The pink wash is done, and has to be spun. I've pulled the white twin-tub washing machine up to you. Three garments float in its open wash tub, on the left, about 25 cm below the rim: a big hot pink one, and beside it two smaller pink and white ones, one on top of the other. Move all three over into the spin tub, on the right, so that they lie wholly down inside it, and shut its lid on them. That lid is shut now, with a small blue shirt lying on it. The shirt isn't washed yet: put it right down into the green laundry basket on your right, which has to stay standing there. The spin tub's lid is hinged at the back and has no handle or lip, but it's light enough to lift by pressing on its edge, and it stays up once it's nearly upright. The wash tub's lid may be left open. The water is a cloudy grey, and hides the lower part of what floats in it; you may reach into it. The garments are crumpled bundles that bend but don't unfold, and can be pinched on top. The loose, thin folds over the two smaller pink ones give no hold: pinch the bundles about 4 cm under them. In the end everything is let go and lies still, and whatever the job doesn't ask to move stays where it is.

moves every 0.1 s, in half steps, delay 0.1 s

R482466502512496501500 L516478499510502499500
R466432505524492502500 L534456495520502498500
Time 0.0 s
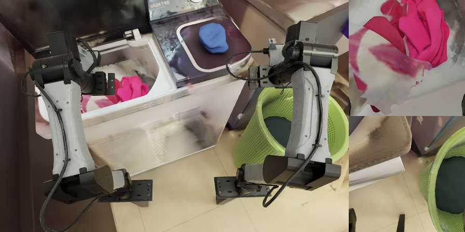C561 R571635356498589546600500505098 L435634350497587549600501503098

R455406508534492503500 L545442492528504498500
R444392507541490505500 L551430490534504497500
R452406502537494505500 L541434492534500497500
R447416511533496505500 L548442496534502497500
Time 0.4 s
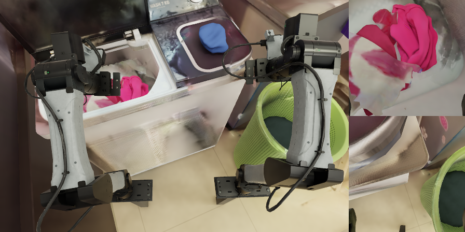C561 R564623357494581558599500511098 L443626348501581559600500499098

R440420521531496505500 L556448499534504497500
R442428525528496504500 L552456499532504497500
R443444537524500504500 L556460497532506495500
R442458549520504502500 L560462497534506495500
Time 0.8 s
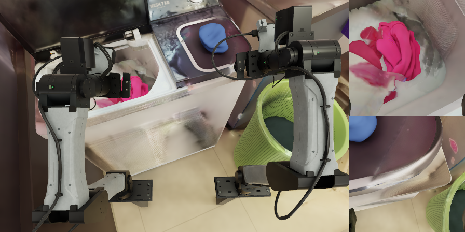C561 R554616359489575565599500517098 L452622347506574567600499492098

R444466551518504502500 L558466499534506495500
R440464553518504504500 L560462499536504493500
R440460553520506504500 L558458501538502493500
R442458551520504504500 L556458503536502493500
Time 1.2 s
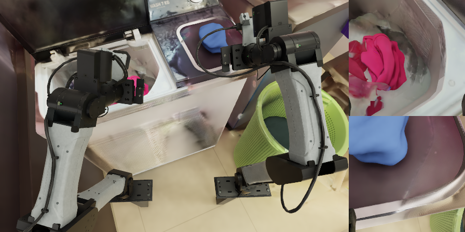C561 R542614367487572568598499520098 L467621344516565575598499480098

R438460554520504504500 L554456503537502491500
R444462551518506504500 L551454506537500489500
R444462549518504504500 L549456504535500489500
R461464538516506505500 L529456508531496489500
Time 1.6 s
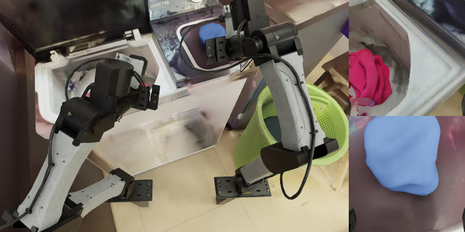C561 R532613373486570570598499521098 L478619342523555580596501472098

R482468524514506505500 L523458508527494490500
R495470512512506505500 L519460506525494490500
R499470510512506505500 L524462504523496490500
R499470508512504505500 L518466504521496490500
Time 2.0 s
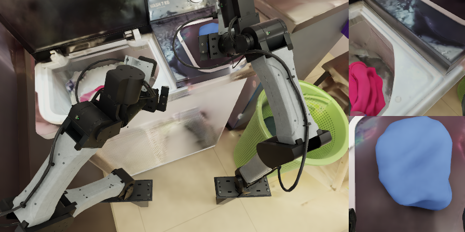C561 R531613375486569571598499520098 L483617342526549583595502469098

R497470508512504505500 L512466505521494488500
R497472508512504503500 L508468503519494488500
R497474506510502503500 L510468501517496488500
R496480504508502503500 L510466501517496488500
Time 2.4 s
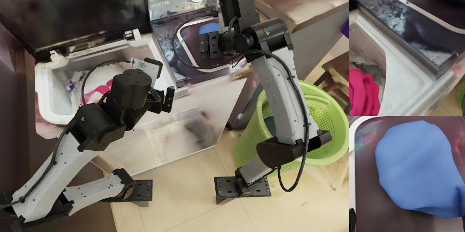C561 R531611375487566574598499519098 L485616342527545585595503469098

R500488504 L510470501517498490500
R500498500 L504474502513496491500
L498474502511494491500
L496472502511494491500
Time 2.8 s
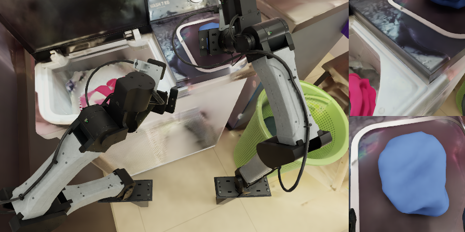C561 R530609376487564575598499518098 L487615342528543586595503468098

L496474502511496491500
L496474502509496491500
L494476503509496491500
L494480501507496493500
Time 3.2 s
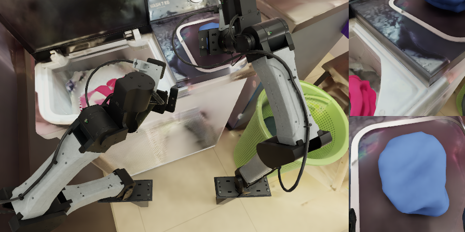C561 R530609376486564575598499518098 L487614342528541587595502469098

L496484500505498494500
L498492500
hold
hold
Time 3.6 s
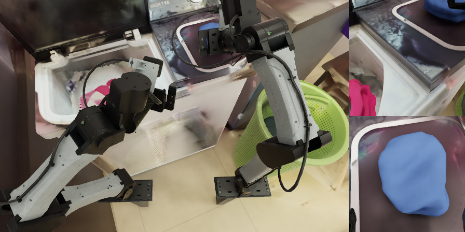C561 R530609376486564575598499518098 L486611342528537588595500470098

L502504500
L502504500
L500504500
L500504500
L500504500
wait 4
R501524516492498497500
R503546532484498497500
R503546532484496497500
R500558542482496496500
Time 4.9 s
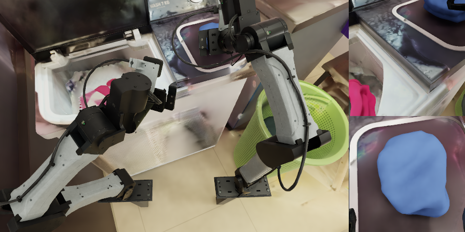C561 R531612379488567573599499517098 L487612342528538588595500470098

R495554541482492498500
R494556543482492498500
R490560549482492498500
R484562548482492498500
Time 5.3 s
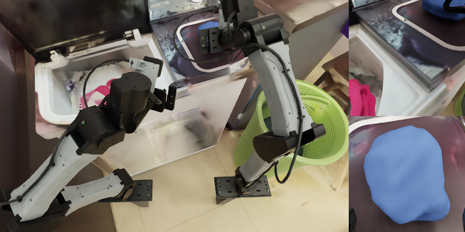C561 R532613382489568573599498517098 L487612342528538588595500470098

R480564546480492500500
R479564540480492500500
R479566538480492500500
R479566536480492500500
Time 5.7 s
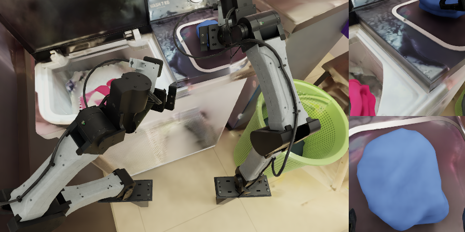C561 R532613385490567573599497517098 L487612342528538588595500469098

R479568540480492502500
R478570542480492502500
R477570540480492502500
R477570536478490500500
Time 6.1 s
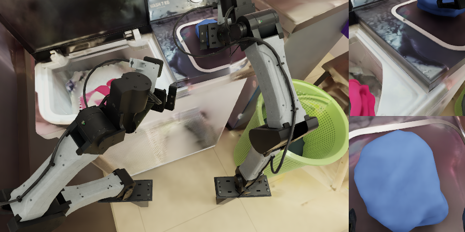C561 R532613387490567574599497516098 L487612342528538588595500469098

R477572532478490500500
R478570528478490500460
R480570522478490502460
R478574520476490502460
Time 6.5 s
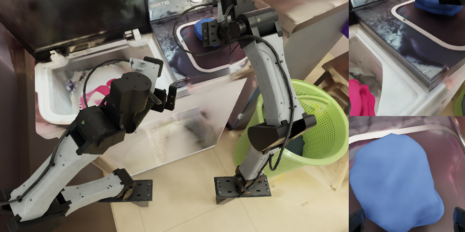C561 R531612389487566574598499518056 L487612342528538588595500469098

R487574517476494498460
R489576515476496496460
R497576512475498492460
R497574510475498492462
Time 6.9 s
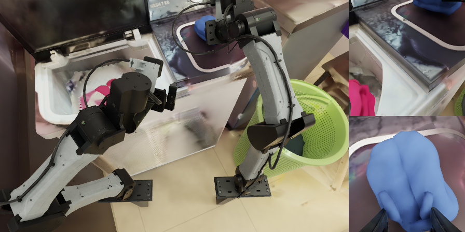C561 R530612390485565574598500520039 L487612342528538588595500469098

R497572510475498492462
R497572510475498494462
R497570510477498494490
R497572510477498494490
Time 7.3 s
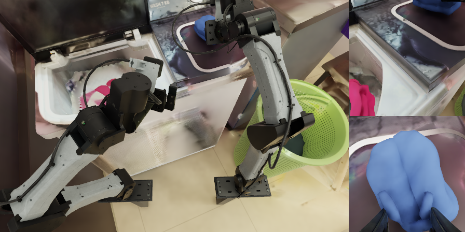C561 R529612390485565574598500520039 L487612342528538588595500469098

R497572510477498494490
R499572508475498494490
R499570508475498494490
R499572508475498494490
R497570508475498494490
R497570510477498494490
R504542504484498497490
R512512497492498501490
R514508497494498501490
R527484490500502502490
R542460480506504503490
R544458478508506503490
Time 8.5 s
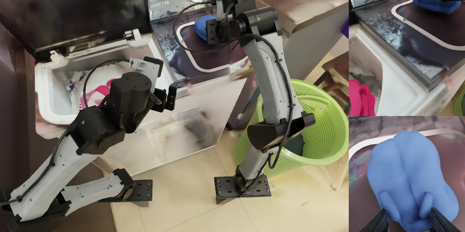C561 R530612390481565574598504521038 L487612342528538588595500469098

R566452468510514501490
R589448458510522499464
R598444453510524499473
R606442449512528501473 L517518511496498502500
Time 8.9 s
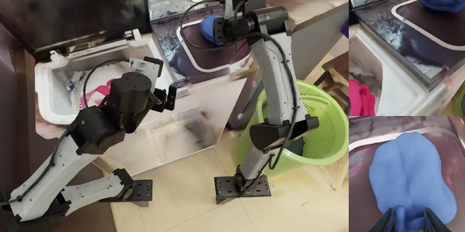C561 R540609388486565575599505514027 L487612342528538588595500469098

R608448444510530499474 L532536521494498503500
R600450447510528501474 L541548529492498503500
R598448447512528501474 L549548536494496501500
R600448447512530501490 L556542541496496496500
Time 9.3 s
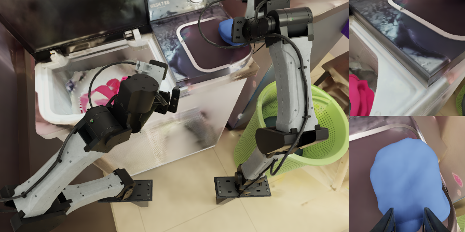C561 R552608384494566575600505503027 L490620344527544586595503469098

R592450448512528501490 L554530540499496494500
R592448446512528501490 L553526538501494492500
R590446446512528501490 L555520537501494490500
R584442447514526503490 L555520537501494492500
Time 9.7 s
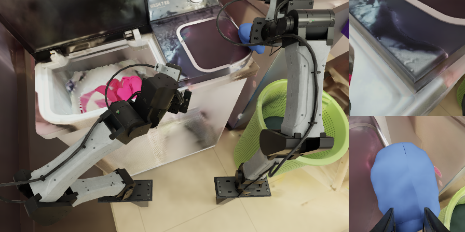C561 R567608380505569572599505488027 L498629348526550583595503468098

R582440447518526502490 L557510529503494492500
R582446449518526500490 L558498519505494492500
R576454451516524501490 L553488511509494491500
R568468454514520501490 L553478511509492491500
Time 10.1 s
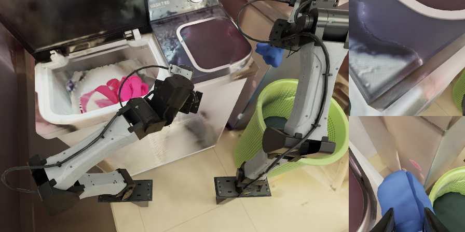C561 R584609374517571568595506469027 L507633350526551582595504468098

R561480459512518503490 L557478509507492491500
R555484465512516501490 L557478509507492491500
R554488475512514499490 L555474507507496489500
R551494482514512499490 L561470505505502488500
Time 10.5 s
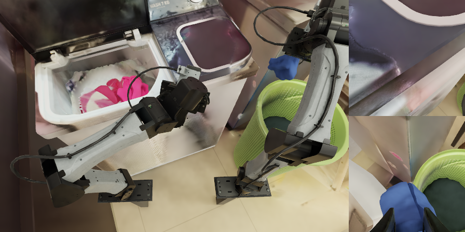C561 R594616370521577560591507459027 L508634351518550584597507475098

R549490486516512497490 L564466500505508486500
R551488492518512494490 L564448500505512488500
R554482497519512492490 L562428499507514491500
R552482501519510490490 L562414499507516493500
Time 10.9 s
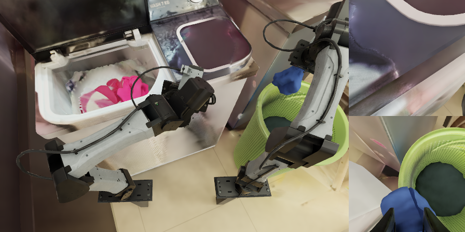C561 R603629366522584549585507448027 L508632352512553584597513478098

R556486503519512490490 L561398507514512497500
R559492507517512490490 L560394515518510502500
R559494509515512491490 L560402521521508506500
R561502509513512491490 L559406533526502504500
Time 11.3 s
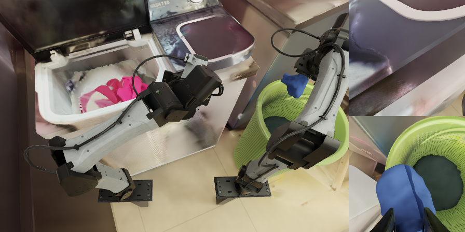C561 R610635364524586544581507442027 L508621352506551586596520481098

R563514513509512493490 L560410541530496499500
R565520514507512493490 L562416547532494495500
R564526517505510494490 L561412551533496491500
R560528517505510494490 L559412555533502487500
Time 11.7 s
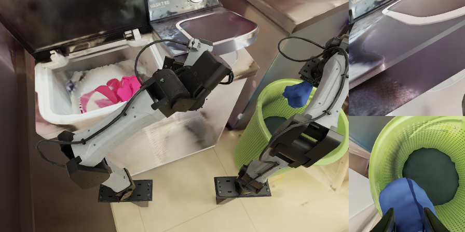C561 R618646362523590536576506435027 L506608358494539592596528494099

R555528513505510492490 L559408559533506485500
R551534512503508494490 L558402565536510481500
R547538510501508494490 L556402569536512479500
R547540510502508496490 L556406567534516481500
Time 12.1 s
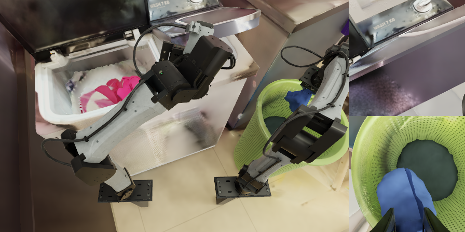C561 R622658361520594528573505432027 L504596365490525596597525503099

R543544510502506496490 L554408572534518481500
R541546510502506496490 L553412576537520483500
R539546509500506496490 L553416576537522485500
R537548511500504496490 L551418578537524487500
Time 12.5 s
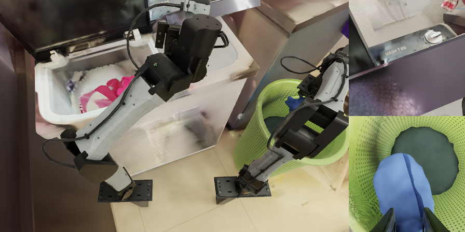C561 R625670360515597521570504429027 L501584374488511599598518510099

R537552509498504498490 L551422582539524489500
R537552507498504498490 L549424582539524491500
R535554507500504498490 L550432588538522493500
R535556509500504496490 L548436592538520493500
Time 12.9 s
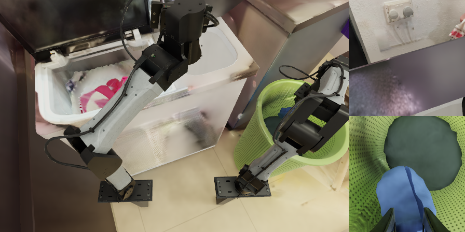C561 R627682359510599514569503427027 L498575383487498599598515514099

R533554509500504496490 L548444592536518495500
R531558513501502494490 L546454588534518497500
R529564510502502496490 L544464587532518499500
R527560510501502494490 L543472581528518502500
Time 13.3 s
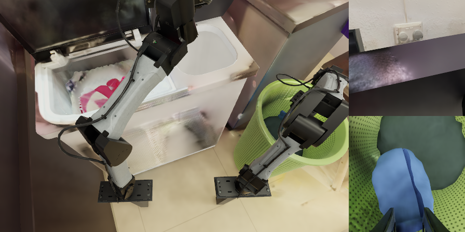C561 R627695358505599509568503427027 L494566394482484597598508520099

R529562512501502494490 L539476577526516502500
R529564516503502494490 L534480573524516504500
R529560516503502492490 L532484569522516504500
R527564516503500492490 L535492551516518505500
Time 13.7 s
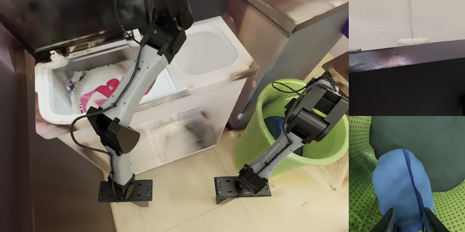C561 R628709358502600505568502426027 L491561403479474594597503523099

R527564514503500494490 L537500535511518507500
R527562514503500494490 L538506523507518507500
R529544516505500492490 L540506521505516508500
R529556516503500492490 L523508512505516508500
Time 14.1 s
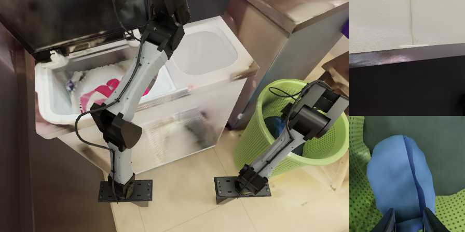C561 R627715357500600503568502426027 L490560405480471594598502522099

R527566514503500494490 L509508507503516508500
R527572514503500494490 L500508502503516508500
R527578514501500494490 L498500496503516506500
R527584512501500494490 L491490491504512502500
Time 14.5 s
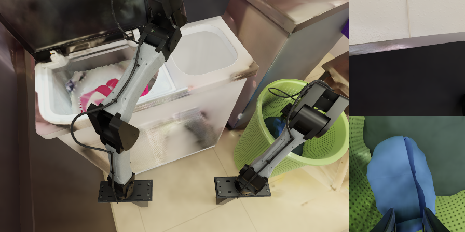C561 R627716358500600503568502426027 L489564406484472595598507518099

R525588510501500494490 L489482485506510497500
R525594506499500494490 L484478481508508495500
R525594506499500494490 L480478482508506495500
R525596506499500494490 L476476482508506495500
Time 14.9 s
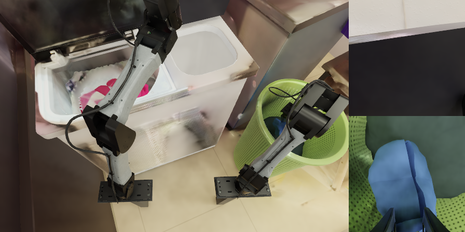C561 R628716359500600505568503426027 L488565406487473595598508516099

R524600504499500494490 L476476482508506495500
R522598502497500494490 L483476483508504495500
R520598496495502494490 L491476485508504495500
R517598488492502495540 L497478488508504495500
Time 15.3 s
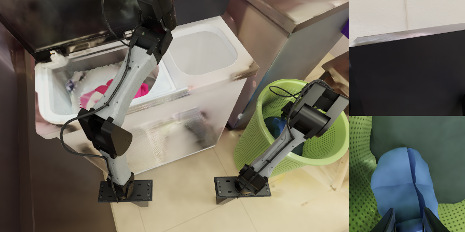C561 R629717363500600510568507427030 L485564405487473595598508516099

R516596481488502495540 L497480488506504495500
R516588473485500493537 L497480488506504495500
R521522484495500490506 L497480488506504495500
R538472519509500483500 L495482490506502497500
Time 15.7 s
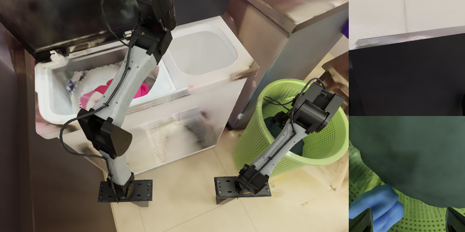C561 R627734356498600499567501426069 L486563404488472595599507514099

R532466523511498485500 L495486494
R518466519507498491500 L496492498
R512470517506498495500 L498494500
R505480512 L498494500
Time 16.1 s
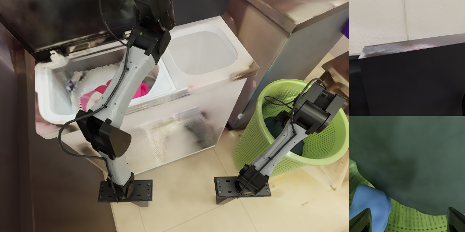C561 R631731358503600503567500426069 L485562404489471595599507514099

R501492506 L500496500
R492500497
R490500495
R492500495
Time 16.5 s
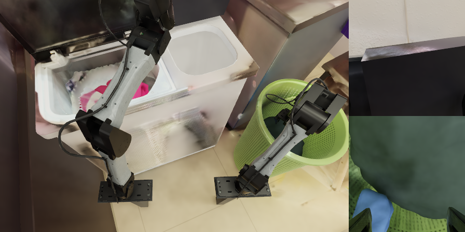C561 R632730360504600504567500426069 L485562404488470595599506514099

R492500495
R494500495
R494500499
hold
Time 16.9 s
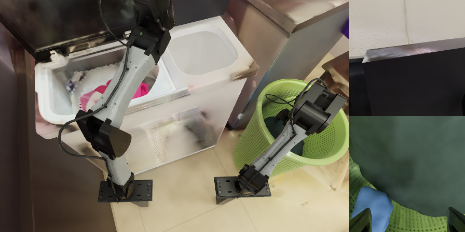C561 R631730359503600503567500426069 L485562403488470595599506514099

hold
hold
hold
R500472502504500498500 L494510472490500497460
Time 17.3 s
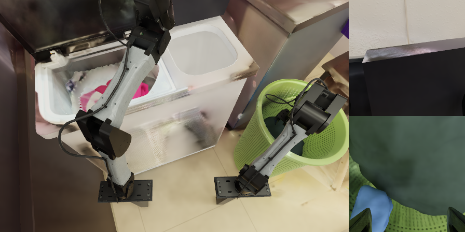C561 R631730359503600502567500426069 L485562403488470595599506514089

R500444500 L489518445481502492460
R502420500506500495500 L481526419471502488476
R500430500506500495500 L483526423473502488500
R498432498 L480542433469500487500
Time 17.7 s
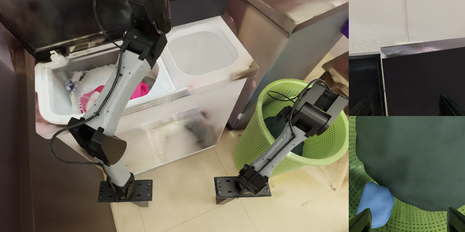C561 R632718360506600506567501426069 L482558392490475596599500511057

R494432497502500498500 L480572454463498485500
R494424495502500498500 L485598463453500486500
R495440494 L492592477459500491500
R498436496504500498500 L488588477461498487500
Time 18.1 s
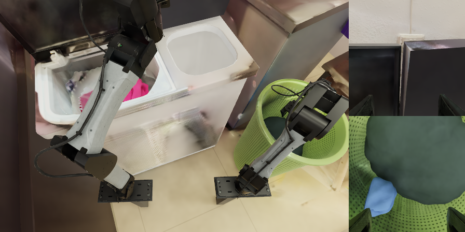C561 R632708360508599509567501426069 L479563386490486598599494510057

R496434496504500498500 L482586475462498483500
R494422495504500498500 L475590472462498479500
R496438498 L480576476469498485500
R494434499506500495500 L475574472468498483500
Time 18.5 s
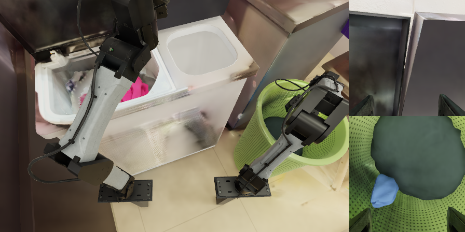C561 R632695360511599512567501426069 L476570381490500599598484510057

R490436497506498495500 L473576472466498481500
R488424497506498495500 L469584471464500479500
R494438501506498495500 L476570476469500485500
R490434505509498493500 L479568472470502482500
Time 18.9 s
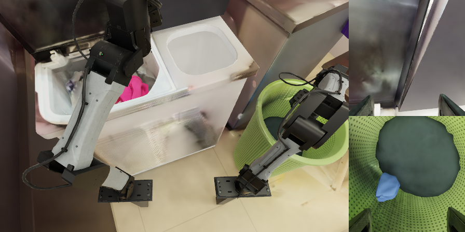C561 R632685359514598515567502426069 L472576378489510599596476513057

R484436503509496493500 L479574472468502481500
R480424504511496491500 L475578466466502477500
R485438509511496491500 L479566472470502482500
R483434512511494491500 L481568470468504483500
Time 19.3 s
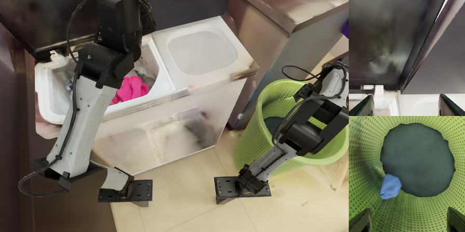C561 R630674359518596520568502427069 L468581375492520598593467515057

R483434512511494491500 L481574470466504481500
R481422512513494489500 L475580464464504477500
R485438511511494491500 L483566467470502482500
R491462511509496493500 L478574458466504477500
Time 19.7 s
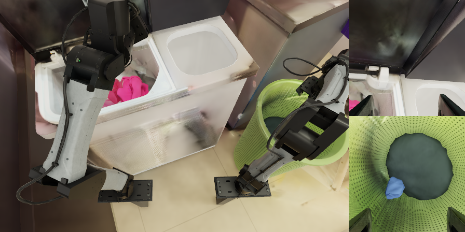C561 R627661359523593527570503428069 L464587371496532595589458517057

R497492510 L474588452459504471500
R499508512 L463606449453502466500
R499508512 L469612446448500460500
R499508512 L482614455448496460500
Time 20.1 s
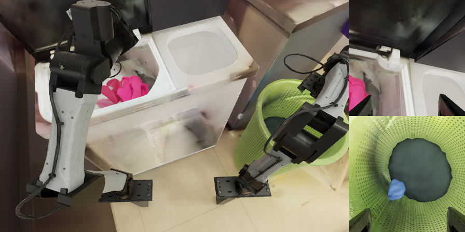C561 R627660359524593528570503429069 L457597365501546589581448526057

R499508510 L491616467448490460500
R499508510 L498618480449484462500
R501508508 L497616488449476464500
R503508506 L494614497449470466500
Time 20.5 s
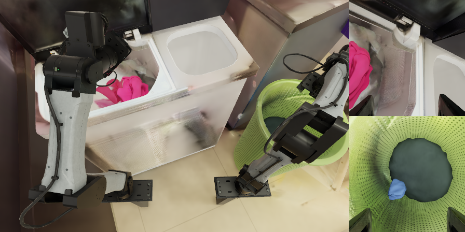C561 R626660359523593528571503429069 L455608363504560580568440542057

R505508506 L492618503447466468500
R505508506 L490620503445464469500
R505508506 L490618499447462470500
R502508504 L490616497447462470500
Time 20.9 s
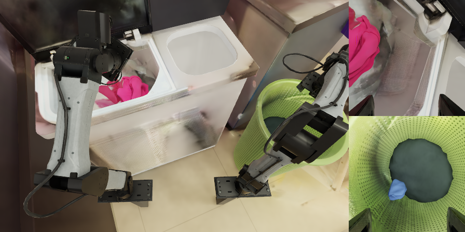C561 R626660360524593528571503429069 L454621366503573568550440562057

R502508502 L489616493445462473500
R500508502 L495622492444462475500
R500506502 L501626492440462479500
L509628489438464483500
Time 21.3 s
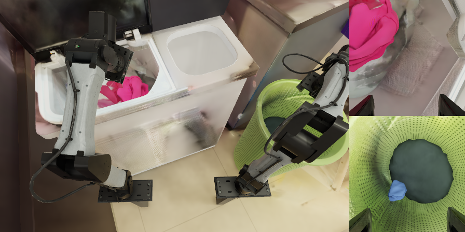C561 R627661360524593528571503429069 L454632369503583555533447578057

L515630487437466487500
L510600479449474490500
L516592477451476494500
L520592474449476494500
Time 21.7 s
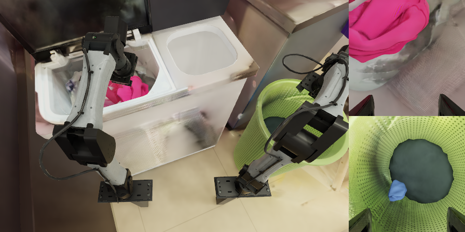C561 R627661360523593528571504429069 L455647371503592538518462591057

L520584474451482496500
L520594476452484498500
L522592474456484500500
L524596474456484500500
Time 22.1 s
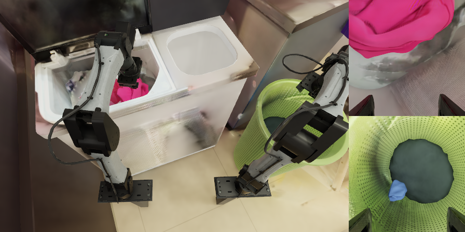C561 R627661360523593528571504429069 L459659373503597523508477597057

L519586470460488501500
L517584468462490503500
L515578469466492505500
L516574471468492505500
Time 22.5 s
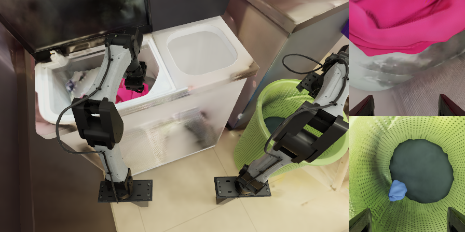C561 R627661360523593528571504429069 L461667373503599514504486599057

L512574473470494505500
L510566473472494504500
L508558471474496504500
L507554469474496504500
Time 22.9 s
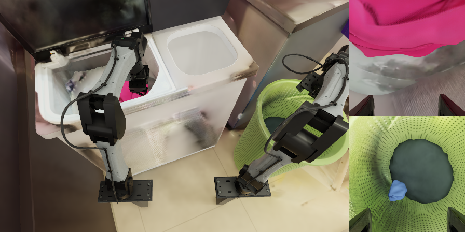C561 R627661360523593528571504429069 L463672374503599511502489599057

L507552467474498504500
L507554467474498506500
L507554467474498506500
L507550465474498506500
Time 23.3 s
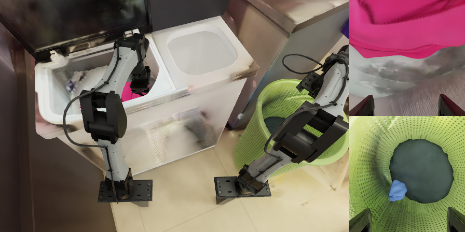C561 R627661360523593528571504429069 L463675375503600509501491600057

L503544464476498506500
L501540462476498504500
L501536462478500504500
L501534462478500504500
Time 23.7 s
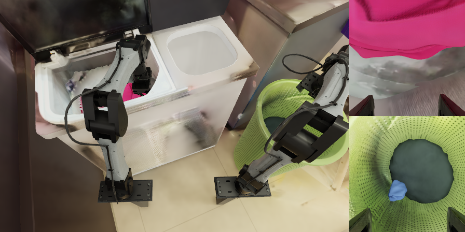C561 R627661360523593528571504429069 L464676375503600508500492600057

L499534462478500506500
L499528466480500506500
L500518472484500503500
L498514474484500503500
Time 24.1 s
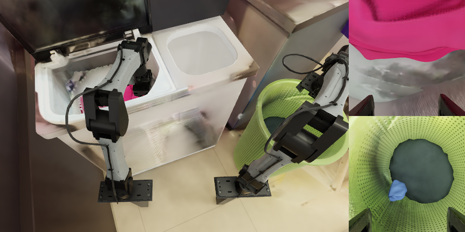C561 R627661360523593528571504429069 L464678374502600505500495600057

L498514474484500503500
L484518473486500499500
L471522470485498493500
L471538470485498493500
L481536490495500492500
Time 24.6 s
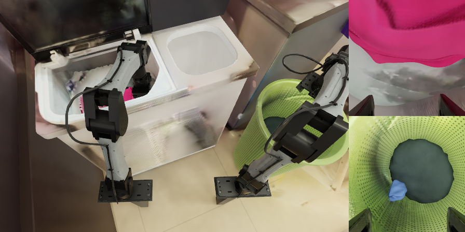C561 R627661360523593528571504429069 L462683368502600495498505600057

L493526513509502493500
L497518530517502492500
L498512542522500494500
L496502545524500496500
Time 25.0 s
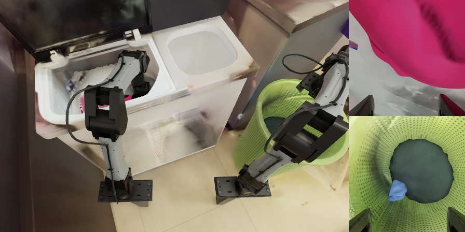C561 R627661360523593528571504429069 L462690364504599489498511599057

L496500545524500496500
L496502545522500496500
L496504545522500496500
L498504544522500498500
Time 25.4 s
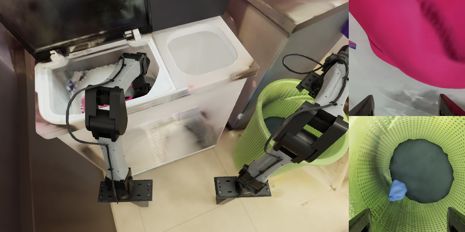C561 R627661360523593528571504429069 L463692364505599489498511599057

L498508544522500498500
L496506545522500498500
L494500545522500498500
L494496545522500498500
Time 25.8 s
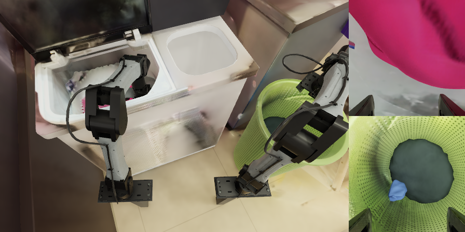C561 R627661360523593528571504429069 L463693364505599490498511599057

L494494545522500498500
L494494545522500498500
L494492545522500498500
L496492545520500498500
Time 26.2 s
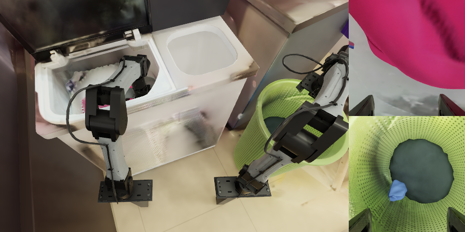C561 R627661360523593528571504429069 L463694364506599490498510599057

L495492541520500498500
L495492537518500498500
L494490529514500501500
L496490518508500501500
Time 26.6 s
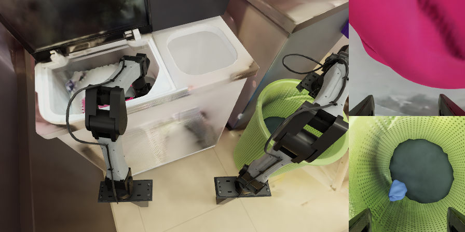C561 R627661360523593528571504429069 L463694369507600497498503600057

L497490506
L496490504
L496490502
L496490502
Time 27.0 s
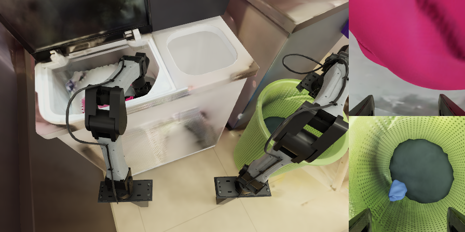C561 R627661360523593528571504429069 L463694369507600498498502600057

L496492502
L498492500
L498494498
L498496496
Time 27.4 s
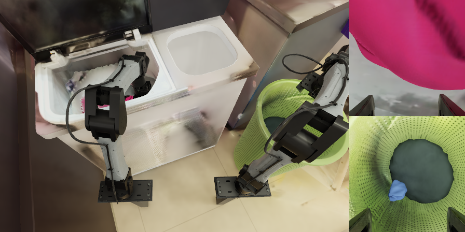C561 R627661360523593528571504429069 L463693370506600499498501600057

L500496496
L500498496
L500498496
L500498496
L499498494
L500498496
L499498494
L487456491500516504504
L475414486501532508500
L471394484501546508500
L472394480503554508500
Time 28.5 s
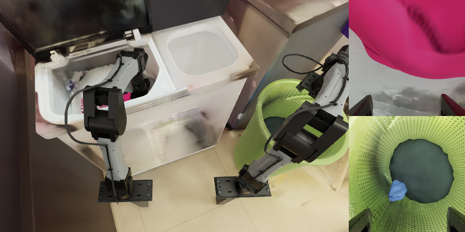C561 R627661360523593528571504429069 L459683372503600503508497600060

L479434466495560508500
L486470459489562509500
L491490467491562509500
L494494474495562506500
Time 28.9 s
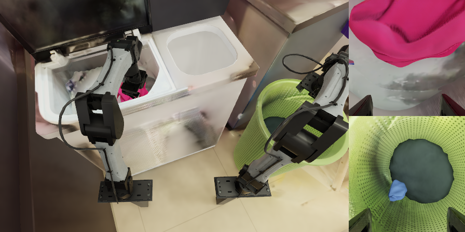C561 R627661360523593528571504429069 L456674370498600504539497592060

L494490480499562506500
L494492480499562506500
L494498478499562506500
L494502480497562506500
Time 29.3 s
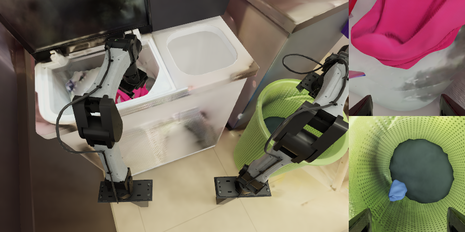C561 R627661360523593528571504429069 L455670370496600508560496580060

L495502484498564504500
L495500488500564504500
L497502488500564504500
L499500494502562504500
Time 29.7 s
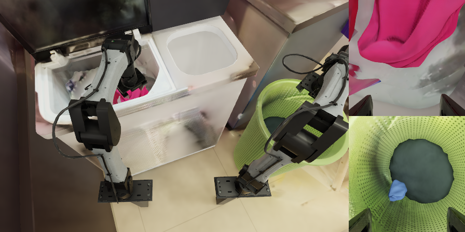C561 R627661360523593528571504429069 L453669368496600509581498559060

L500500498504564504500
L498500500506562503500
L498500500506564503500
L500498502508564503500
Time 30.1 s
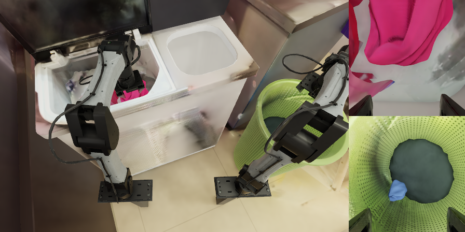C561 R627661360523593528571504429069 L451666366495599511595501530060

L505502506506548501500
L509508507506530497500
L511512511504516496500
L511514511504510496500
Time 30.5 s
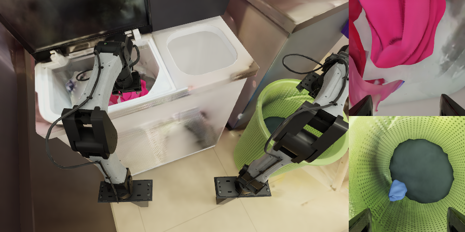C561 R627661360523593528571504429069 L451665366495599513599503516060

L511512511503506494500
L511512511503504494500
L511510509501502494500
L510506505501502494500
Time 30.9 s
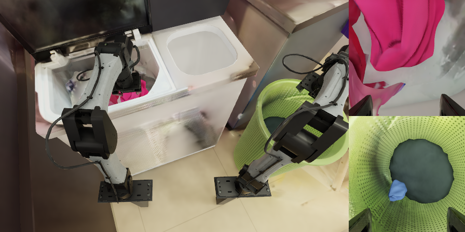C561 R627661360523593528571504429069 L451666367495599515599502514060

L508504503
L508504501
L506502499
hold
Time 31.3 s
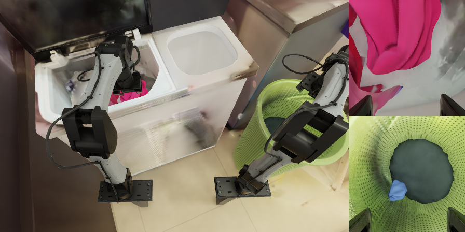C561 R627661360523593528571504429069 L452667367497599515599501514060

hold
hold
hold
L494518523502500502500
L488534547506500501500
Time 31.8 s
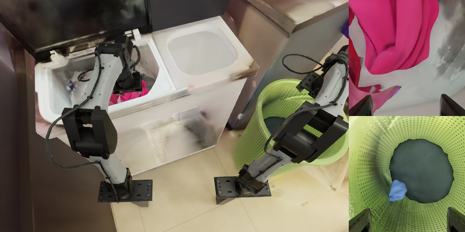C561 R627661360523593528571504429069 L452667368498599516599500513060

L486538551506500501500
L485558554504500502500
L488568547504500502500
L493556537
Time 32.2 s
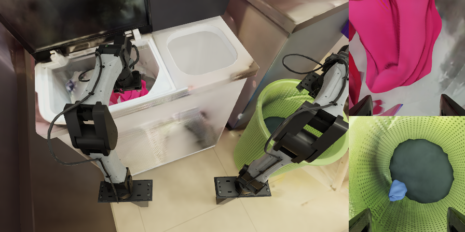C561 R627661360523593528571504429069 L450672374498598519599500514060

L496554528
L496548522
L497552516
L497540514
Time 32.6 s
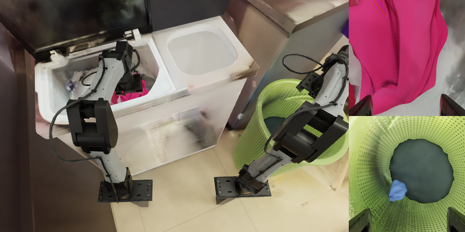C561 R627661360523593528571504429069 L450679375498598520599499514060

L497536516
L497534514
L497538512
L497540508
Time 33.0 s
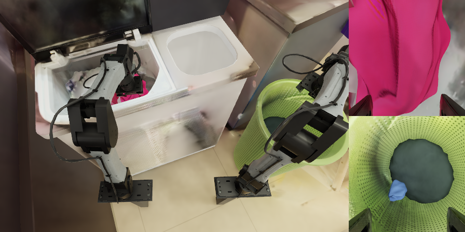C561 R627661360523593528571504429069 L450681376498598521599499514060

L497538508
L495538508
L495534508
L497530508
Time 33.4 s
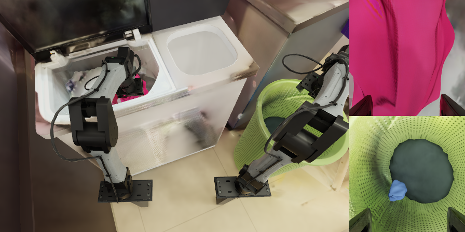C561 R627661360523593528571504429069 L450684377498598522599499514060

L499526506
L498524504
L498524504494502503500
L498524504494502503460
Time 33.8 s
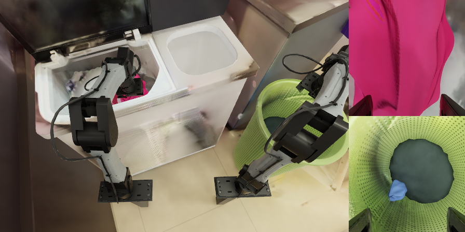C561 R627661360523593528571504429069 L449685377497598522599500514051

L498522502494500503460
L504514502496502500460
L504512496494502499476
L504506496496502498478
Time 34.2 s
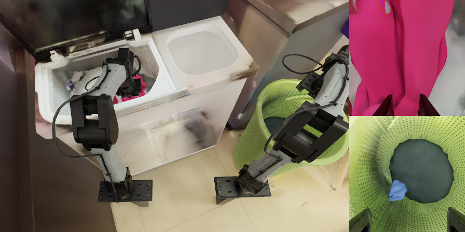C561 R627661360523593528571504429069 L448687378496598521599501515022

L504504496498502498479
L506502495498502498479
L506500495
L504500496
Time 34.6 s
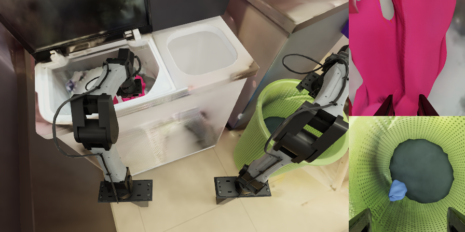C561 R627661360523593528571504429069 L448687378496598521599501515022

L504500496
L504500498
L504500498
hold
L504500498
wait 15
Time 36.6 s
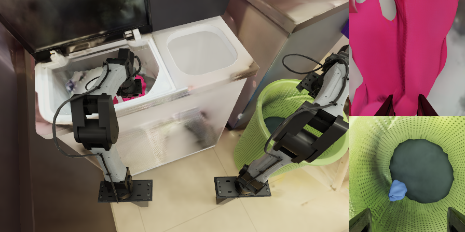C561 R627661360523593528571504429069 L449687378496598521599501514021

hold
hold
hold
hold
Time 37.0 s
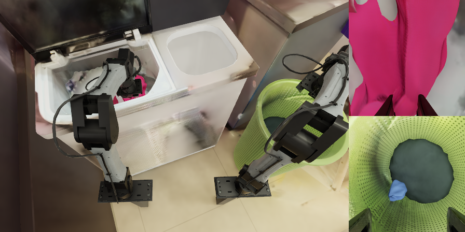C561 R627661360523593528571504429069 L449687378497598521599500514021

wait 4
L501468488500504500490
L502436476502508500490
L503406466504514502490
L501378460508516501490
L497362464516520503484
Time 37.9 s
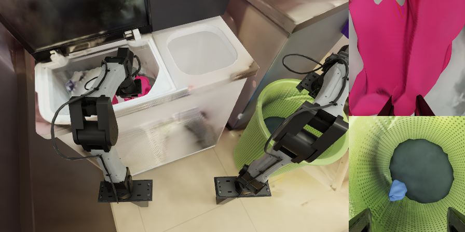C561 R627661360523593528571504429069 L450680373500598518600499509017

L495358466520524502484
L486346473528526504484
L478336480539528505490
L470332482545530504490
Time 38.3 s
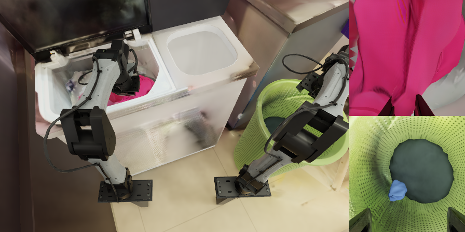C561 R627661360523593528571504429069 L452665367508597521600493494015

L463328485553530505490
L464362501547520508486
L464364503549520510488
L466358505553522509490
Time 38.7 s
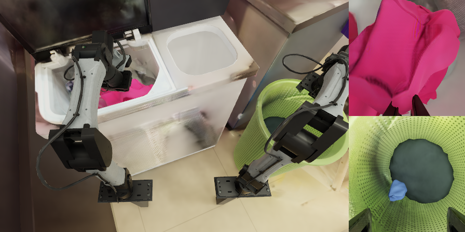C561 R627661360523593528571504429069 L450651363515595529598490481011

L467372509549516510490
L475388512547510510490
L485412513539506511490
L485428515533502511490
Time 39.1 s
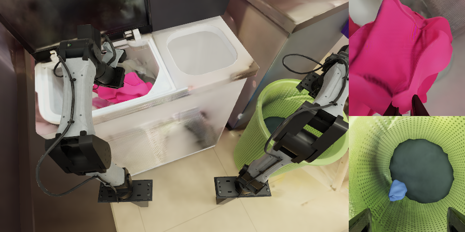C561 R627661360523593528571504429069 L449645362518592534596491473011

L483430517533498511490
L482430522535496511490
L482434524533494511490
L482448524529494510490
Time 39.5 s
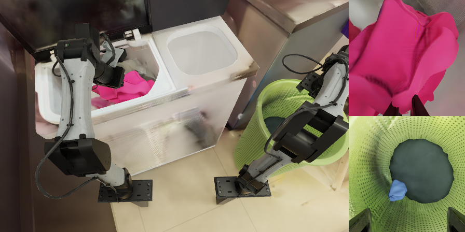C561 R627661360523593528571504429069 L449639361517590541596494472011

L482468526521494508490
L484488525513496507490
L488500523506496503490
L493502517
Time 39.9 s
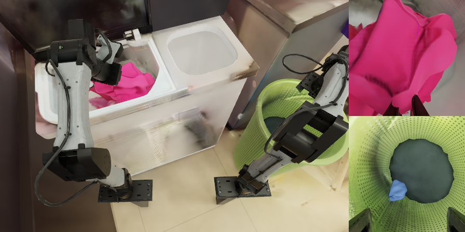C561 R627661360523593528571504429069 L447636363514587547596499473011

L497504512
L499506508
L501508506
L500508504
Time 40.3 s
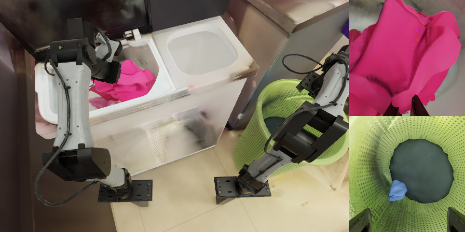C561 R627661360523593528571504429069 L447635364513586549596500474011

L500508502
L500508502
L500506500
L500504500
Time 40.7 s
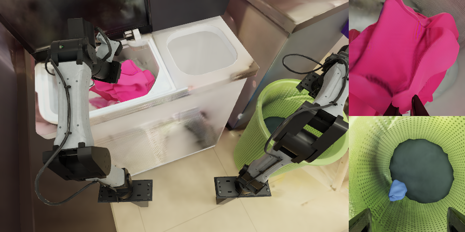C561 R627661360523593528571504429069 L447636365514587548596499474011

hold
hold
hold
hold
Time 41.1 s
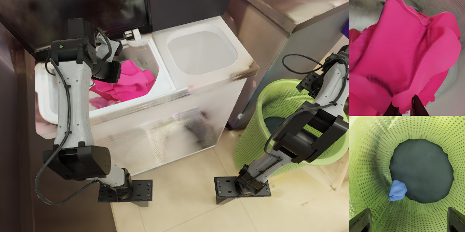C561 R627661360523593528571504429069 L447636365514587548597499474011

hold
hold
hold
hold
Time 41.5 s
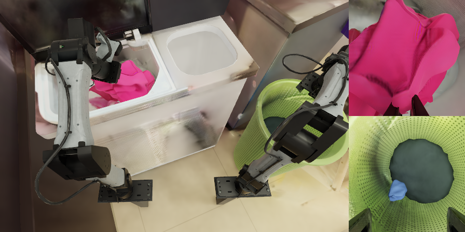C561 R627661360523593528571504429069 L446636365513587548597499474011

hold
hold
hold
hold
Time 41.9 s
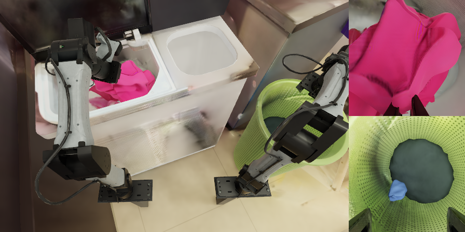C561 R627661360523593528571504429069 L446636365513587548597499474011

hold
hold
hold
hold
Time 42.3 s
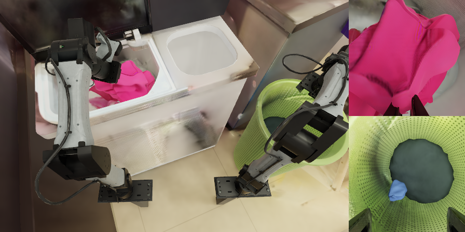C561 R627661360523593528571504429069 L446636365513587548597499474011

hold
hold
hold
hold
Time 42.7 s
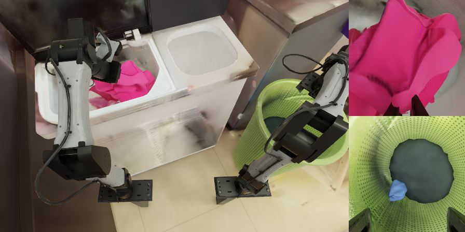C561 R627661360523593528571504429069 L446636365513587548597499474011

hold
hold
hold
hold
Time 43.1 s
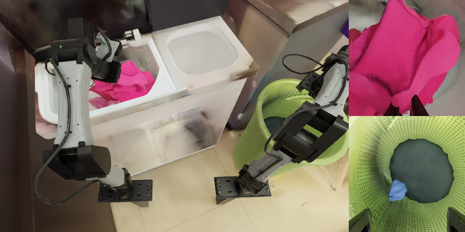C561 R627661360523593528571504429069 L446636365513587548597499474011

hold
hold
hold
hold
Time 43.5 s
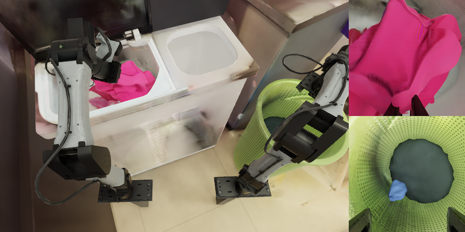C561 R627661360523593528571504429069 L446636365513587548597499474011

hold
hold
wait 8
L494458495514504497491
L487416489529508491491
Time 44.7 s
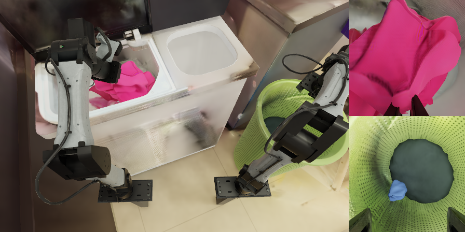C561 R627661360523593528571504429069 L446636365514587548597498474010

L483376485543510488491
L489348485555516487491
L504338480559522487491
L518336474561526487491
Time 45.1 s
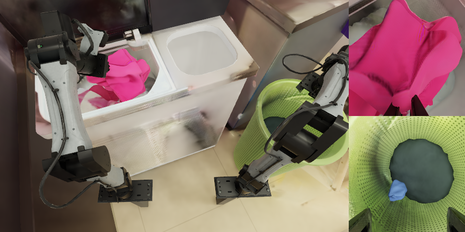C561 R627661360523593528571504429069 L440616364521573565596496474010

L532340473561528485491
L542342474559532483491
L550344474559534481491
L552344477559534481492
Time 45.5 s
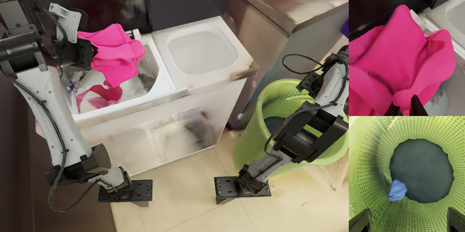C561 R627661360523593528571504429069 L441596361529554579595497468009

L572360492552538479492
L587366505550538478492
L596396520541534482492
L601414529535530487493
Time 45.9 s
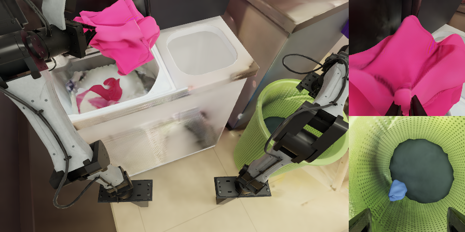C561 R627661360523593528571504429069 L451580360545535582589494454009

L597426534532524493493
L565440529526512498492
L555452535524506500493
L556458543522502500492
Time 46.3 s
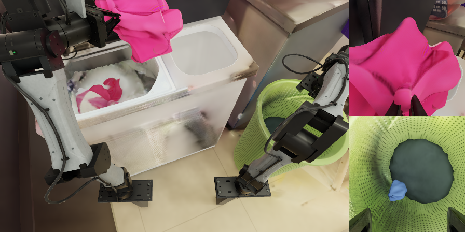C561 R627661360523593528571504429069 L467576363558529576581491442009

L572456548524504502492
L550456546524500502492
L545458554526496500492
L549452554528494500492
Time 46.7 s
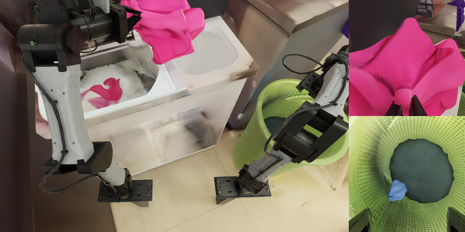C561 R627661360523593528571504429069 L477578367562530572577490437009

L567444552534498497492
L554442544534498497492
L550440550534496495492
L555442553536494493492
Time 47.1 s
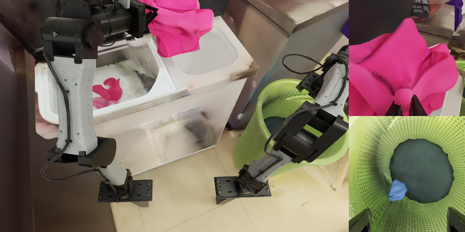C561 R627661360523593528571504429069 L489579373565530570575491434009

L571444556535496491492
L552438548537494491492
L549436554537492489492
L551438560537490487492
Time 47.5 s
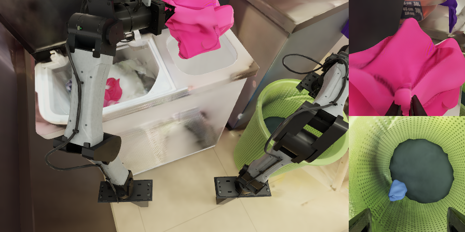C561 R627661360523593528571504429069 L499580377568528568572491432009

L562440565539492487492
L555436553537492487492
L544430546539492485492
L535422537539492485492
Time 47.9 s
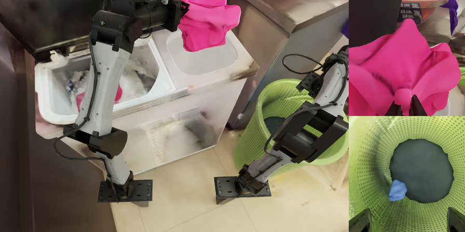C561 R627661360523593528571504429069 L509585385568528568572492431009

L533412529541492484492
L530408525543492482492
L522406524541492482492
L514402519541490482492
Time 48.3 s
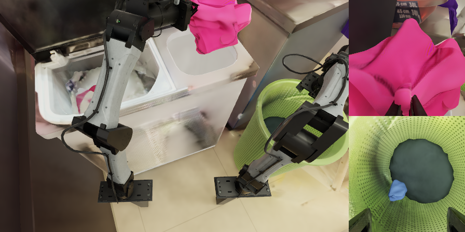C561 R627661360523593528571504429069 L515586387570527566570492429009

L510404519541490482492
L511404515539490483492
L513404513539492483492
L515404513539492483492
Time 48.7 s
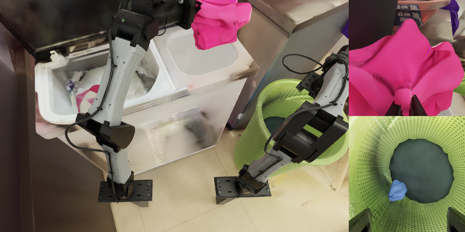C561 R627661360523593528571504429069 L517586390569525568571492430009

L511404509539492483492
L505402506539492483492
L498398502539492483492
L494398503539492483492
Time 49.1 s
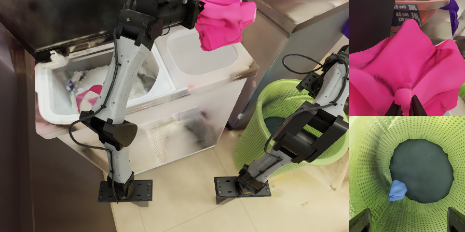C561 R627661360523593528571504429069 L519587391569525567571492430009

L496398502539492483492
L496398502539492483492
L496402500537492485492
L498414500533494485492
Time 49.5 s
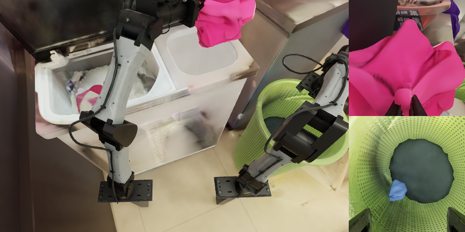C561 R627661360523593528571504429069 L518583391568521570572494431009

L498432502527498488492
L500450502521500490492
L500464500515500493492
L498472500512500495492
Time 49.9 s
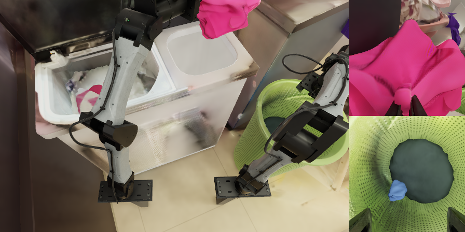C561 R627661360523593528571504429069 L518576391568512572573498431009

L498482500508500497492
L498492498
L498496498
hold
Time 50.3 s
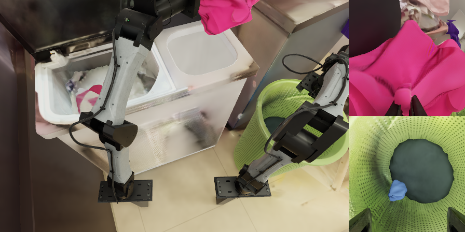C561 R627661360523593528571504429069 L519574391569508572573499431009

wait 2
L490530495489496509492
L483560489478492520492
L483562489478490520492
L477588486466488527492
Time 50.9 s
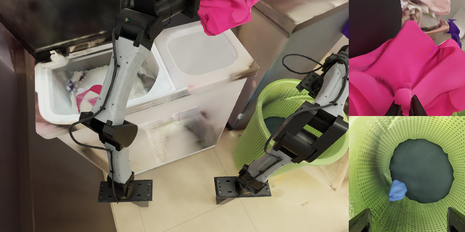C561 R627661360523593528571504429069 L518578392566514574574499433009

L474602480463486531492
L476588478466490527492
L478596476464490529492
L480602474463490531492
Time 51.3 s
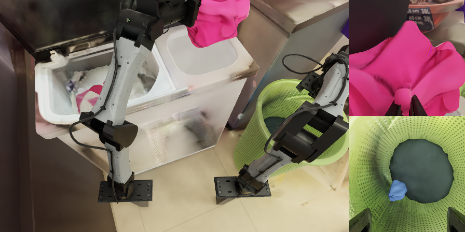C561 R627661360523593528571504429069 L515588392560530575579498438009

L486594475466492529492
L490608479462494529492
L491618485460494530492
L493620489460494530492
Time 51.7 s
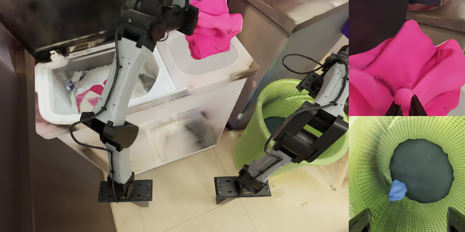C561 R627661360523593528571504429069 L514595390554541573581499441009

L497638494457494532492
L502654500453494534492
L505666506449492535492
L502648504454494530492
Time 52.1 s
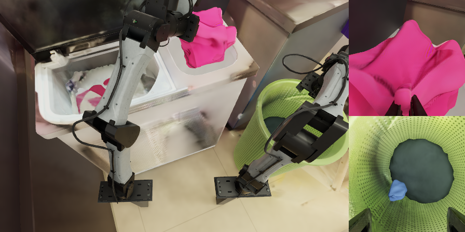C561 R627661360523593528571504429069 L514605390548552570582500443009

L504646498456494528492
L505638494458494526492
L509642493458494526492
L507626493462496521492
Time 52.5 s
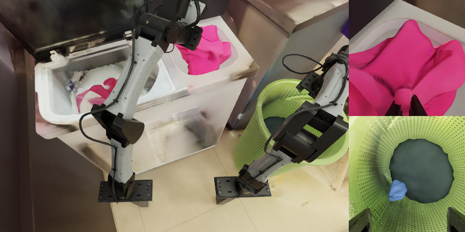C561 R627661360523593528571504429069 L517618392542563565584501445009

L507642493460496524492
L509650493460496524492
L516658495460496524492
L514632495466496519492
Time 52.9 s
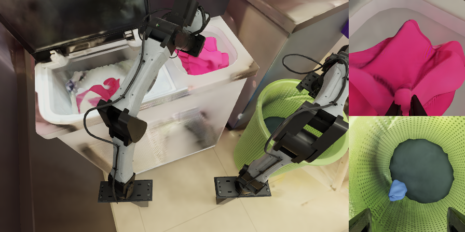C561 R627661360523593528571504429069 L519632393538572558584500446009

L514630499470498519492
L512628499471498519492
L514638499471498519492
L514624495471500517492
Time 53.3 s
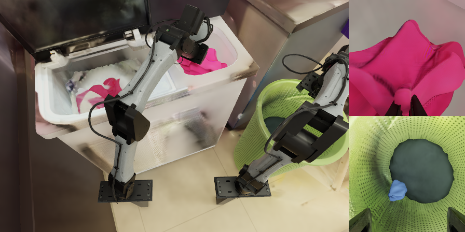C561 R627661360523593528571504429069 L521641394536576555584500446009

L509634489470500519492
L505638484470500519492
L504644480470500519492
L502628478471500519492
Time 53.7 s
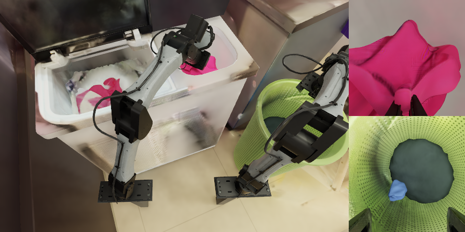C561 R627661360523593528571504429069 L524654396533580550584500445009

L498620474471500517492
L496608472473500516492
L491606471475500516492
L491600469473500516492
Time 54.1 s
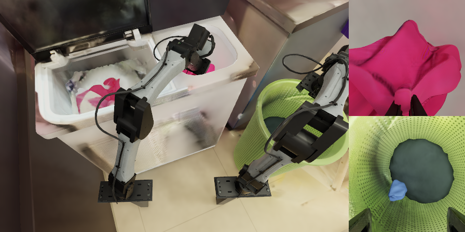C561 R627661360523593528571504429069 L524662396532582548583500445009

L489596467473500516492
L487588467473500516492
L487588467473500516492
L487590465473500516492
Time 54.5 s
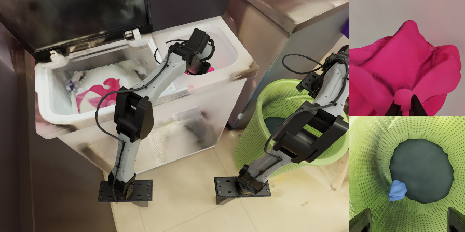C561 R627661360523593528571504429069 L525665396531582548583500445009

L487594463473500516492
L487596461471500517492
L485588461471500517492
L485578461473500516492
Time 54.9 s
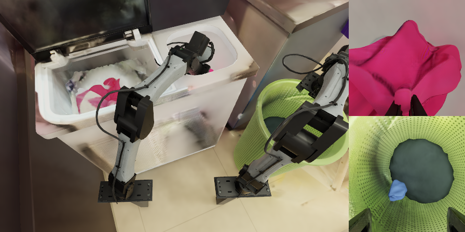C561 R627661360523593528571504429069 L525668396531583547583500445009

L487574463473500516492
L485574463473500516532
L485574461473500516532
L482576459471500517524
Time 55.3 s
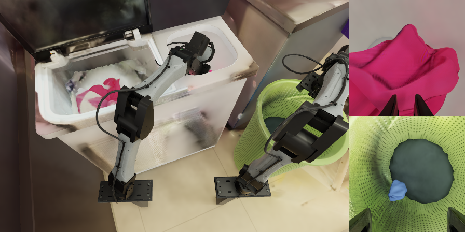C561 R627661360523593528571504429069 L526666397533580550583500445039

L474584450466500521500
L472586450466500521500
L470582450466500521500
L468568451470500521500
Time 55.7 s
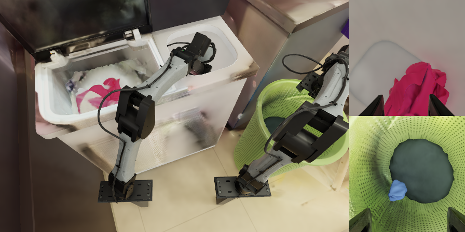C561 R627661360523593528571504429069 L526672397531583547583500445039

L470548454473500518500
L474532458479500514500
L477522466483500512500
L482518473487500509500
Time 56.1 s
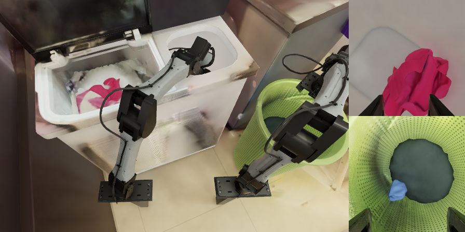C561 R627661360523593528571504429069 L524676393528587541583500445039

L486510479489500507500
L491506487492500505500
L493500493
L498496500
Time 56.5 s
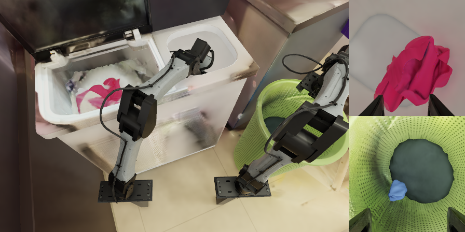C561 R627661360523593528571504429069 L523678390525590537583500445039

L502494504
L503492506
L503492506
L503492506
L503492506
L503494506
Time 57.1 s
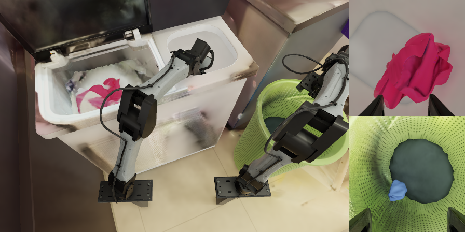C561 R627661360523593528571504429069 L523677391525590537583500445039

L502496504
L500498504
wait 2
L505452510510500495500
L507404515515500491500
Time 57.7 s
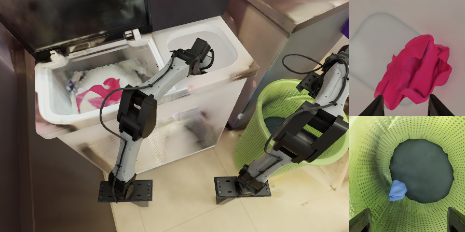C561 R627661360523593528571504429069 L523674392526588539583500445039

L509362515521500486500
L505346508523500486500
L493354493521500486507
L486356483519500488507
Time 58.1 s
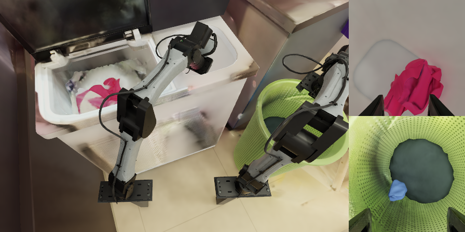C561 R627661360523593528571504429069 L526653396534580550583500445042

L469356465517498488500
L455342450519498486500
L430360428515496491500
L412364411513494493500
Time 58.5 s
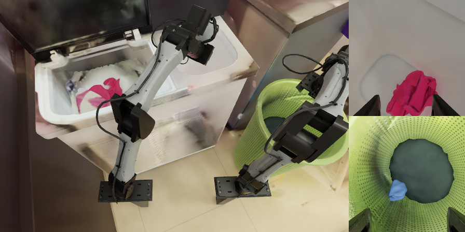C561 R627661360523593528571504429069 L524635392538574556583500445046

L426398430511494493500
L423434440506492497500
L421472451498490504500
L415490451495490508500
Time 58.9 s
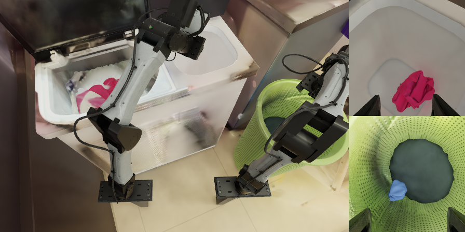C561 R627661360523593528571504429069 L512621382538570561585500448046

L426484458499492506500
L418480457501490506500
L412482457503490508500
L400492454501488512500
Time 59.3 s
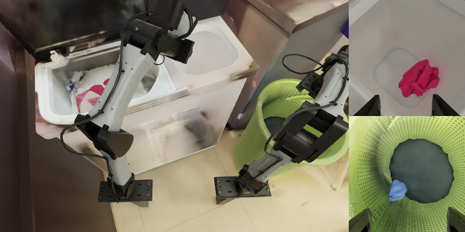C561 R627661360523593528571504429069 L501620377533572561588500453046

L418494461503492510500
L418494461503492512500
L414498461501492514500
L402502460499488514500
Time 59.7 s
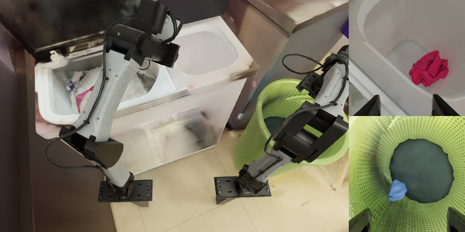C561 R627661360523593528571504429069 L491620374528574562590502456046

L416500463501490514500
L418502459501492514500
L414504457499492514500
L402510456497490514500
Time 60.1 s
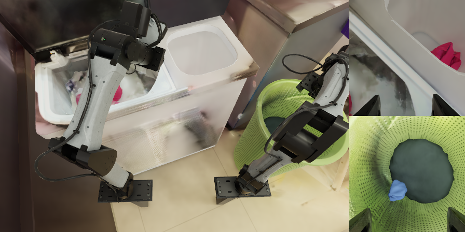C561 R627661360523593528571504429069 L479621370520576562592506462046

L420506461499492512500
L426510458495494512500
L426514456493492513500
L412520455491488513500
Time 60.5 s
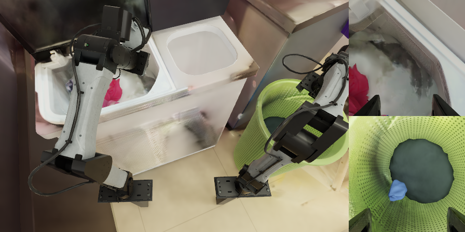C561 R627661360523593528571504429069 L466622367512578562595510469046

L430518458493492511500
L432516456491492511500
L428520456489492511500
L416526453487486509500
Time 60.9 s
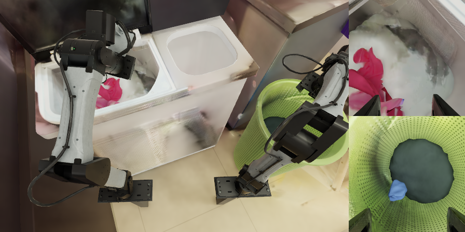C561 R627661360523593528571504429069 L454625364503581559596513477046

L434524458489492507500
L440522455489492507500
L438522455487492507500
L426528452485488507500
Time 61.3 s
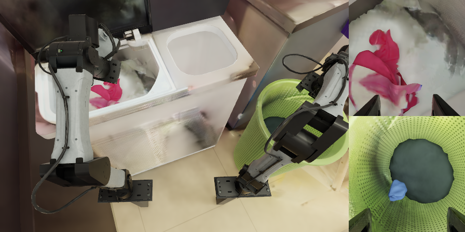C561 R627661360523593528571504429069 L439629360493585553598516486046

L444524457487492507500
L450538460482496504500
L449548462478496504500
L441558463474494502500
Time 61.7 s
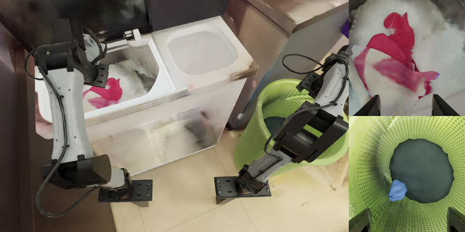C561 R627661360523593528571504429069 L429633356488588546598518492046

L455552468478496500500
L472558476476500498500
L482558479478502496500
L484558481478504496500
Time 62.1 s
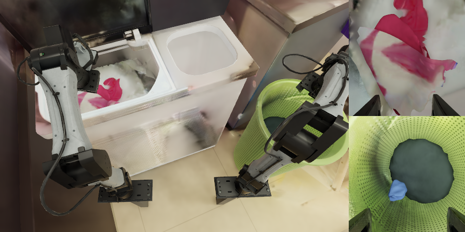C561 R627661360523593528571504429069 L423639355487591539598517494046

L486552481480502496500
L490544483484502497500
L494536482486502497500
L492534483486502497500
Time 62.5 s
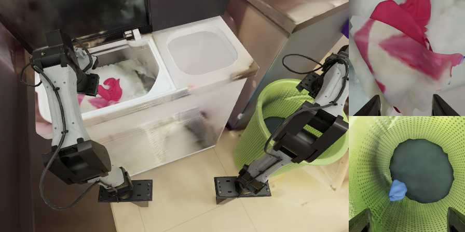C561 R627661360523593528571504429069 L421645354488594532599515493046

L491532485488502497500
L490532483488502497500
L492532483488502497500
L497528484490502497500
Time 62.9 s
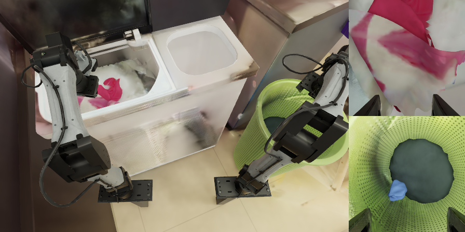C561 R627661360523593528571504429069 L420647353488595529599514493046

L499524486490502499500
L501518486492504499500
L501516486494504499500
L501514486494502499500
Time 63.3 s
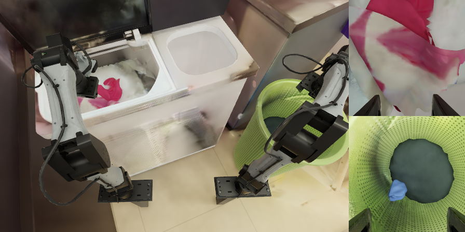C561 R627661360523593528571504429069 L420648353489595528599514493046

L501514486494502499500
L501510488
L501506490
L501502492
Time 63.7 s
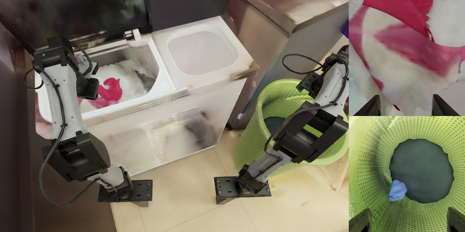C561 R627661360523593528571504429069 L420650352490596525599513492046

L501498494
L502496496
L502494496
L502494498
L502494498
L502494498
L500494500
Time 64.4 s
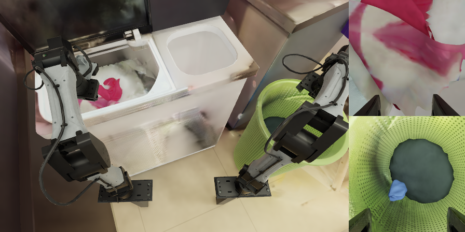C561 R627661360523593528571504429069 L420650352490596525599513491046

L500496500
hold
hold
L488526505492506497500
L477554508482510496500
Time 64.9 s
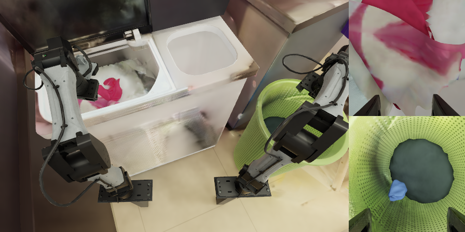C561 R627661360523593528571504429069 L419650352489596525599513491046

L475566510477512494500
L475590514471516490500
L473598514469520489500
L475588514473518490500
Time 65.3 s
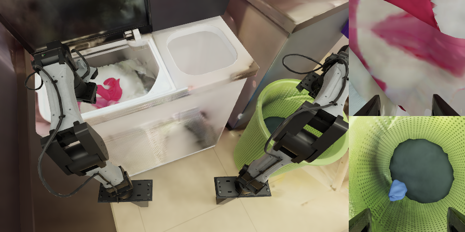C561 R627661360523593528571504429069 L414661352494599511598508484046

L477586518477514492500
L483582517483512493500
L485570517490508495500
L487566515492506497500
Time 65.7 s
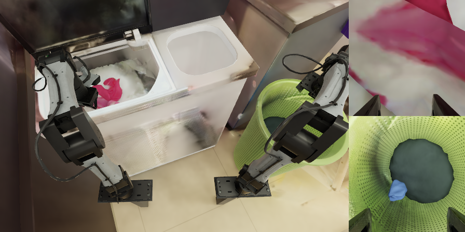C561 R627661360523593528571504429069 L412670353498600504598503479046

L489560515496504496500
L491558515
L493552513
L495548514
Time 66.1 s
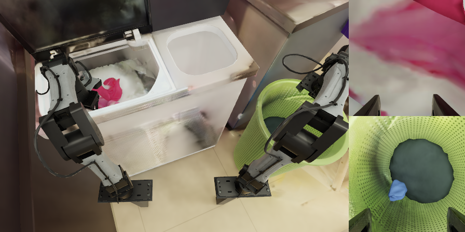C561 R627661360523593528571504429069 L411676353498600503597503478046

L497544512
L497544512
L497544510
L499544510
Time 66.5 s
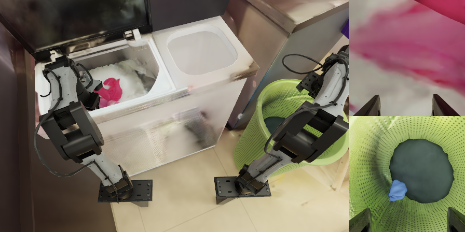C561 R627661360523593528571504429069 L411679353498600503597503478046

L499544508
L499540508
L497532508
L497530508
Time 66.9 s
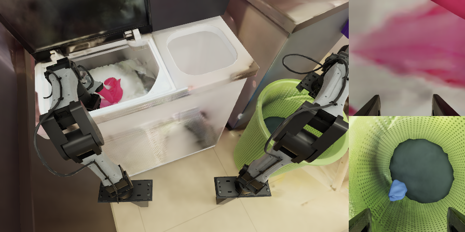C561 R627661360523593528571504429069 L412680353498600503597502478046

L497530508
L497530508496500498460
L499530508496500498460
L499530506496500498475
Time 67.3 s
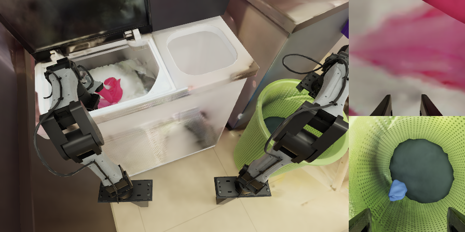C561 R627661360523593528571504429069 L412680354499600503597502478009

L497528506494500501492
L496524504496500500492
L496518504496502500492
L496512504
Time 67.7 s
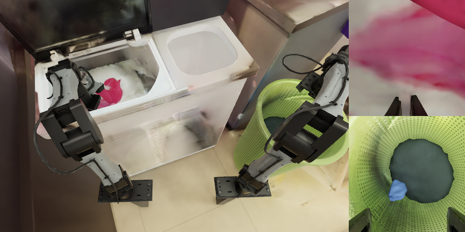C561 R627661360523593528571504429069 L412682354500600502598500478009

L496510504
L496510504
L496508504
L496508504
L496508504
L496508504
L496508504
L510468501504496500492
L526428500512492497492
L538388499518486496492
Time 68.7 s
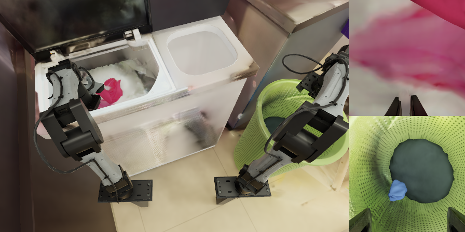C561 R627661360523593528571504429069 L412682354500600502598500478009

L548354498526482496492
L562332497536478497492
L555370491528484496492
L561368485530482493492
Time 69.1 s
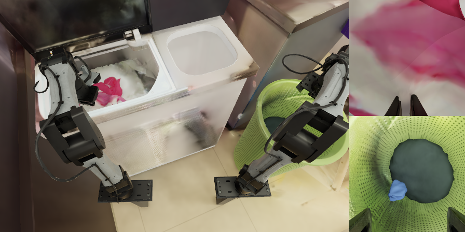C561 R627661360523593528571504429069 L415665357498599516599505486009

L561368487534480495492
L566350492544476498492
L568334496556476501492
L551366492546480500492
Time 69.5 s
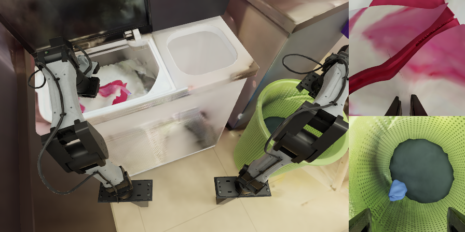C561 R627661360523593528571504429069 L422650357495596528600506496009

L548370496546480500492
L552368501548478496492
L563348507556478493492
L568330502563476487492
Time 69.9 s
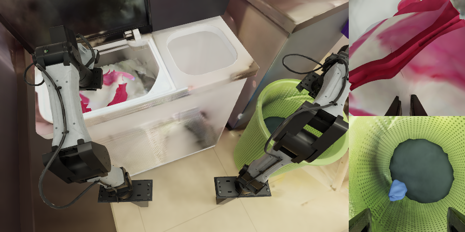C561 R627661360523593528571504429069 L430637359494590543600505503009

L547358492553480487492
L549362490551482482492
L558366493550484476492
L576352499556488469492
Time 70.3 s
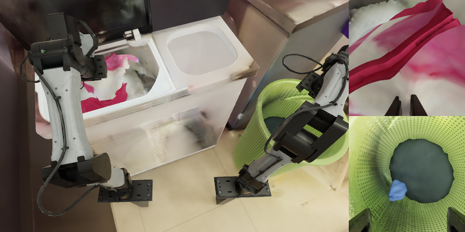C561 R627661360523593528571504429069 L437622360496581558599497512009

L582344499559488465492
L582340499561488461492
L558370495552490469492
L569372504552494469492
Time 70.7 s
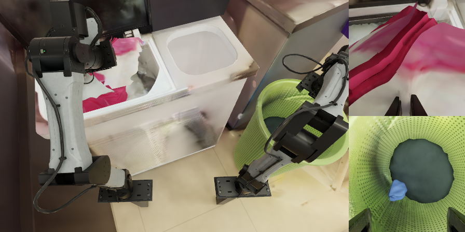C561 R627661360523593528571504429069 L450608361505571570597479514009

L586366517555496467492
L574368516556498473492
L563376527554498477492
L553394534549498482492
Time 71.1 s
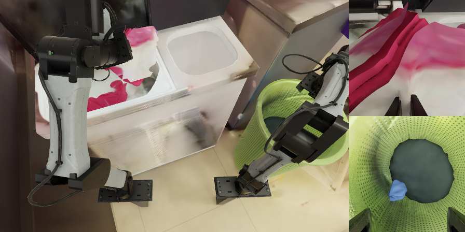C561 R627661360523593528571504429069 L463602363515564576595469508009

L570398540547504484492
L557402533545502484492
L555402535545502484492
L559400535545504484492
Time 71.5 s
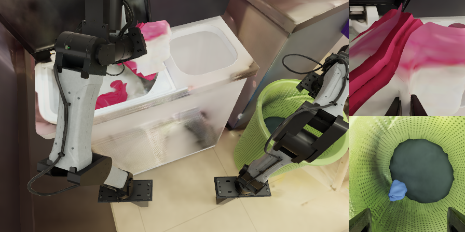C561 R627661360523593528571504429069 L472602367520561577594466503009

L576402538545510484492
L559406533543508484492
L559402533543508484492
L563396533545508482492
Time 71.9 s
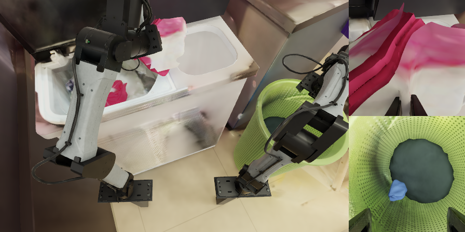C561 R627661360523593528571504429069 L485603372527558577593465493009

L578396537544512480492
L563398531542510480492
L563398531542510480492
L569392528542512478492
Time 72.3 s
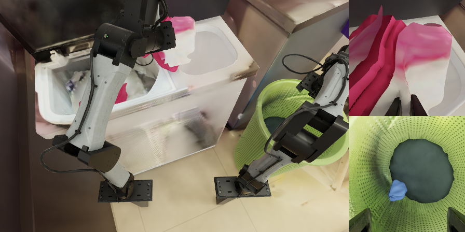C561 R627661360523593528571504429069 L494603377532556576593464487009

L585392531542516478492
L571396526540514478492
L570408524536516481492
L570418524533518483492
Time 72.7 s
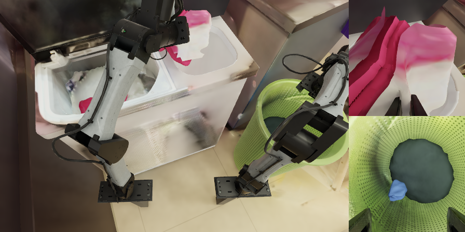C561 R627661360523593528571504429069 L506603383539552576591463479009

L583424527533522485492
L572424518531520485492
L561440513527518490492
L551446510525518492492
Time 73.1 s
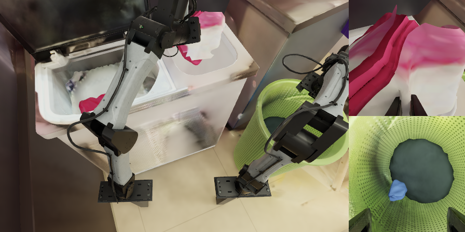C561 R627661360523593528571504429069 L514609388542555572590465474009

L549456510524518494492
L539446509523514492492
L533462511520512496492
L527474512516512499492
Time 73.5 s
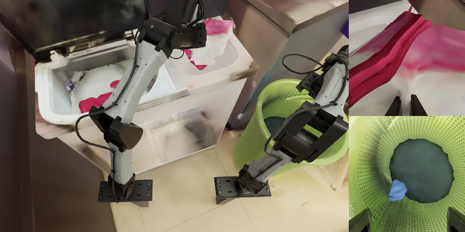C561 R627661360523593528571504429069 L519617390543560567590468470009

L525488508512512503492
L522480504512510501492
L522498504508510503492
L522514504503512508492
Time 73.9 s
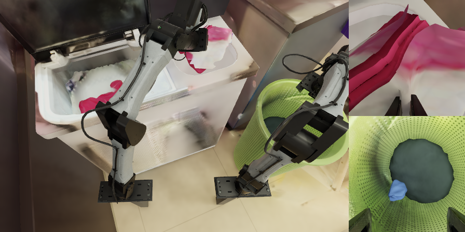C561 R627661360523593528571504429069 L520624392541565564591473469009

L523528506499512510492
L523516506503510508492
L520516504503510508492
L520510502503510506492
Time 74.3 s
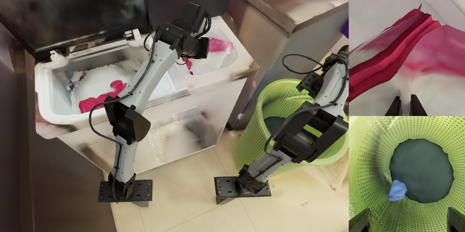C561 R627661360523593528571504429069 L521637394537574556592479468009

L520520504501510508493
L520516504503508506492
L518524502500506504493
L518524498502506504493
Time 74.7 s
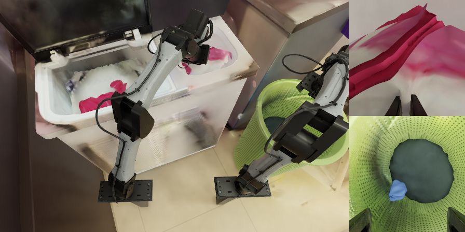C561 R627661360523593528571504429069 L522649394532582548593483467009

L518532500500506504493
L521514506506506499493
L521516510508504497493
L521522510508504497493
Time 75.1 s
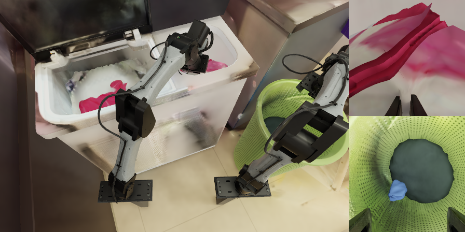C561 R627661360523593528571504429069 L521660392527587541594486467009

L523528512508504495493
L525508514511504493493
L525502516513504493493
L526494518513504493493
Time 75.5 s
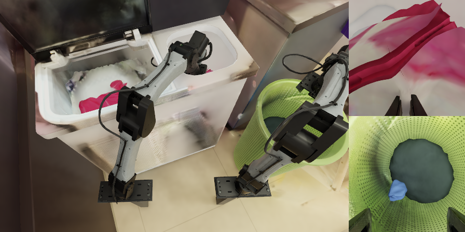C561 R627661360523593528571504429069 L520671390523591535594488468009

L525494516513502493493
L525492516513502493493
L525490514513502493493
L525484516513502491493
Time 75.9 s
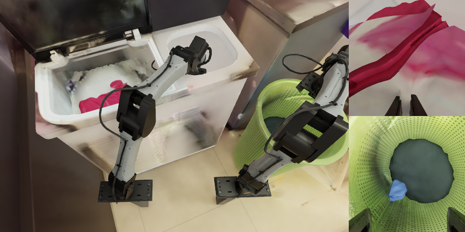C561 R627661360523593528571504429069 L519678389522592533594489468009

L527480516513502491493
L527478516513504491493
L525482514513502493493
L523486512511502493493
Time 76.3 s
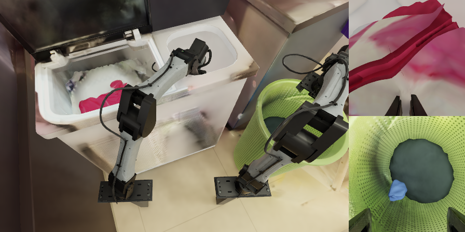C561 R627661360523593528571504429069 L519680389522592533594489468009

L523482514511502493493
L523472516513502491493
L526466518515502491493
L526462518515502491532
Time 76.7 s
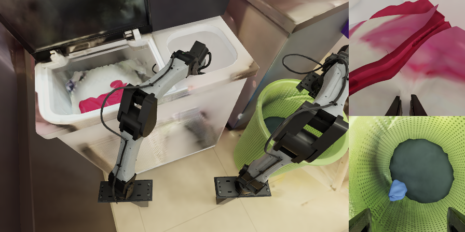C561 R627661360523593528571504429069 L519682389521592532594489468009

L525462516515502491532
L523462514513502491524
L519466508509502493500
L512470503508502495500
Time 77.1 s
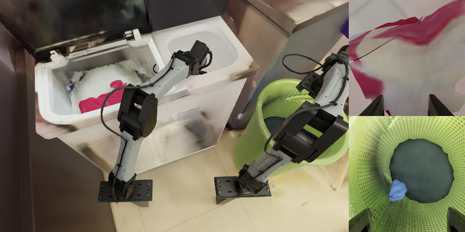C561 R627661360523593528571504429069 L522680391524590536594488467040

L506474503506500497500
L502482500
L498482500
L496488498
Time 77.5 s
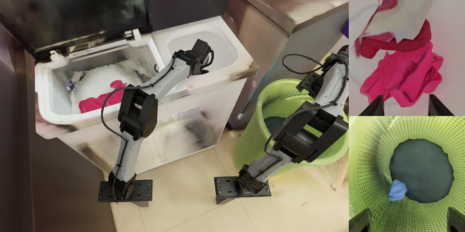C561 R627661360523593528571504429069 L523678391525589537593488466040

L496490498
L496490498
L496492498
L496496496
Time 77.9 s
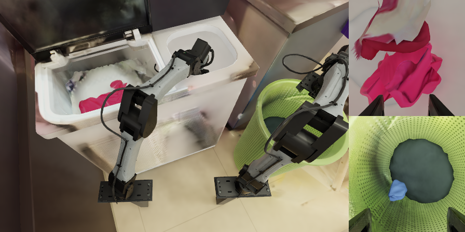C561 R627661360523593528571504429069 L523677392526589538593487466040

L494500497
L494504497
L496508496
L496508496
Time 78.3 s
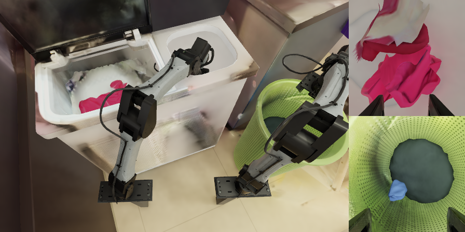C561 R627661360523593528571504429069 L523676392526589538593488466040

L496508496
L496508496
L498508496
L498506498
L498506498
L500506498
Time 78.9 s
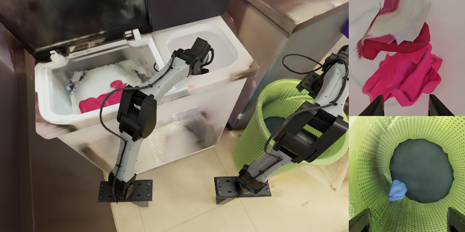C561 R627661360523593528571504429069 L523676391525589538593488466040

L500506500
L500506500
L500506500
L500506500
L500504500
L500504500
L500504500
L500504500
L503458506506500495500
L507412511513500491500
L509366515521500486500
L510340517525500482500
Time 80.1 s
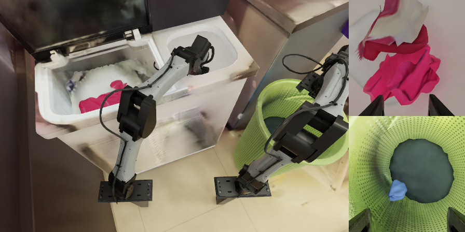C561 R627661360523593528571504429069 L524668393528587542593487466040

L502336504525500482507
L495338494525500482507
L480346478523500484500
L467348465521500486500
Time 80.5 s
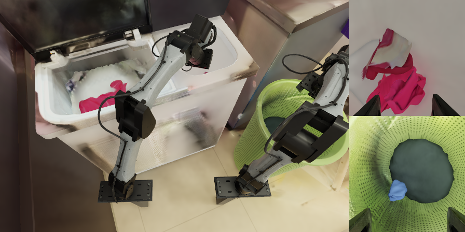C561 R627661360523593528571504429069 L524642394535577553592483464046

L445358445519498488500
L428366432515494489500
L418398431509490491500
L415432443503486494500
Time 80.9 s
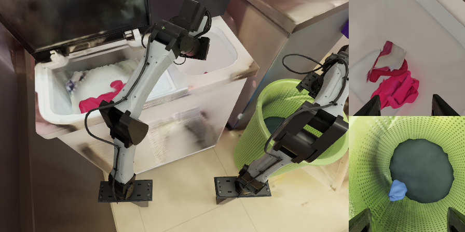C561 R627661360523593528571504429069 L517623384539570560591481463046

L416468455498484496500
L442492475496486498500
L438502479494482499500
L430500480494478497500
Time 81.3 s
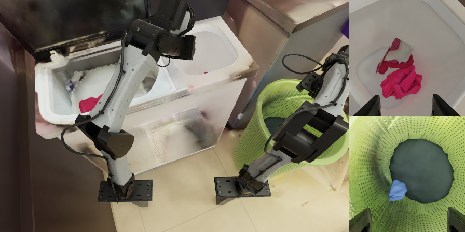C561 R627661360523593528571504429069 L505619377535571561593480470046

L411500474494472495500
L428490480497478494500
L430490478497476492500
L428498480497474492500
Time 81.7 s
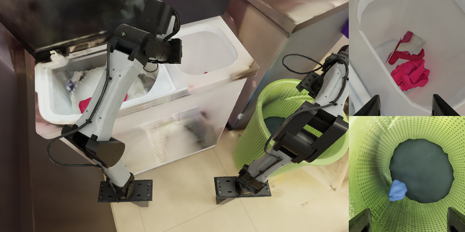C561 R627661360523593528571504429069 L495618374530572563595478479046

L414512477492470495500
L432506484495476494500
L432500482495476494500
L428506478494474495500
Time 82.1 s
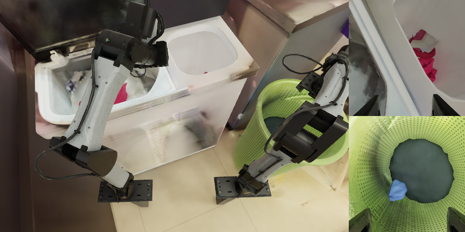C561 R627661360523593528571504429069 L484620370524574563597476492046

L413512473491470493500
L434508478494476495500
L436510477493476493500
L432514478491474493500
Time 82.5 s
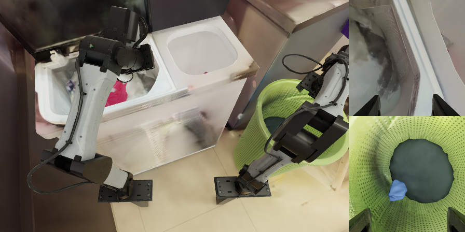C561 R627661360523593528571504429069 L471621366515576563596474508046

L420522477489470493500
L417524473487466491500
L423526471487464489500
L440524475487470489500
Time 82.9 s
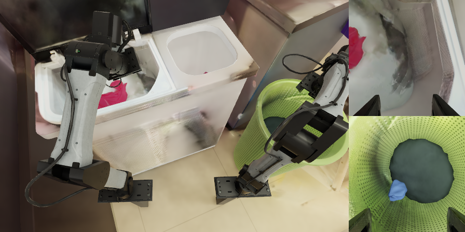C561 R627661360523593528571504429069 L456625362505580560593474527046

L438530477487468489500
L434534478485466487500
L446532481487472489500
L444530479487470487500
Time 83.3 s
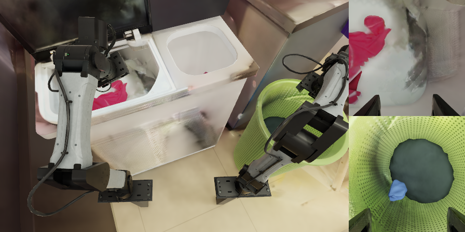C561 R627661360523593528571504429069 L445629359497584555586474544046

L442532477487468487500
L448528480489470489500
L450538480485470487500
L448546480483470487500
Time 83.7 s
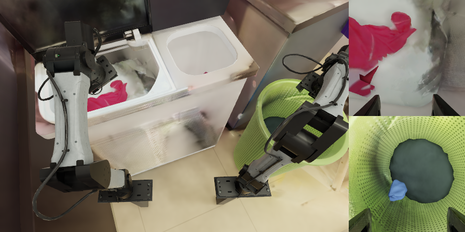C561 R627661360523593528571504429069 L436633356491587549577475559046

L454544484483474487500
L459562488477476486500
L465576493471478484500
L469580495471480484500
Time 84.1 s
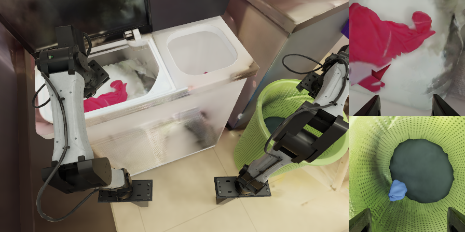C561 R627661360523593528571504429069 L428640353488592539567479571046

L474588496466484483500
L482588498468486483500
L484586497468488483500
L492568497475490486500
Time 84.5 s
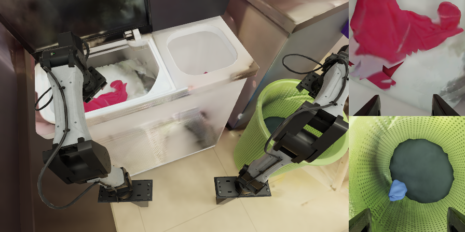C561 R627661360523593528571504429069 L425651353490596525562486577046

L496556496479492488500
L496548496483492487500
L496552496483492487500
L494552497481492488500
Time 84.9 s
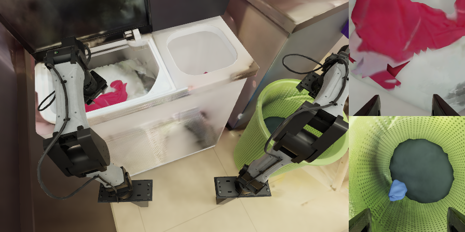C561 R627661360523593528571504429069 L423657353493598517560490580046

L498548498483492489500
L498540498485492489500
L498538496487492489500
L498538496487494489500
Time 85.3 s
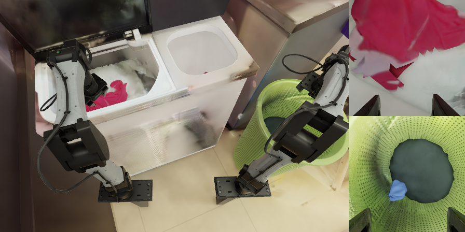C561 R627661360523593528571504429069 L423660353494599513558493581046

L497540494487494489500
L500536496487494489500
L502530496489494491500
L502524496491496491500
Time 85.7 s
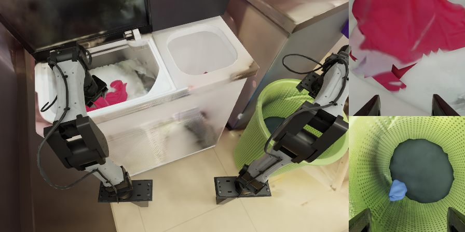C561 R627661360523593528571504429070 L422663353495599510557495582046

L502520496493496493500
L502520496493496493500
L502520496493496493500
L504518496493496493500
L504512498495498494500
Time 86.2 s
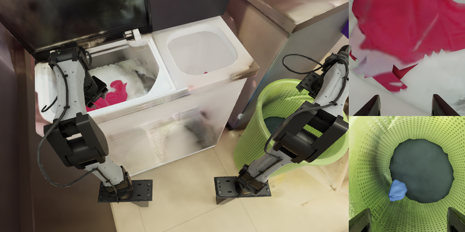C561 R627661360523593528571504429070 L422665353496600508556496583046

L504506498
L504500498
hold
hold
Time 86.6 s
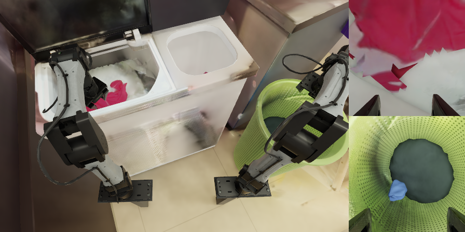C561 R627661360523593528571504429070 L422665353498600507556495583046

hold
L492528497496502498500
L484556495492502497500
L482564498492504497500
L477570512496506498500
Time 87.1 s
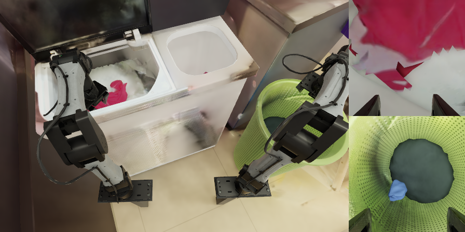C561 R627661360523593528571504429070 L421673349501600498554501584046

L474572520500510500500
L476562522502510502500
L478562524506508503500
L480556526508508505500
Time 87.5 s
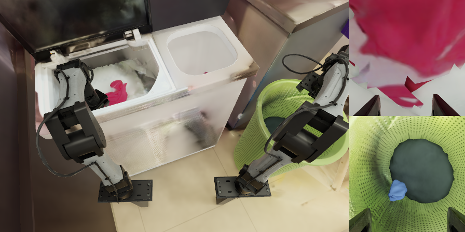C561 R627661360523593528571504429070 L419684349503600494555503583046

L482548524510508505500
L482544526510506505500
L484538523510506505500
L488534523508506505500
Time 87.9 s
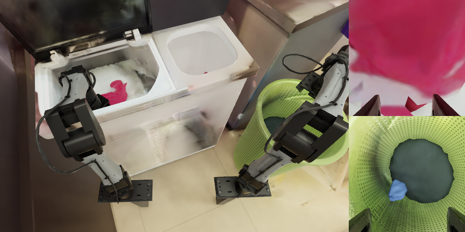C561 R627661360523593528571504429070 L418690349503600495555503583046

L488524521508506505500
L490520521508506505500
L490518519508506503500
L491520517506506503500
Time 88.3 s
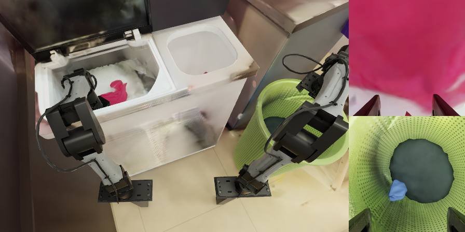C561 R627661360523593528571504429070 L418694350502600496556502583046

L491522517506506503500
L493524515506506503500
L493524515506506503500
L493522513504504504500
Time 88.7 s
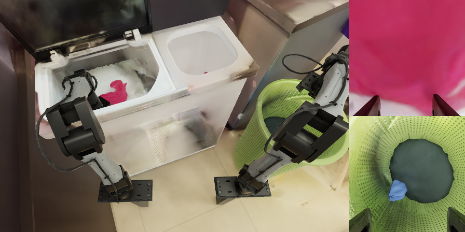C561 R627661360523593528571504429070 L418695350502600497556502583046

L493520511504506504500
L493518511504506502500
L493518511502504502500
L493516511502506502460
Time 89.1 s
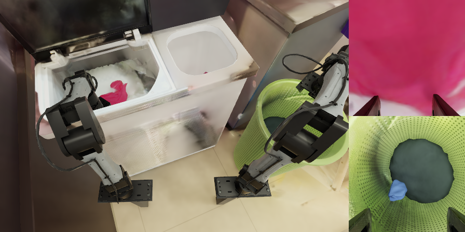C561 R627661360523593528571504429070 L418695351503600498556500583036

L493516511502506504460
L488516505499506506474
L488516501497504506492
L488516501497504506492
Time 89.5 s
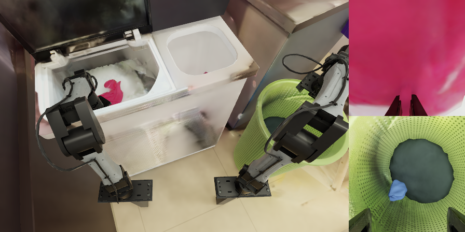C561 R627661360523593528571504429070 L419695352504600500556497583009

L488516501497502506492
L488516501497502506492
L488516501497502508492
L488516501497504506492
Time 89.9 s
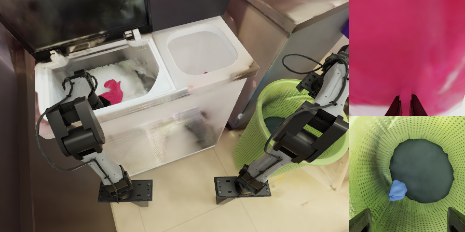C561 R627661360523593528571504429070 L419695352504600500557497582009

L488516501497504506492
L488516501497504506492
L488516501497502506492
L488516501497502506492
L488516501497502506492
L496476502503514510492
L502434504507526511492
L508396505511534515492
L512364505516542517493
L519348506520548520493
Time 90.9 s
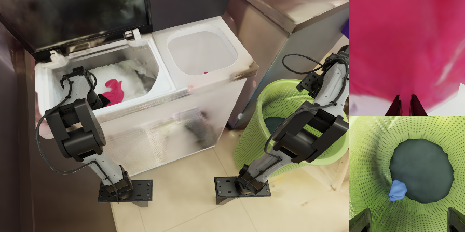C561 R627661360523593528571504429070 L419687353503600503564496577009

L520344500522550522493
L520358494522550524493
L519368492522550526493
L517380492525550530493
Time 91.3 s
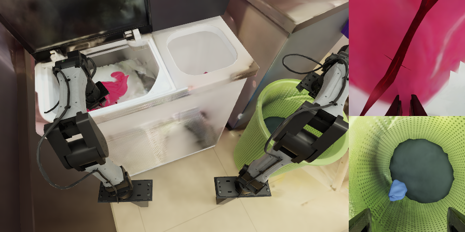C561 R627661360523593528571504429070 L424666354497599515581493559009

L516384497527550532493
L512386499529550534493
L510382503533550533493
L508382505535548533493
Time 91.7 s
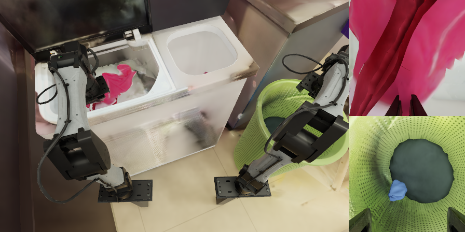C561 R627661360523593528571504429070 L427653354493596526592496539009

L510380505535548535493
L513378507537548535493
L513376507537550535493
L513376507539550535493
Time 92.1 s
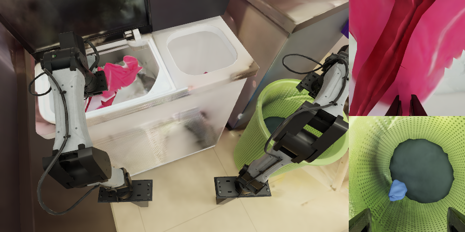C561 R627661360523593528571504429070 L429640354490591539598503519009

L517374507539550535493
L515400507532538527493
L510426505526526520493
L506448505521516512493
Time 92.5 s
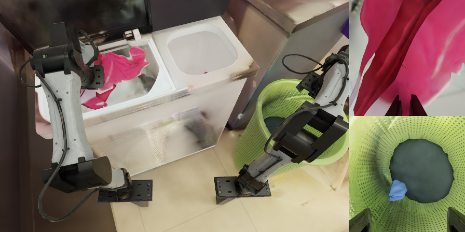C561 R627661360523593528571504429070 L430631354488587547599511505009

L506454505519512510493
L507454507521508508493
L507454509521508508493
L505456510521506506493
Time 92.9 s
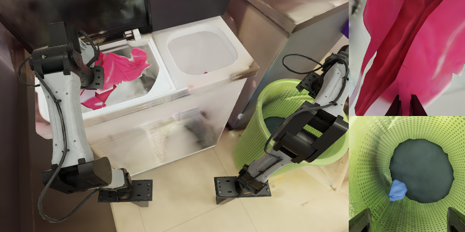C561 R627661360523593528571504429070 L431630354488587548599512502009

L503462510519504506493
L499476512512502503493
L499488516508500501492
L497496514
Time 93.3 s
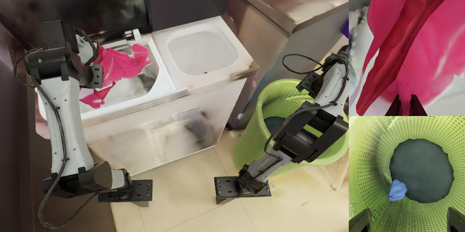C561 R627661360523593528571504429070 L431625354487583555599515501009

L497502512
L499504508
L498506504
L498508504
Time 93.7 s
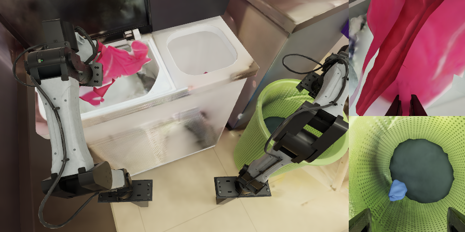C561 R627661360523593528571504429070 L431625355487582556599515501009

L498508502
L500508502
L500506502
L500504500
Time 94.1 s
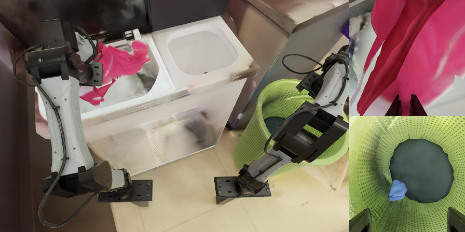C561 R627661360523593528571504429070 L431625355487582556599515501009

hold
hold
hold
hold
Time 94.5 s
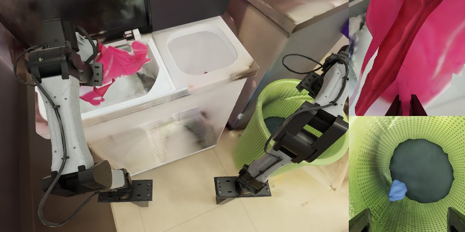C561 R627661360523593528571504429070 L431625355487582556599515501009

hold
hold
hold
hold
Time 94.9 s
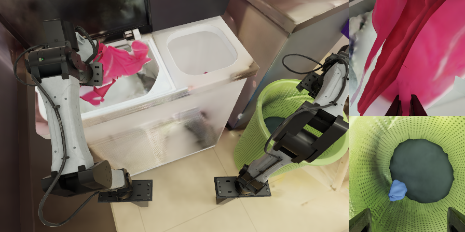C561 R627661360523593528571504429070 L431625355487582556599515501009

hold
hold
hold
hold
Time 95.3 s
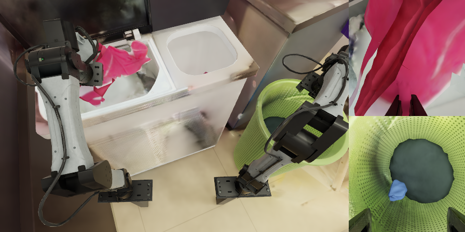C561 R627661360523593528571504429070 L431625355487582556599515502009

hold
hold
hold
hold
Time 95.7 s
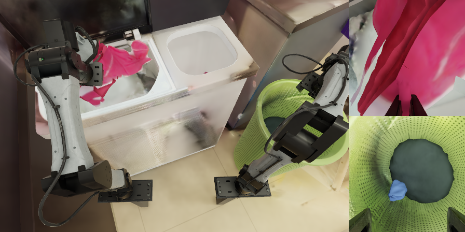C561 R627661360523593528571504429070 L431625355487582556599515502009

hold
hold
hold
hold
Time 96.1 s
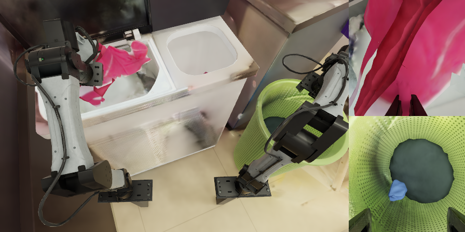C561 R627661360523593528571504429070 L431625355487582556599515502009

hold
hold
hold
hold
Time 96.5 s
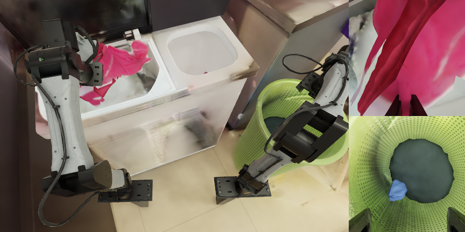C561 R627661360523593528571504429070 L431625355487582556599515502009

hold
hold
hold
hold
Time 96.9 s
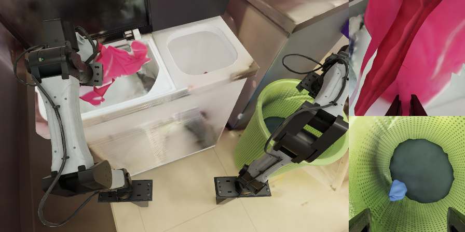C561 R627661360523593528571504429070 L431625355487582556599515502009

hold
hold
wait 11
L514474501511494491492
L526448500522488480493
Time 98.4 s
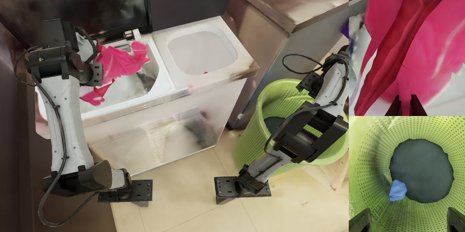C561 R627661360523593528571504429070 L431625355487582555599514502009

L538422501534482471493
L542402498541478466493
L548394496543476464492
L548392494545476462492
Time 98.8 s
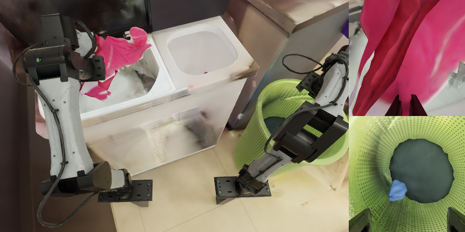C561 R627661360523593528571504429070 L437616356492576565599500512009

L560396499543478458492
L568400502540480452492
L577412509534486453493
L576424516528488453492
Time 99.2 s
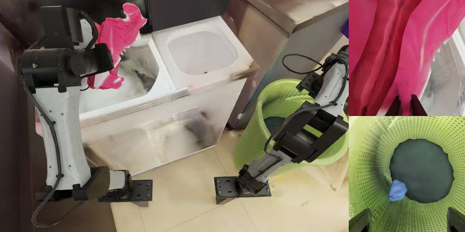C561 R627661360523593528571504429070 L451603355505564576595475516009

L564438521521490460493
L565446531517492460492
L565450534517494462492
L567454534515496463493
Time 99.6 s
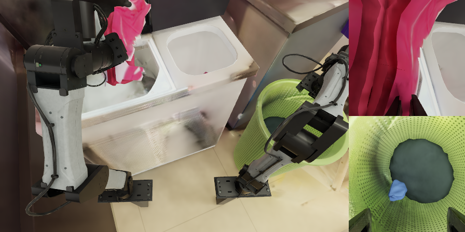C561 R627661360523593528571504429070 L462599357516561577590458514009

L570450538519496464492
L572444544521496466493
L578444547521498466492
L556446545522496474492
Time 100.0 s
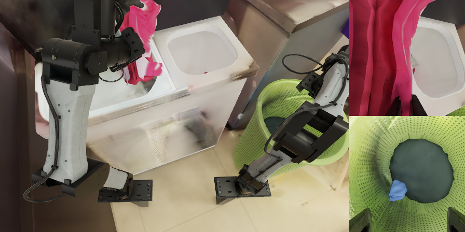C561 R627661360523593528571504429070 L478598360530558576582444512009

L554450549520496476492
L559450551522496478493
L573450554522500476492
L556454549520498480492
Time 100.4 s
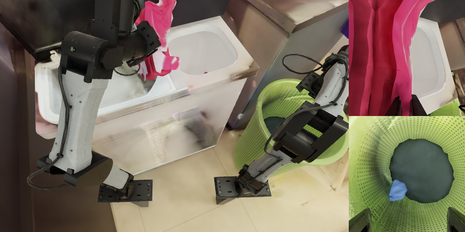C561 R627661360523593528571504429070 L487598364536556575578438509009

L557454551520498480492
L561450553522498480492
L575450556522502480492
L558452549521500482492
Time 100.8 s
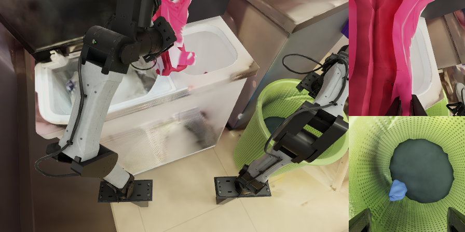C561 R627661360523593528571504429070 L498598369542553573574433506009

L559454551521500482492
L563454551520500480492
L577450554522502478492
L564452549520502480492
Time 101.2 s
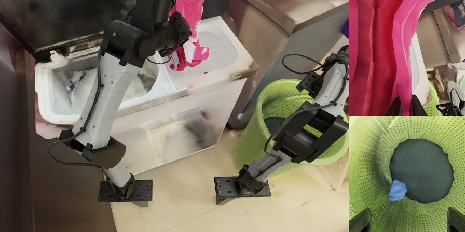C561 R627661360523593528571504429070 L509598374547550572570429504009

L561468551515500483492
L557480551511498483492
L567490554506500481492
L554488544507500483492
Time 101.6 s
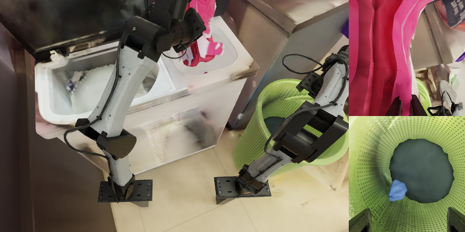C561 R627661360523593528571504429070 L518601380550550571567426504009

L540506543501496488492
L525520538495492490492
L524532540491490493492
L519528534493492493492
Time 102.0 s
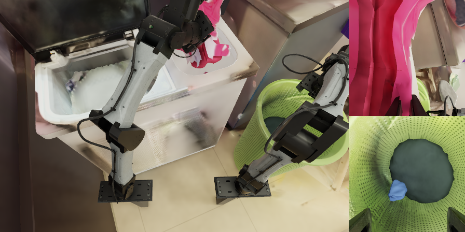C561 R627661360523593528571504429070 L523608385550554568566426511009

L515542533489490493492
L511552531483486493492
L509564535479484494492
L507576540475478492492
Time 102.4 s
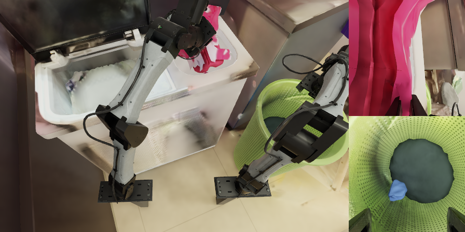C561 R627661360523593528571504429070 L525617388547560565564426522009

L503588540471476492492
L499578534473476492492
L497582532473476494492
L493588533471474494492
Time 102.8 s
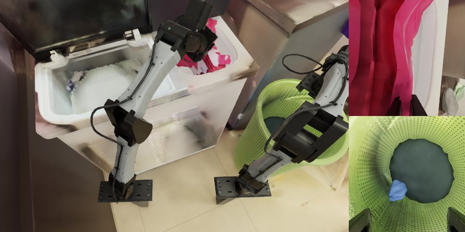C561 R627661360523593528571504429070 L527629390544567560559428538009

L489592531472474496492
L486600529472476498492
L486604523474478500492
L488604521476480500492
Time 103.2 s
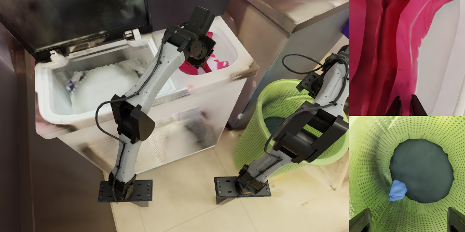C561 R627661360523593528571504429070 L526643391538577552555436554009

L492576525486484499492
L496570526490486499492
L496572526492488499492
L494586521488488501492
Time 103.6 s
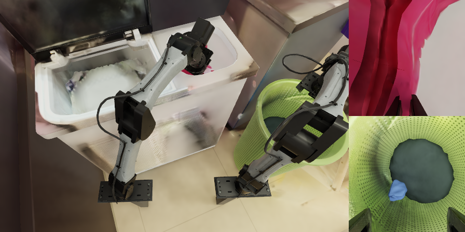C561 R627661360523593528571504429070 L525655391533582546553443563009

L492576519490488501492
L485582511486488503492
L483570514490490505492
L483562514492492505492
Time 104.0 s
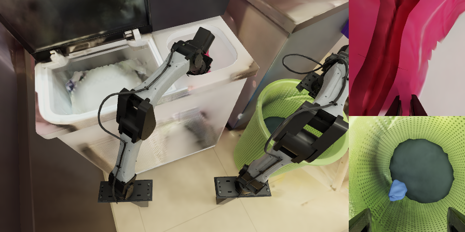C561 R627661360523593528571504429070 L525666390531586541552448568009

L483554514494492505492
L487546515498494504492
L489540517
L491534517500496502492
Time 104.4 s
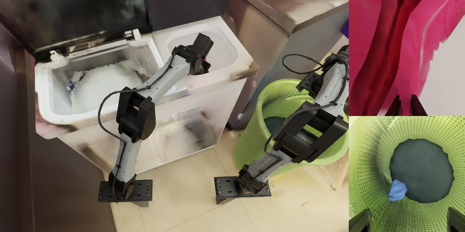C561 R627661360523593528571504429070 L524671389529587539552451570009

L492530519
L492528519500496502492
L491532517
L489530515
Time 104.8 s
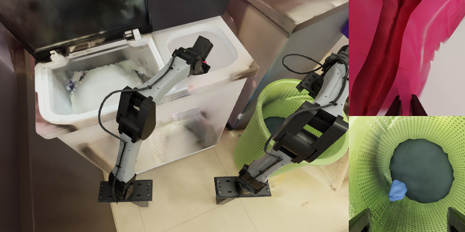C561 R627661360523593528571504429070 L524674389529588538552452570009

L489528515
L491522515
L491516517500496502532
L491516517500496502532
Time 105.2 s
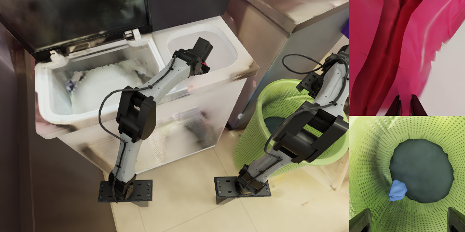C561 R627661360523593528571504429070 L524675389529588538552452570028

L491516515500496502523
L491514511
L494508505
L496506500
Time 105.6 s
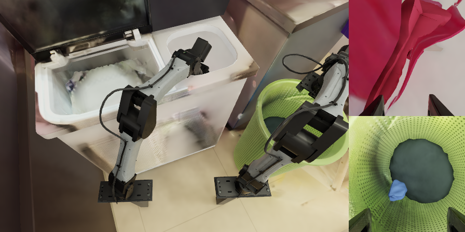C561 R627661360523593528571504429070 L523676391528588539551452571039

L498504498
hold
hold
hold
L500474502508512505500
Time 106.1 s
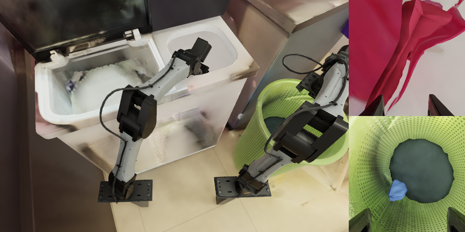C561 R627661360523593528571504429070 L523677391528588539551452571039

L503448506517526511500
L505420510525538514500
L507400509529544516500
L502400502530546519500
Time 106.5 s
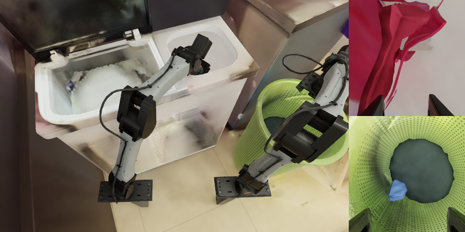C561 R627661360523593528571504429070 L525666395531583546562446557039

L498406496528548522500
L495408490528548524500
L495404486530548525500
L493404485530546525500
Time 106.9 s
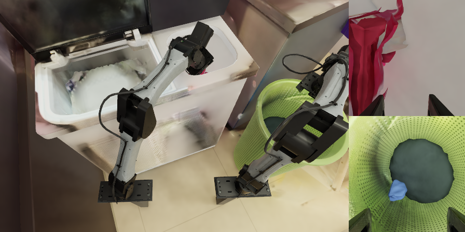C561 R627661360523593528571504429070 L526655396534579551574444537039

L490402481532546525500
L486400477534546525500
L484400473534544527500
L475390466538542525500
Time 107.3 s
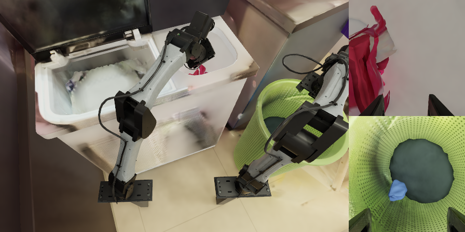C561 R627661360523593528571504429070 L526645396536576554585450514039

L467374463544542522500
L452372452546538522500
L441370447550536522500
L435370449554532521500
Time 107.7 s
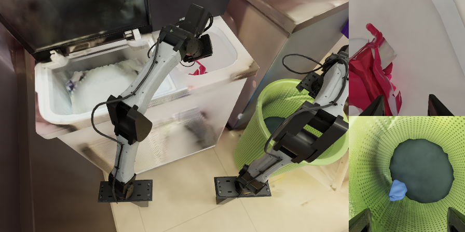C561 R627661360523593528571504429070 L521633391538571559591460491039

L438366459558530519500
L443360471562520519540
L444358481564512517540
L449360492563498515540
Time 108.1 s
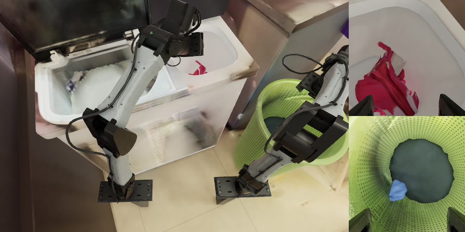C561 R627661360523593528571504429070 L512618386538561570593473473078

L450362500563488513520
L452364506563478509511
L452364506561474507500
L456360502561474505500
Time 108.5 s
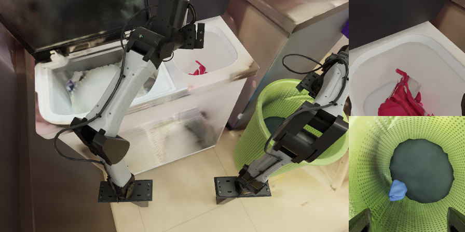C561 R627661360523593528571504429070 L505604390525543587597488478097

L456354498561474505500
L453352494562472503500
L451352492562470503500
L449352490562470503500
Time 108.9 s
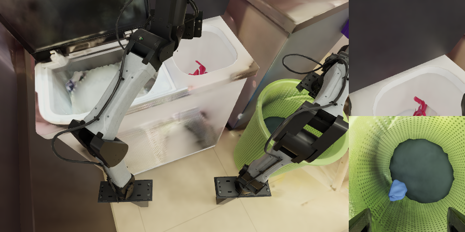C561 R627661360523593528571504429070 L500593393512526596599496488097

L449348488562470503500
L447348487562470503500
L446348485562470503500
L446364501561474505500
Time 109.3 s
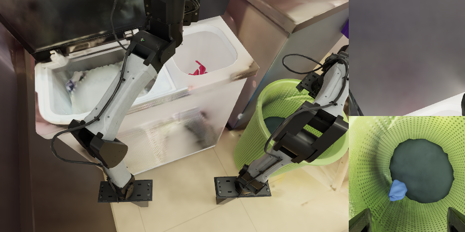C561 R627661360523593528571504429070 L494578395497502600600502503097

L447380517557478507500
L458414528545486508500
L470444529531492507500
L485458517523498506500
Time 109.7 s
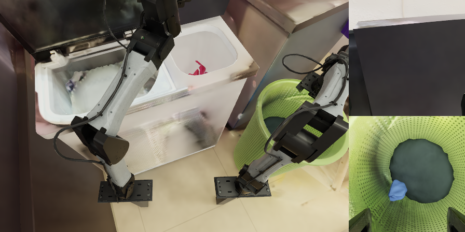C561 R627661360523593528571504429070 L487568401486482597599504515097

L492456503520502504500
L494450499522506504500
L496452498520506504500
L498458502518508504500
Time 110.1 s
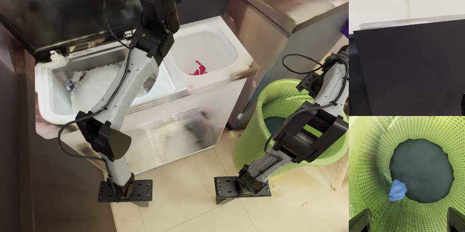C561 R627661360523593528571504429070 L485566403484478596598504517097

L502462504516508505500
L504462498516510505500
L505458490516510503500
L505454484516510503500
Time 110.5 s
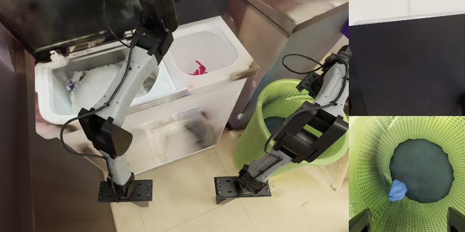C561 R627661360523593528571504429070 L485567406485476596598505517097

L506456481514508503500
L505460484512508503500
L505462484512508503500
L503464484510508501500
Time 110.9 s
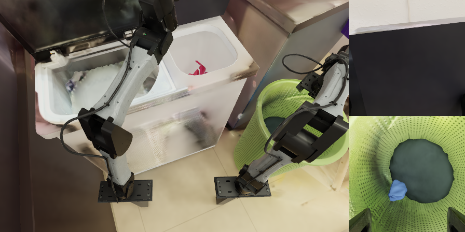C561 R627661360523593528571504429070 L486565405487474596599506515097

L501468484508506499500
L497474486506502499500
L495484488
L495492492
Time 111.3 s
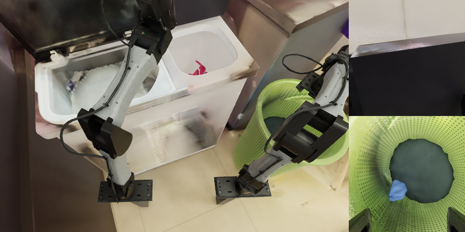C561 R627661360523593528571504429070 L486562404489471595599506514097

L495496494
L495496494
L495496494
L495496494
L495496494
L495496494
L498498496
hold
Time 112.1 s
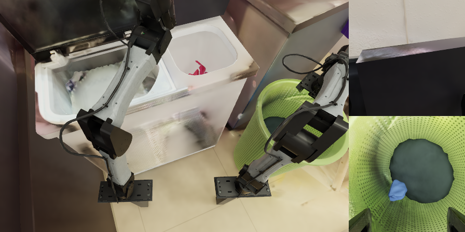C561 R627661360523593528571504429070 L486561403489470595599506514097

L500504502
L500506502
L500506502
L500506502
L500506502
L500506502
L523506508
L545506514
L566506522
L587522535
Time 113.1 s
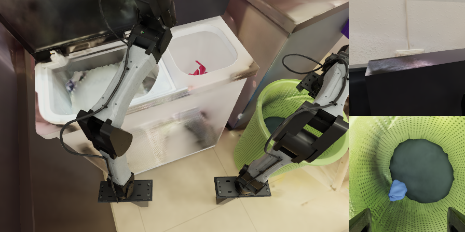C561 R627661360523593528571504429070 L489555401488466593599502514097

L586546543490500505500
L576556544487498507500
L582568517479508512500
L588578492473516516500
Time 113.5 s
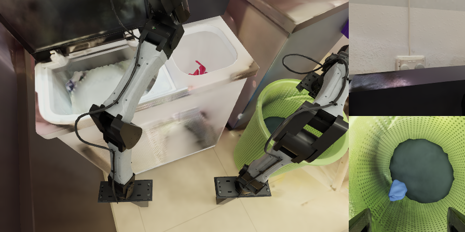C561 R627661360523593528571504429070 L491555401480466592598499520098

L596590468466522519500
L601598455462528521500
L600598451460530520500
L598602451459530518500
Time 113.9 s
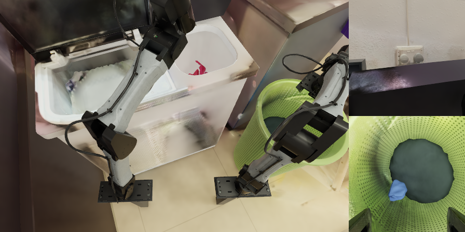C561 R627661360523593528571504429070 L495560391485477596599503517098

L598606451457530518500
L598608449459530518500
L596616452456528520500
L596624452456528520500
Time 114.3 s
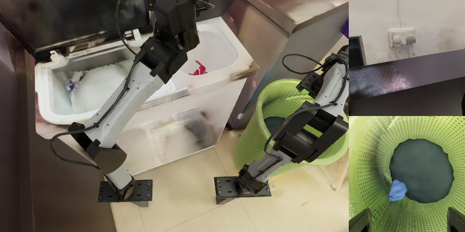C561 R627661360523593528571504429070 L499566381489489599599506512098

L594626454454526522500
L595634456454526522500
L586616474462524519500
L586622474462524519500
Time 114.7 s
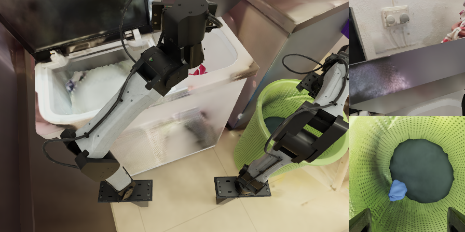C561 R627661360523593528571504429070 L502575371491504600599511509098

L586628472462524519500
L583618481466524519500
L582628479464524519500
L584638475460524520500
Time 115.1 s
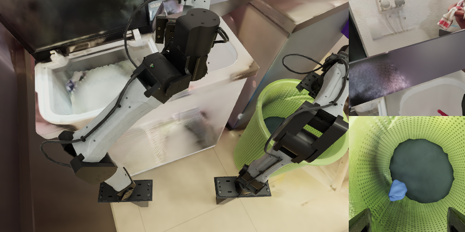C561 R627661360523593528571504429070 L504581367492511599599514507098

L581628483463522517500
L581634481461522517500
L582642475459528516500
L579630481463526515500
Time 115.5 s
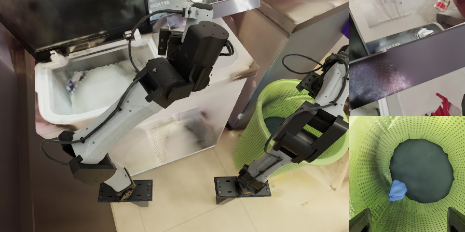C561 R627661360523593528571504429070 L505590362492520598598517504098

L580636475461532511500
L580634471460534507500
L579646461454542506500
L576620469462540503500
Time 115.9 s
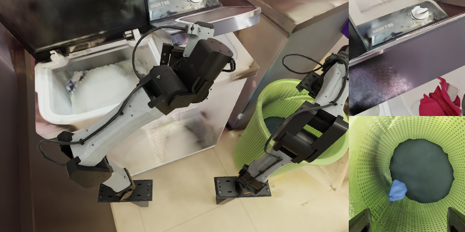C561 R627661360523593528571504429070 L507601358496531595598522497098

L573618466460544499500
L572600470464540497500
L574612472468538483500
L572620476475534466500
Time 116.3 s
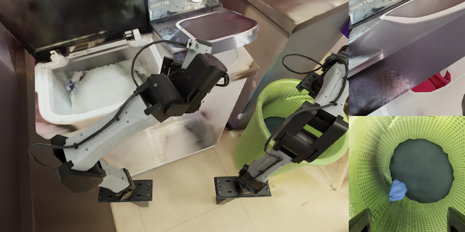C561 R627661360523593528571504429070 L508613354505543590596521484098

L571596482481528466500
L570562496491520465500
L567528504499514462500
L561522507501514464500
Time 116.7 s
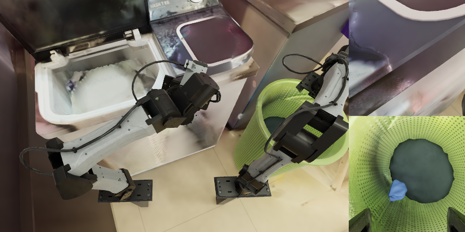C561 R627661360523593528571504429070 L509629351512551585596515478098

L557520507501514468500
L531500511502514472500
L505482516504514472500
L476448502504514476500
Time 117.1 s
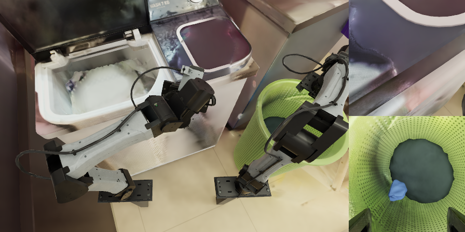C561 R627661360523593528571504429070 L508632351518551584597507475098

L447426489505510484500
L445402465501508494500
L447386448500508500500
L470428458497506506500
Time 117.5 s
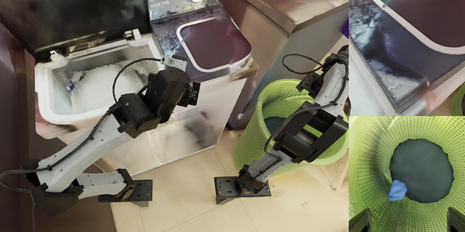C561 R627661360523593528571504429070 L499614349525543587596497473098

L484488473491504513500
L499534486487504517500
L506538495487504515500
L510528499491502511500
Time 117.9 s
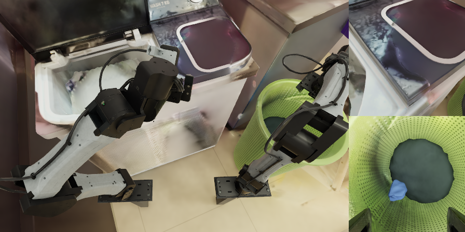C561 R627661360523593528571504429070 L496609345526544586596498473098

L510524499493504509500
L512518501495502506500
L508510499
L506504499
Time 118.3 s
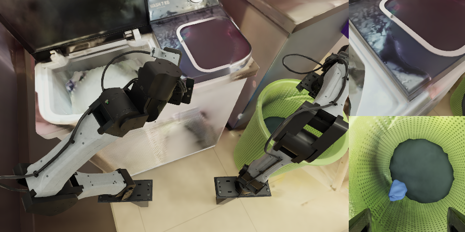C561 R627661360523593528571504429070 L497612345525548584596501471098

hold
hold
hold
hold
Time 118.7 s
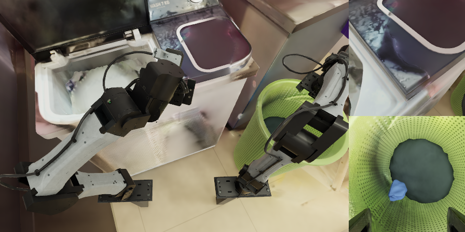C561 R627661360523593528571504429070 L497613345525548584596501471098

hold
hold
hold
hold
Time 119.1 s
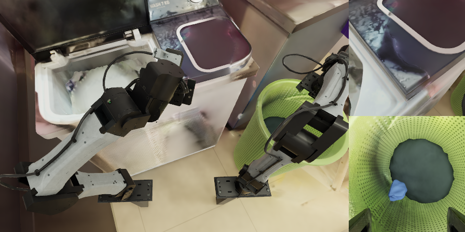C561 R627661360523593528571504429070 L497613345525548584596501471098

hold
hold
hold
hold
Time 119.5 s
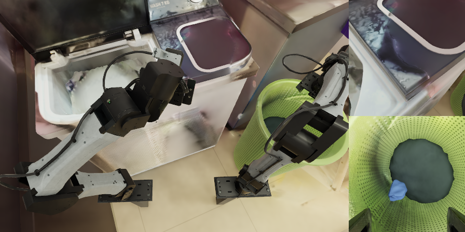C561 R627661360523593528571504429070 L497612345525548584596501471098

hold
hold
hold
hold
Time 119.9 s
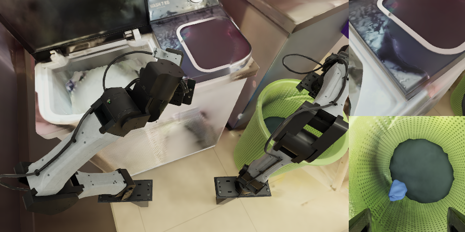C561 R627661360523593528571504429070 L497612345525548584596501471098

done
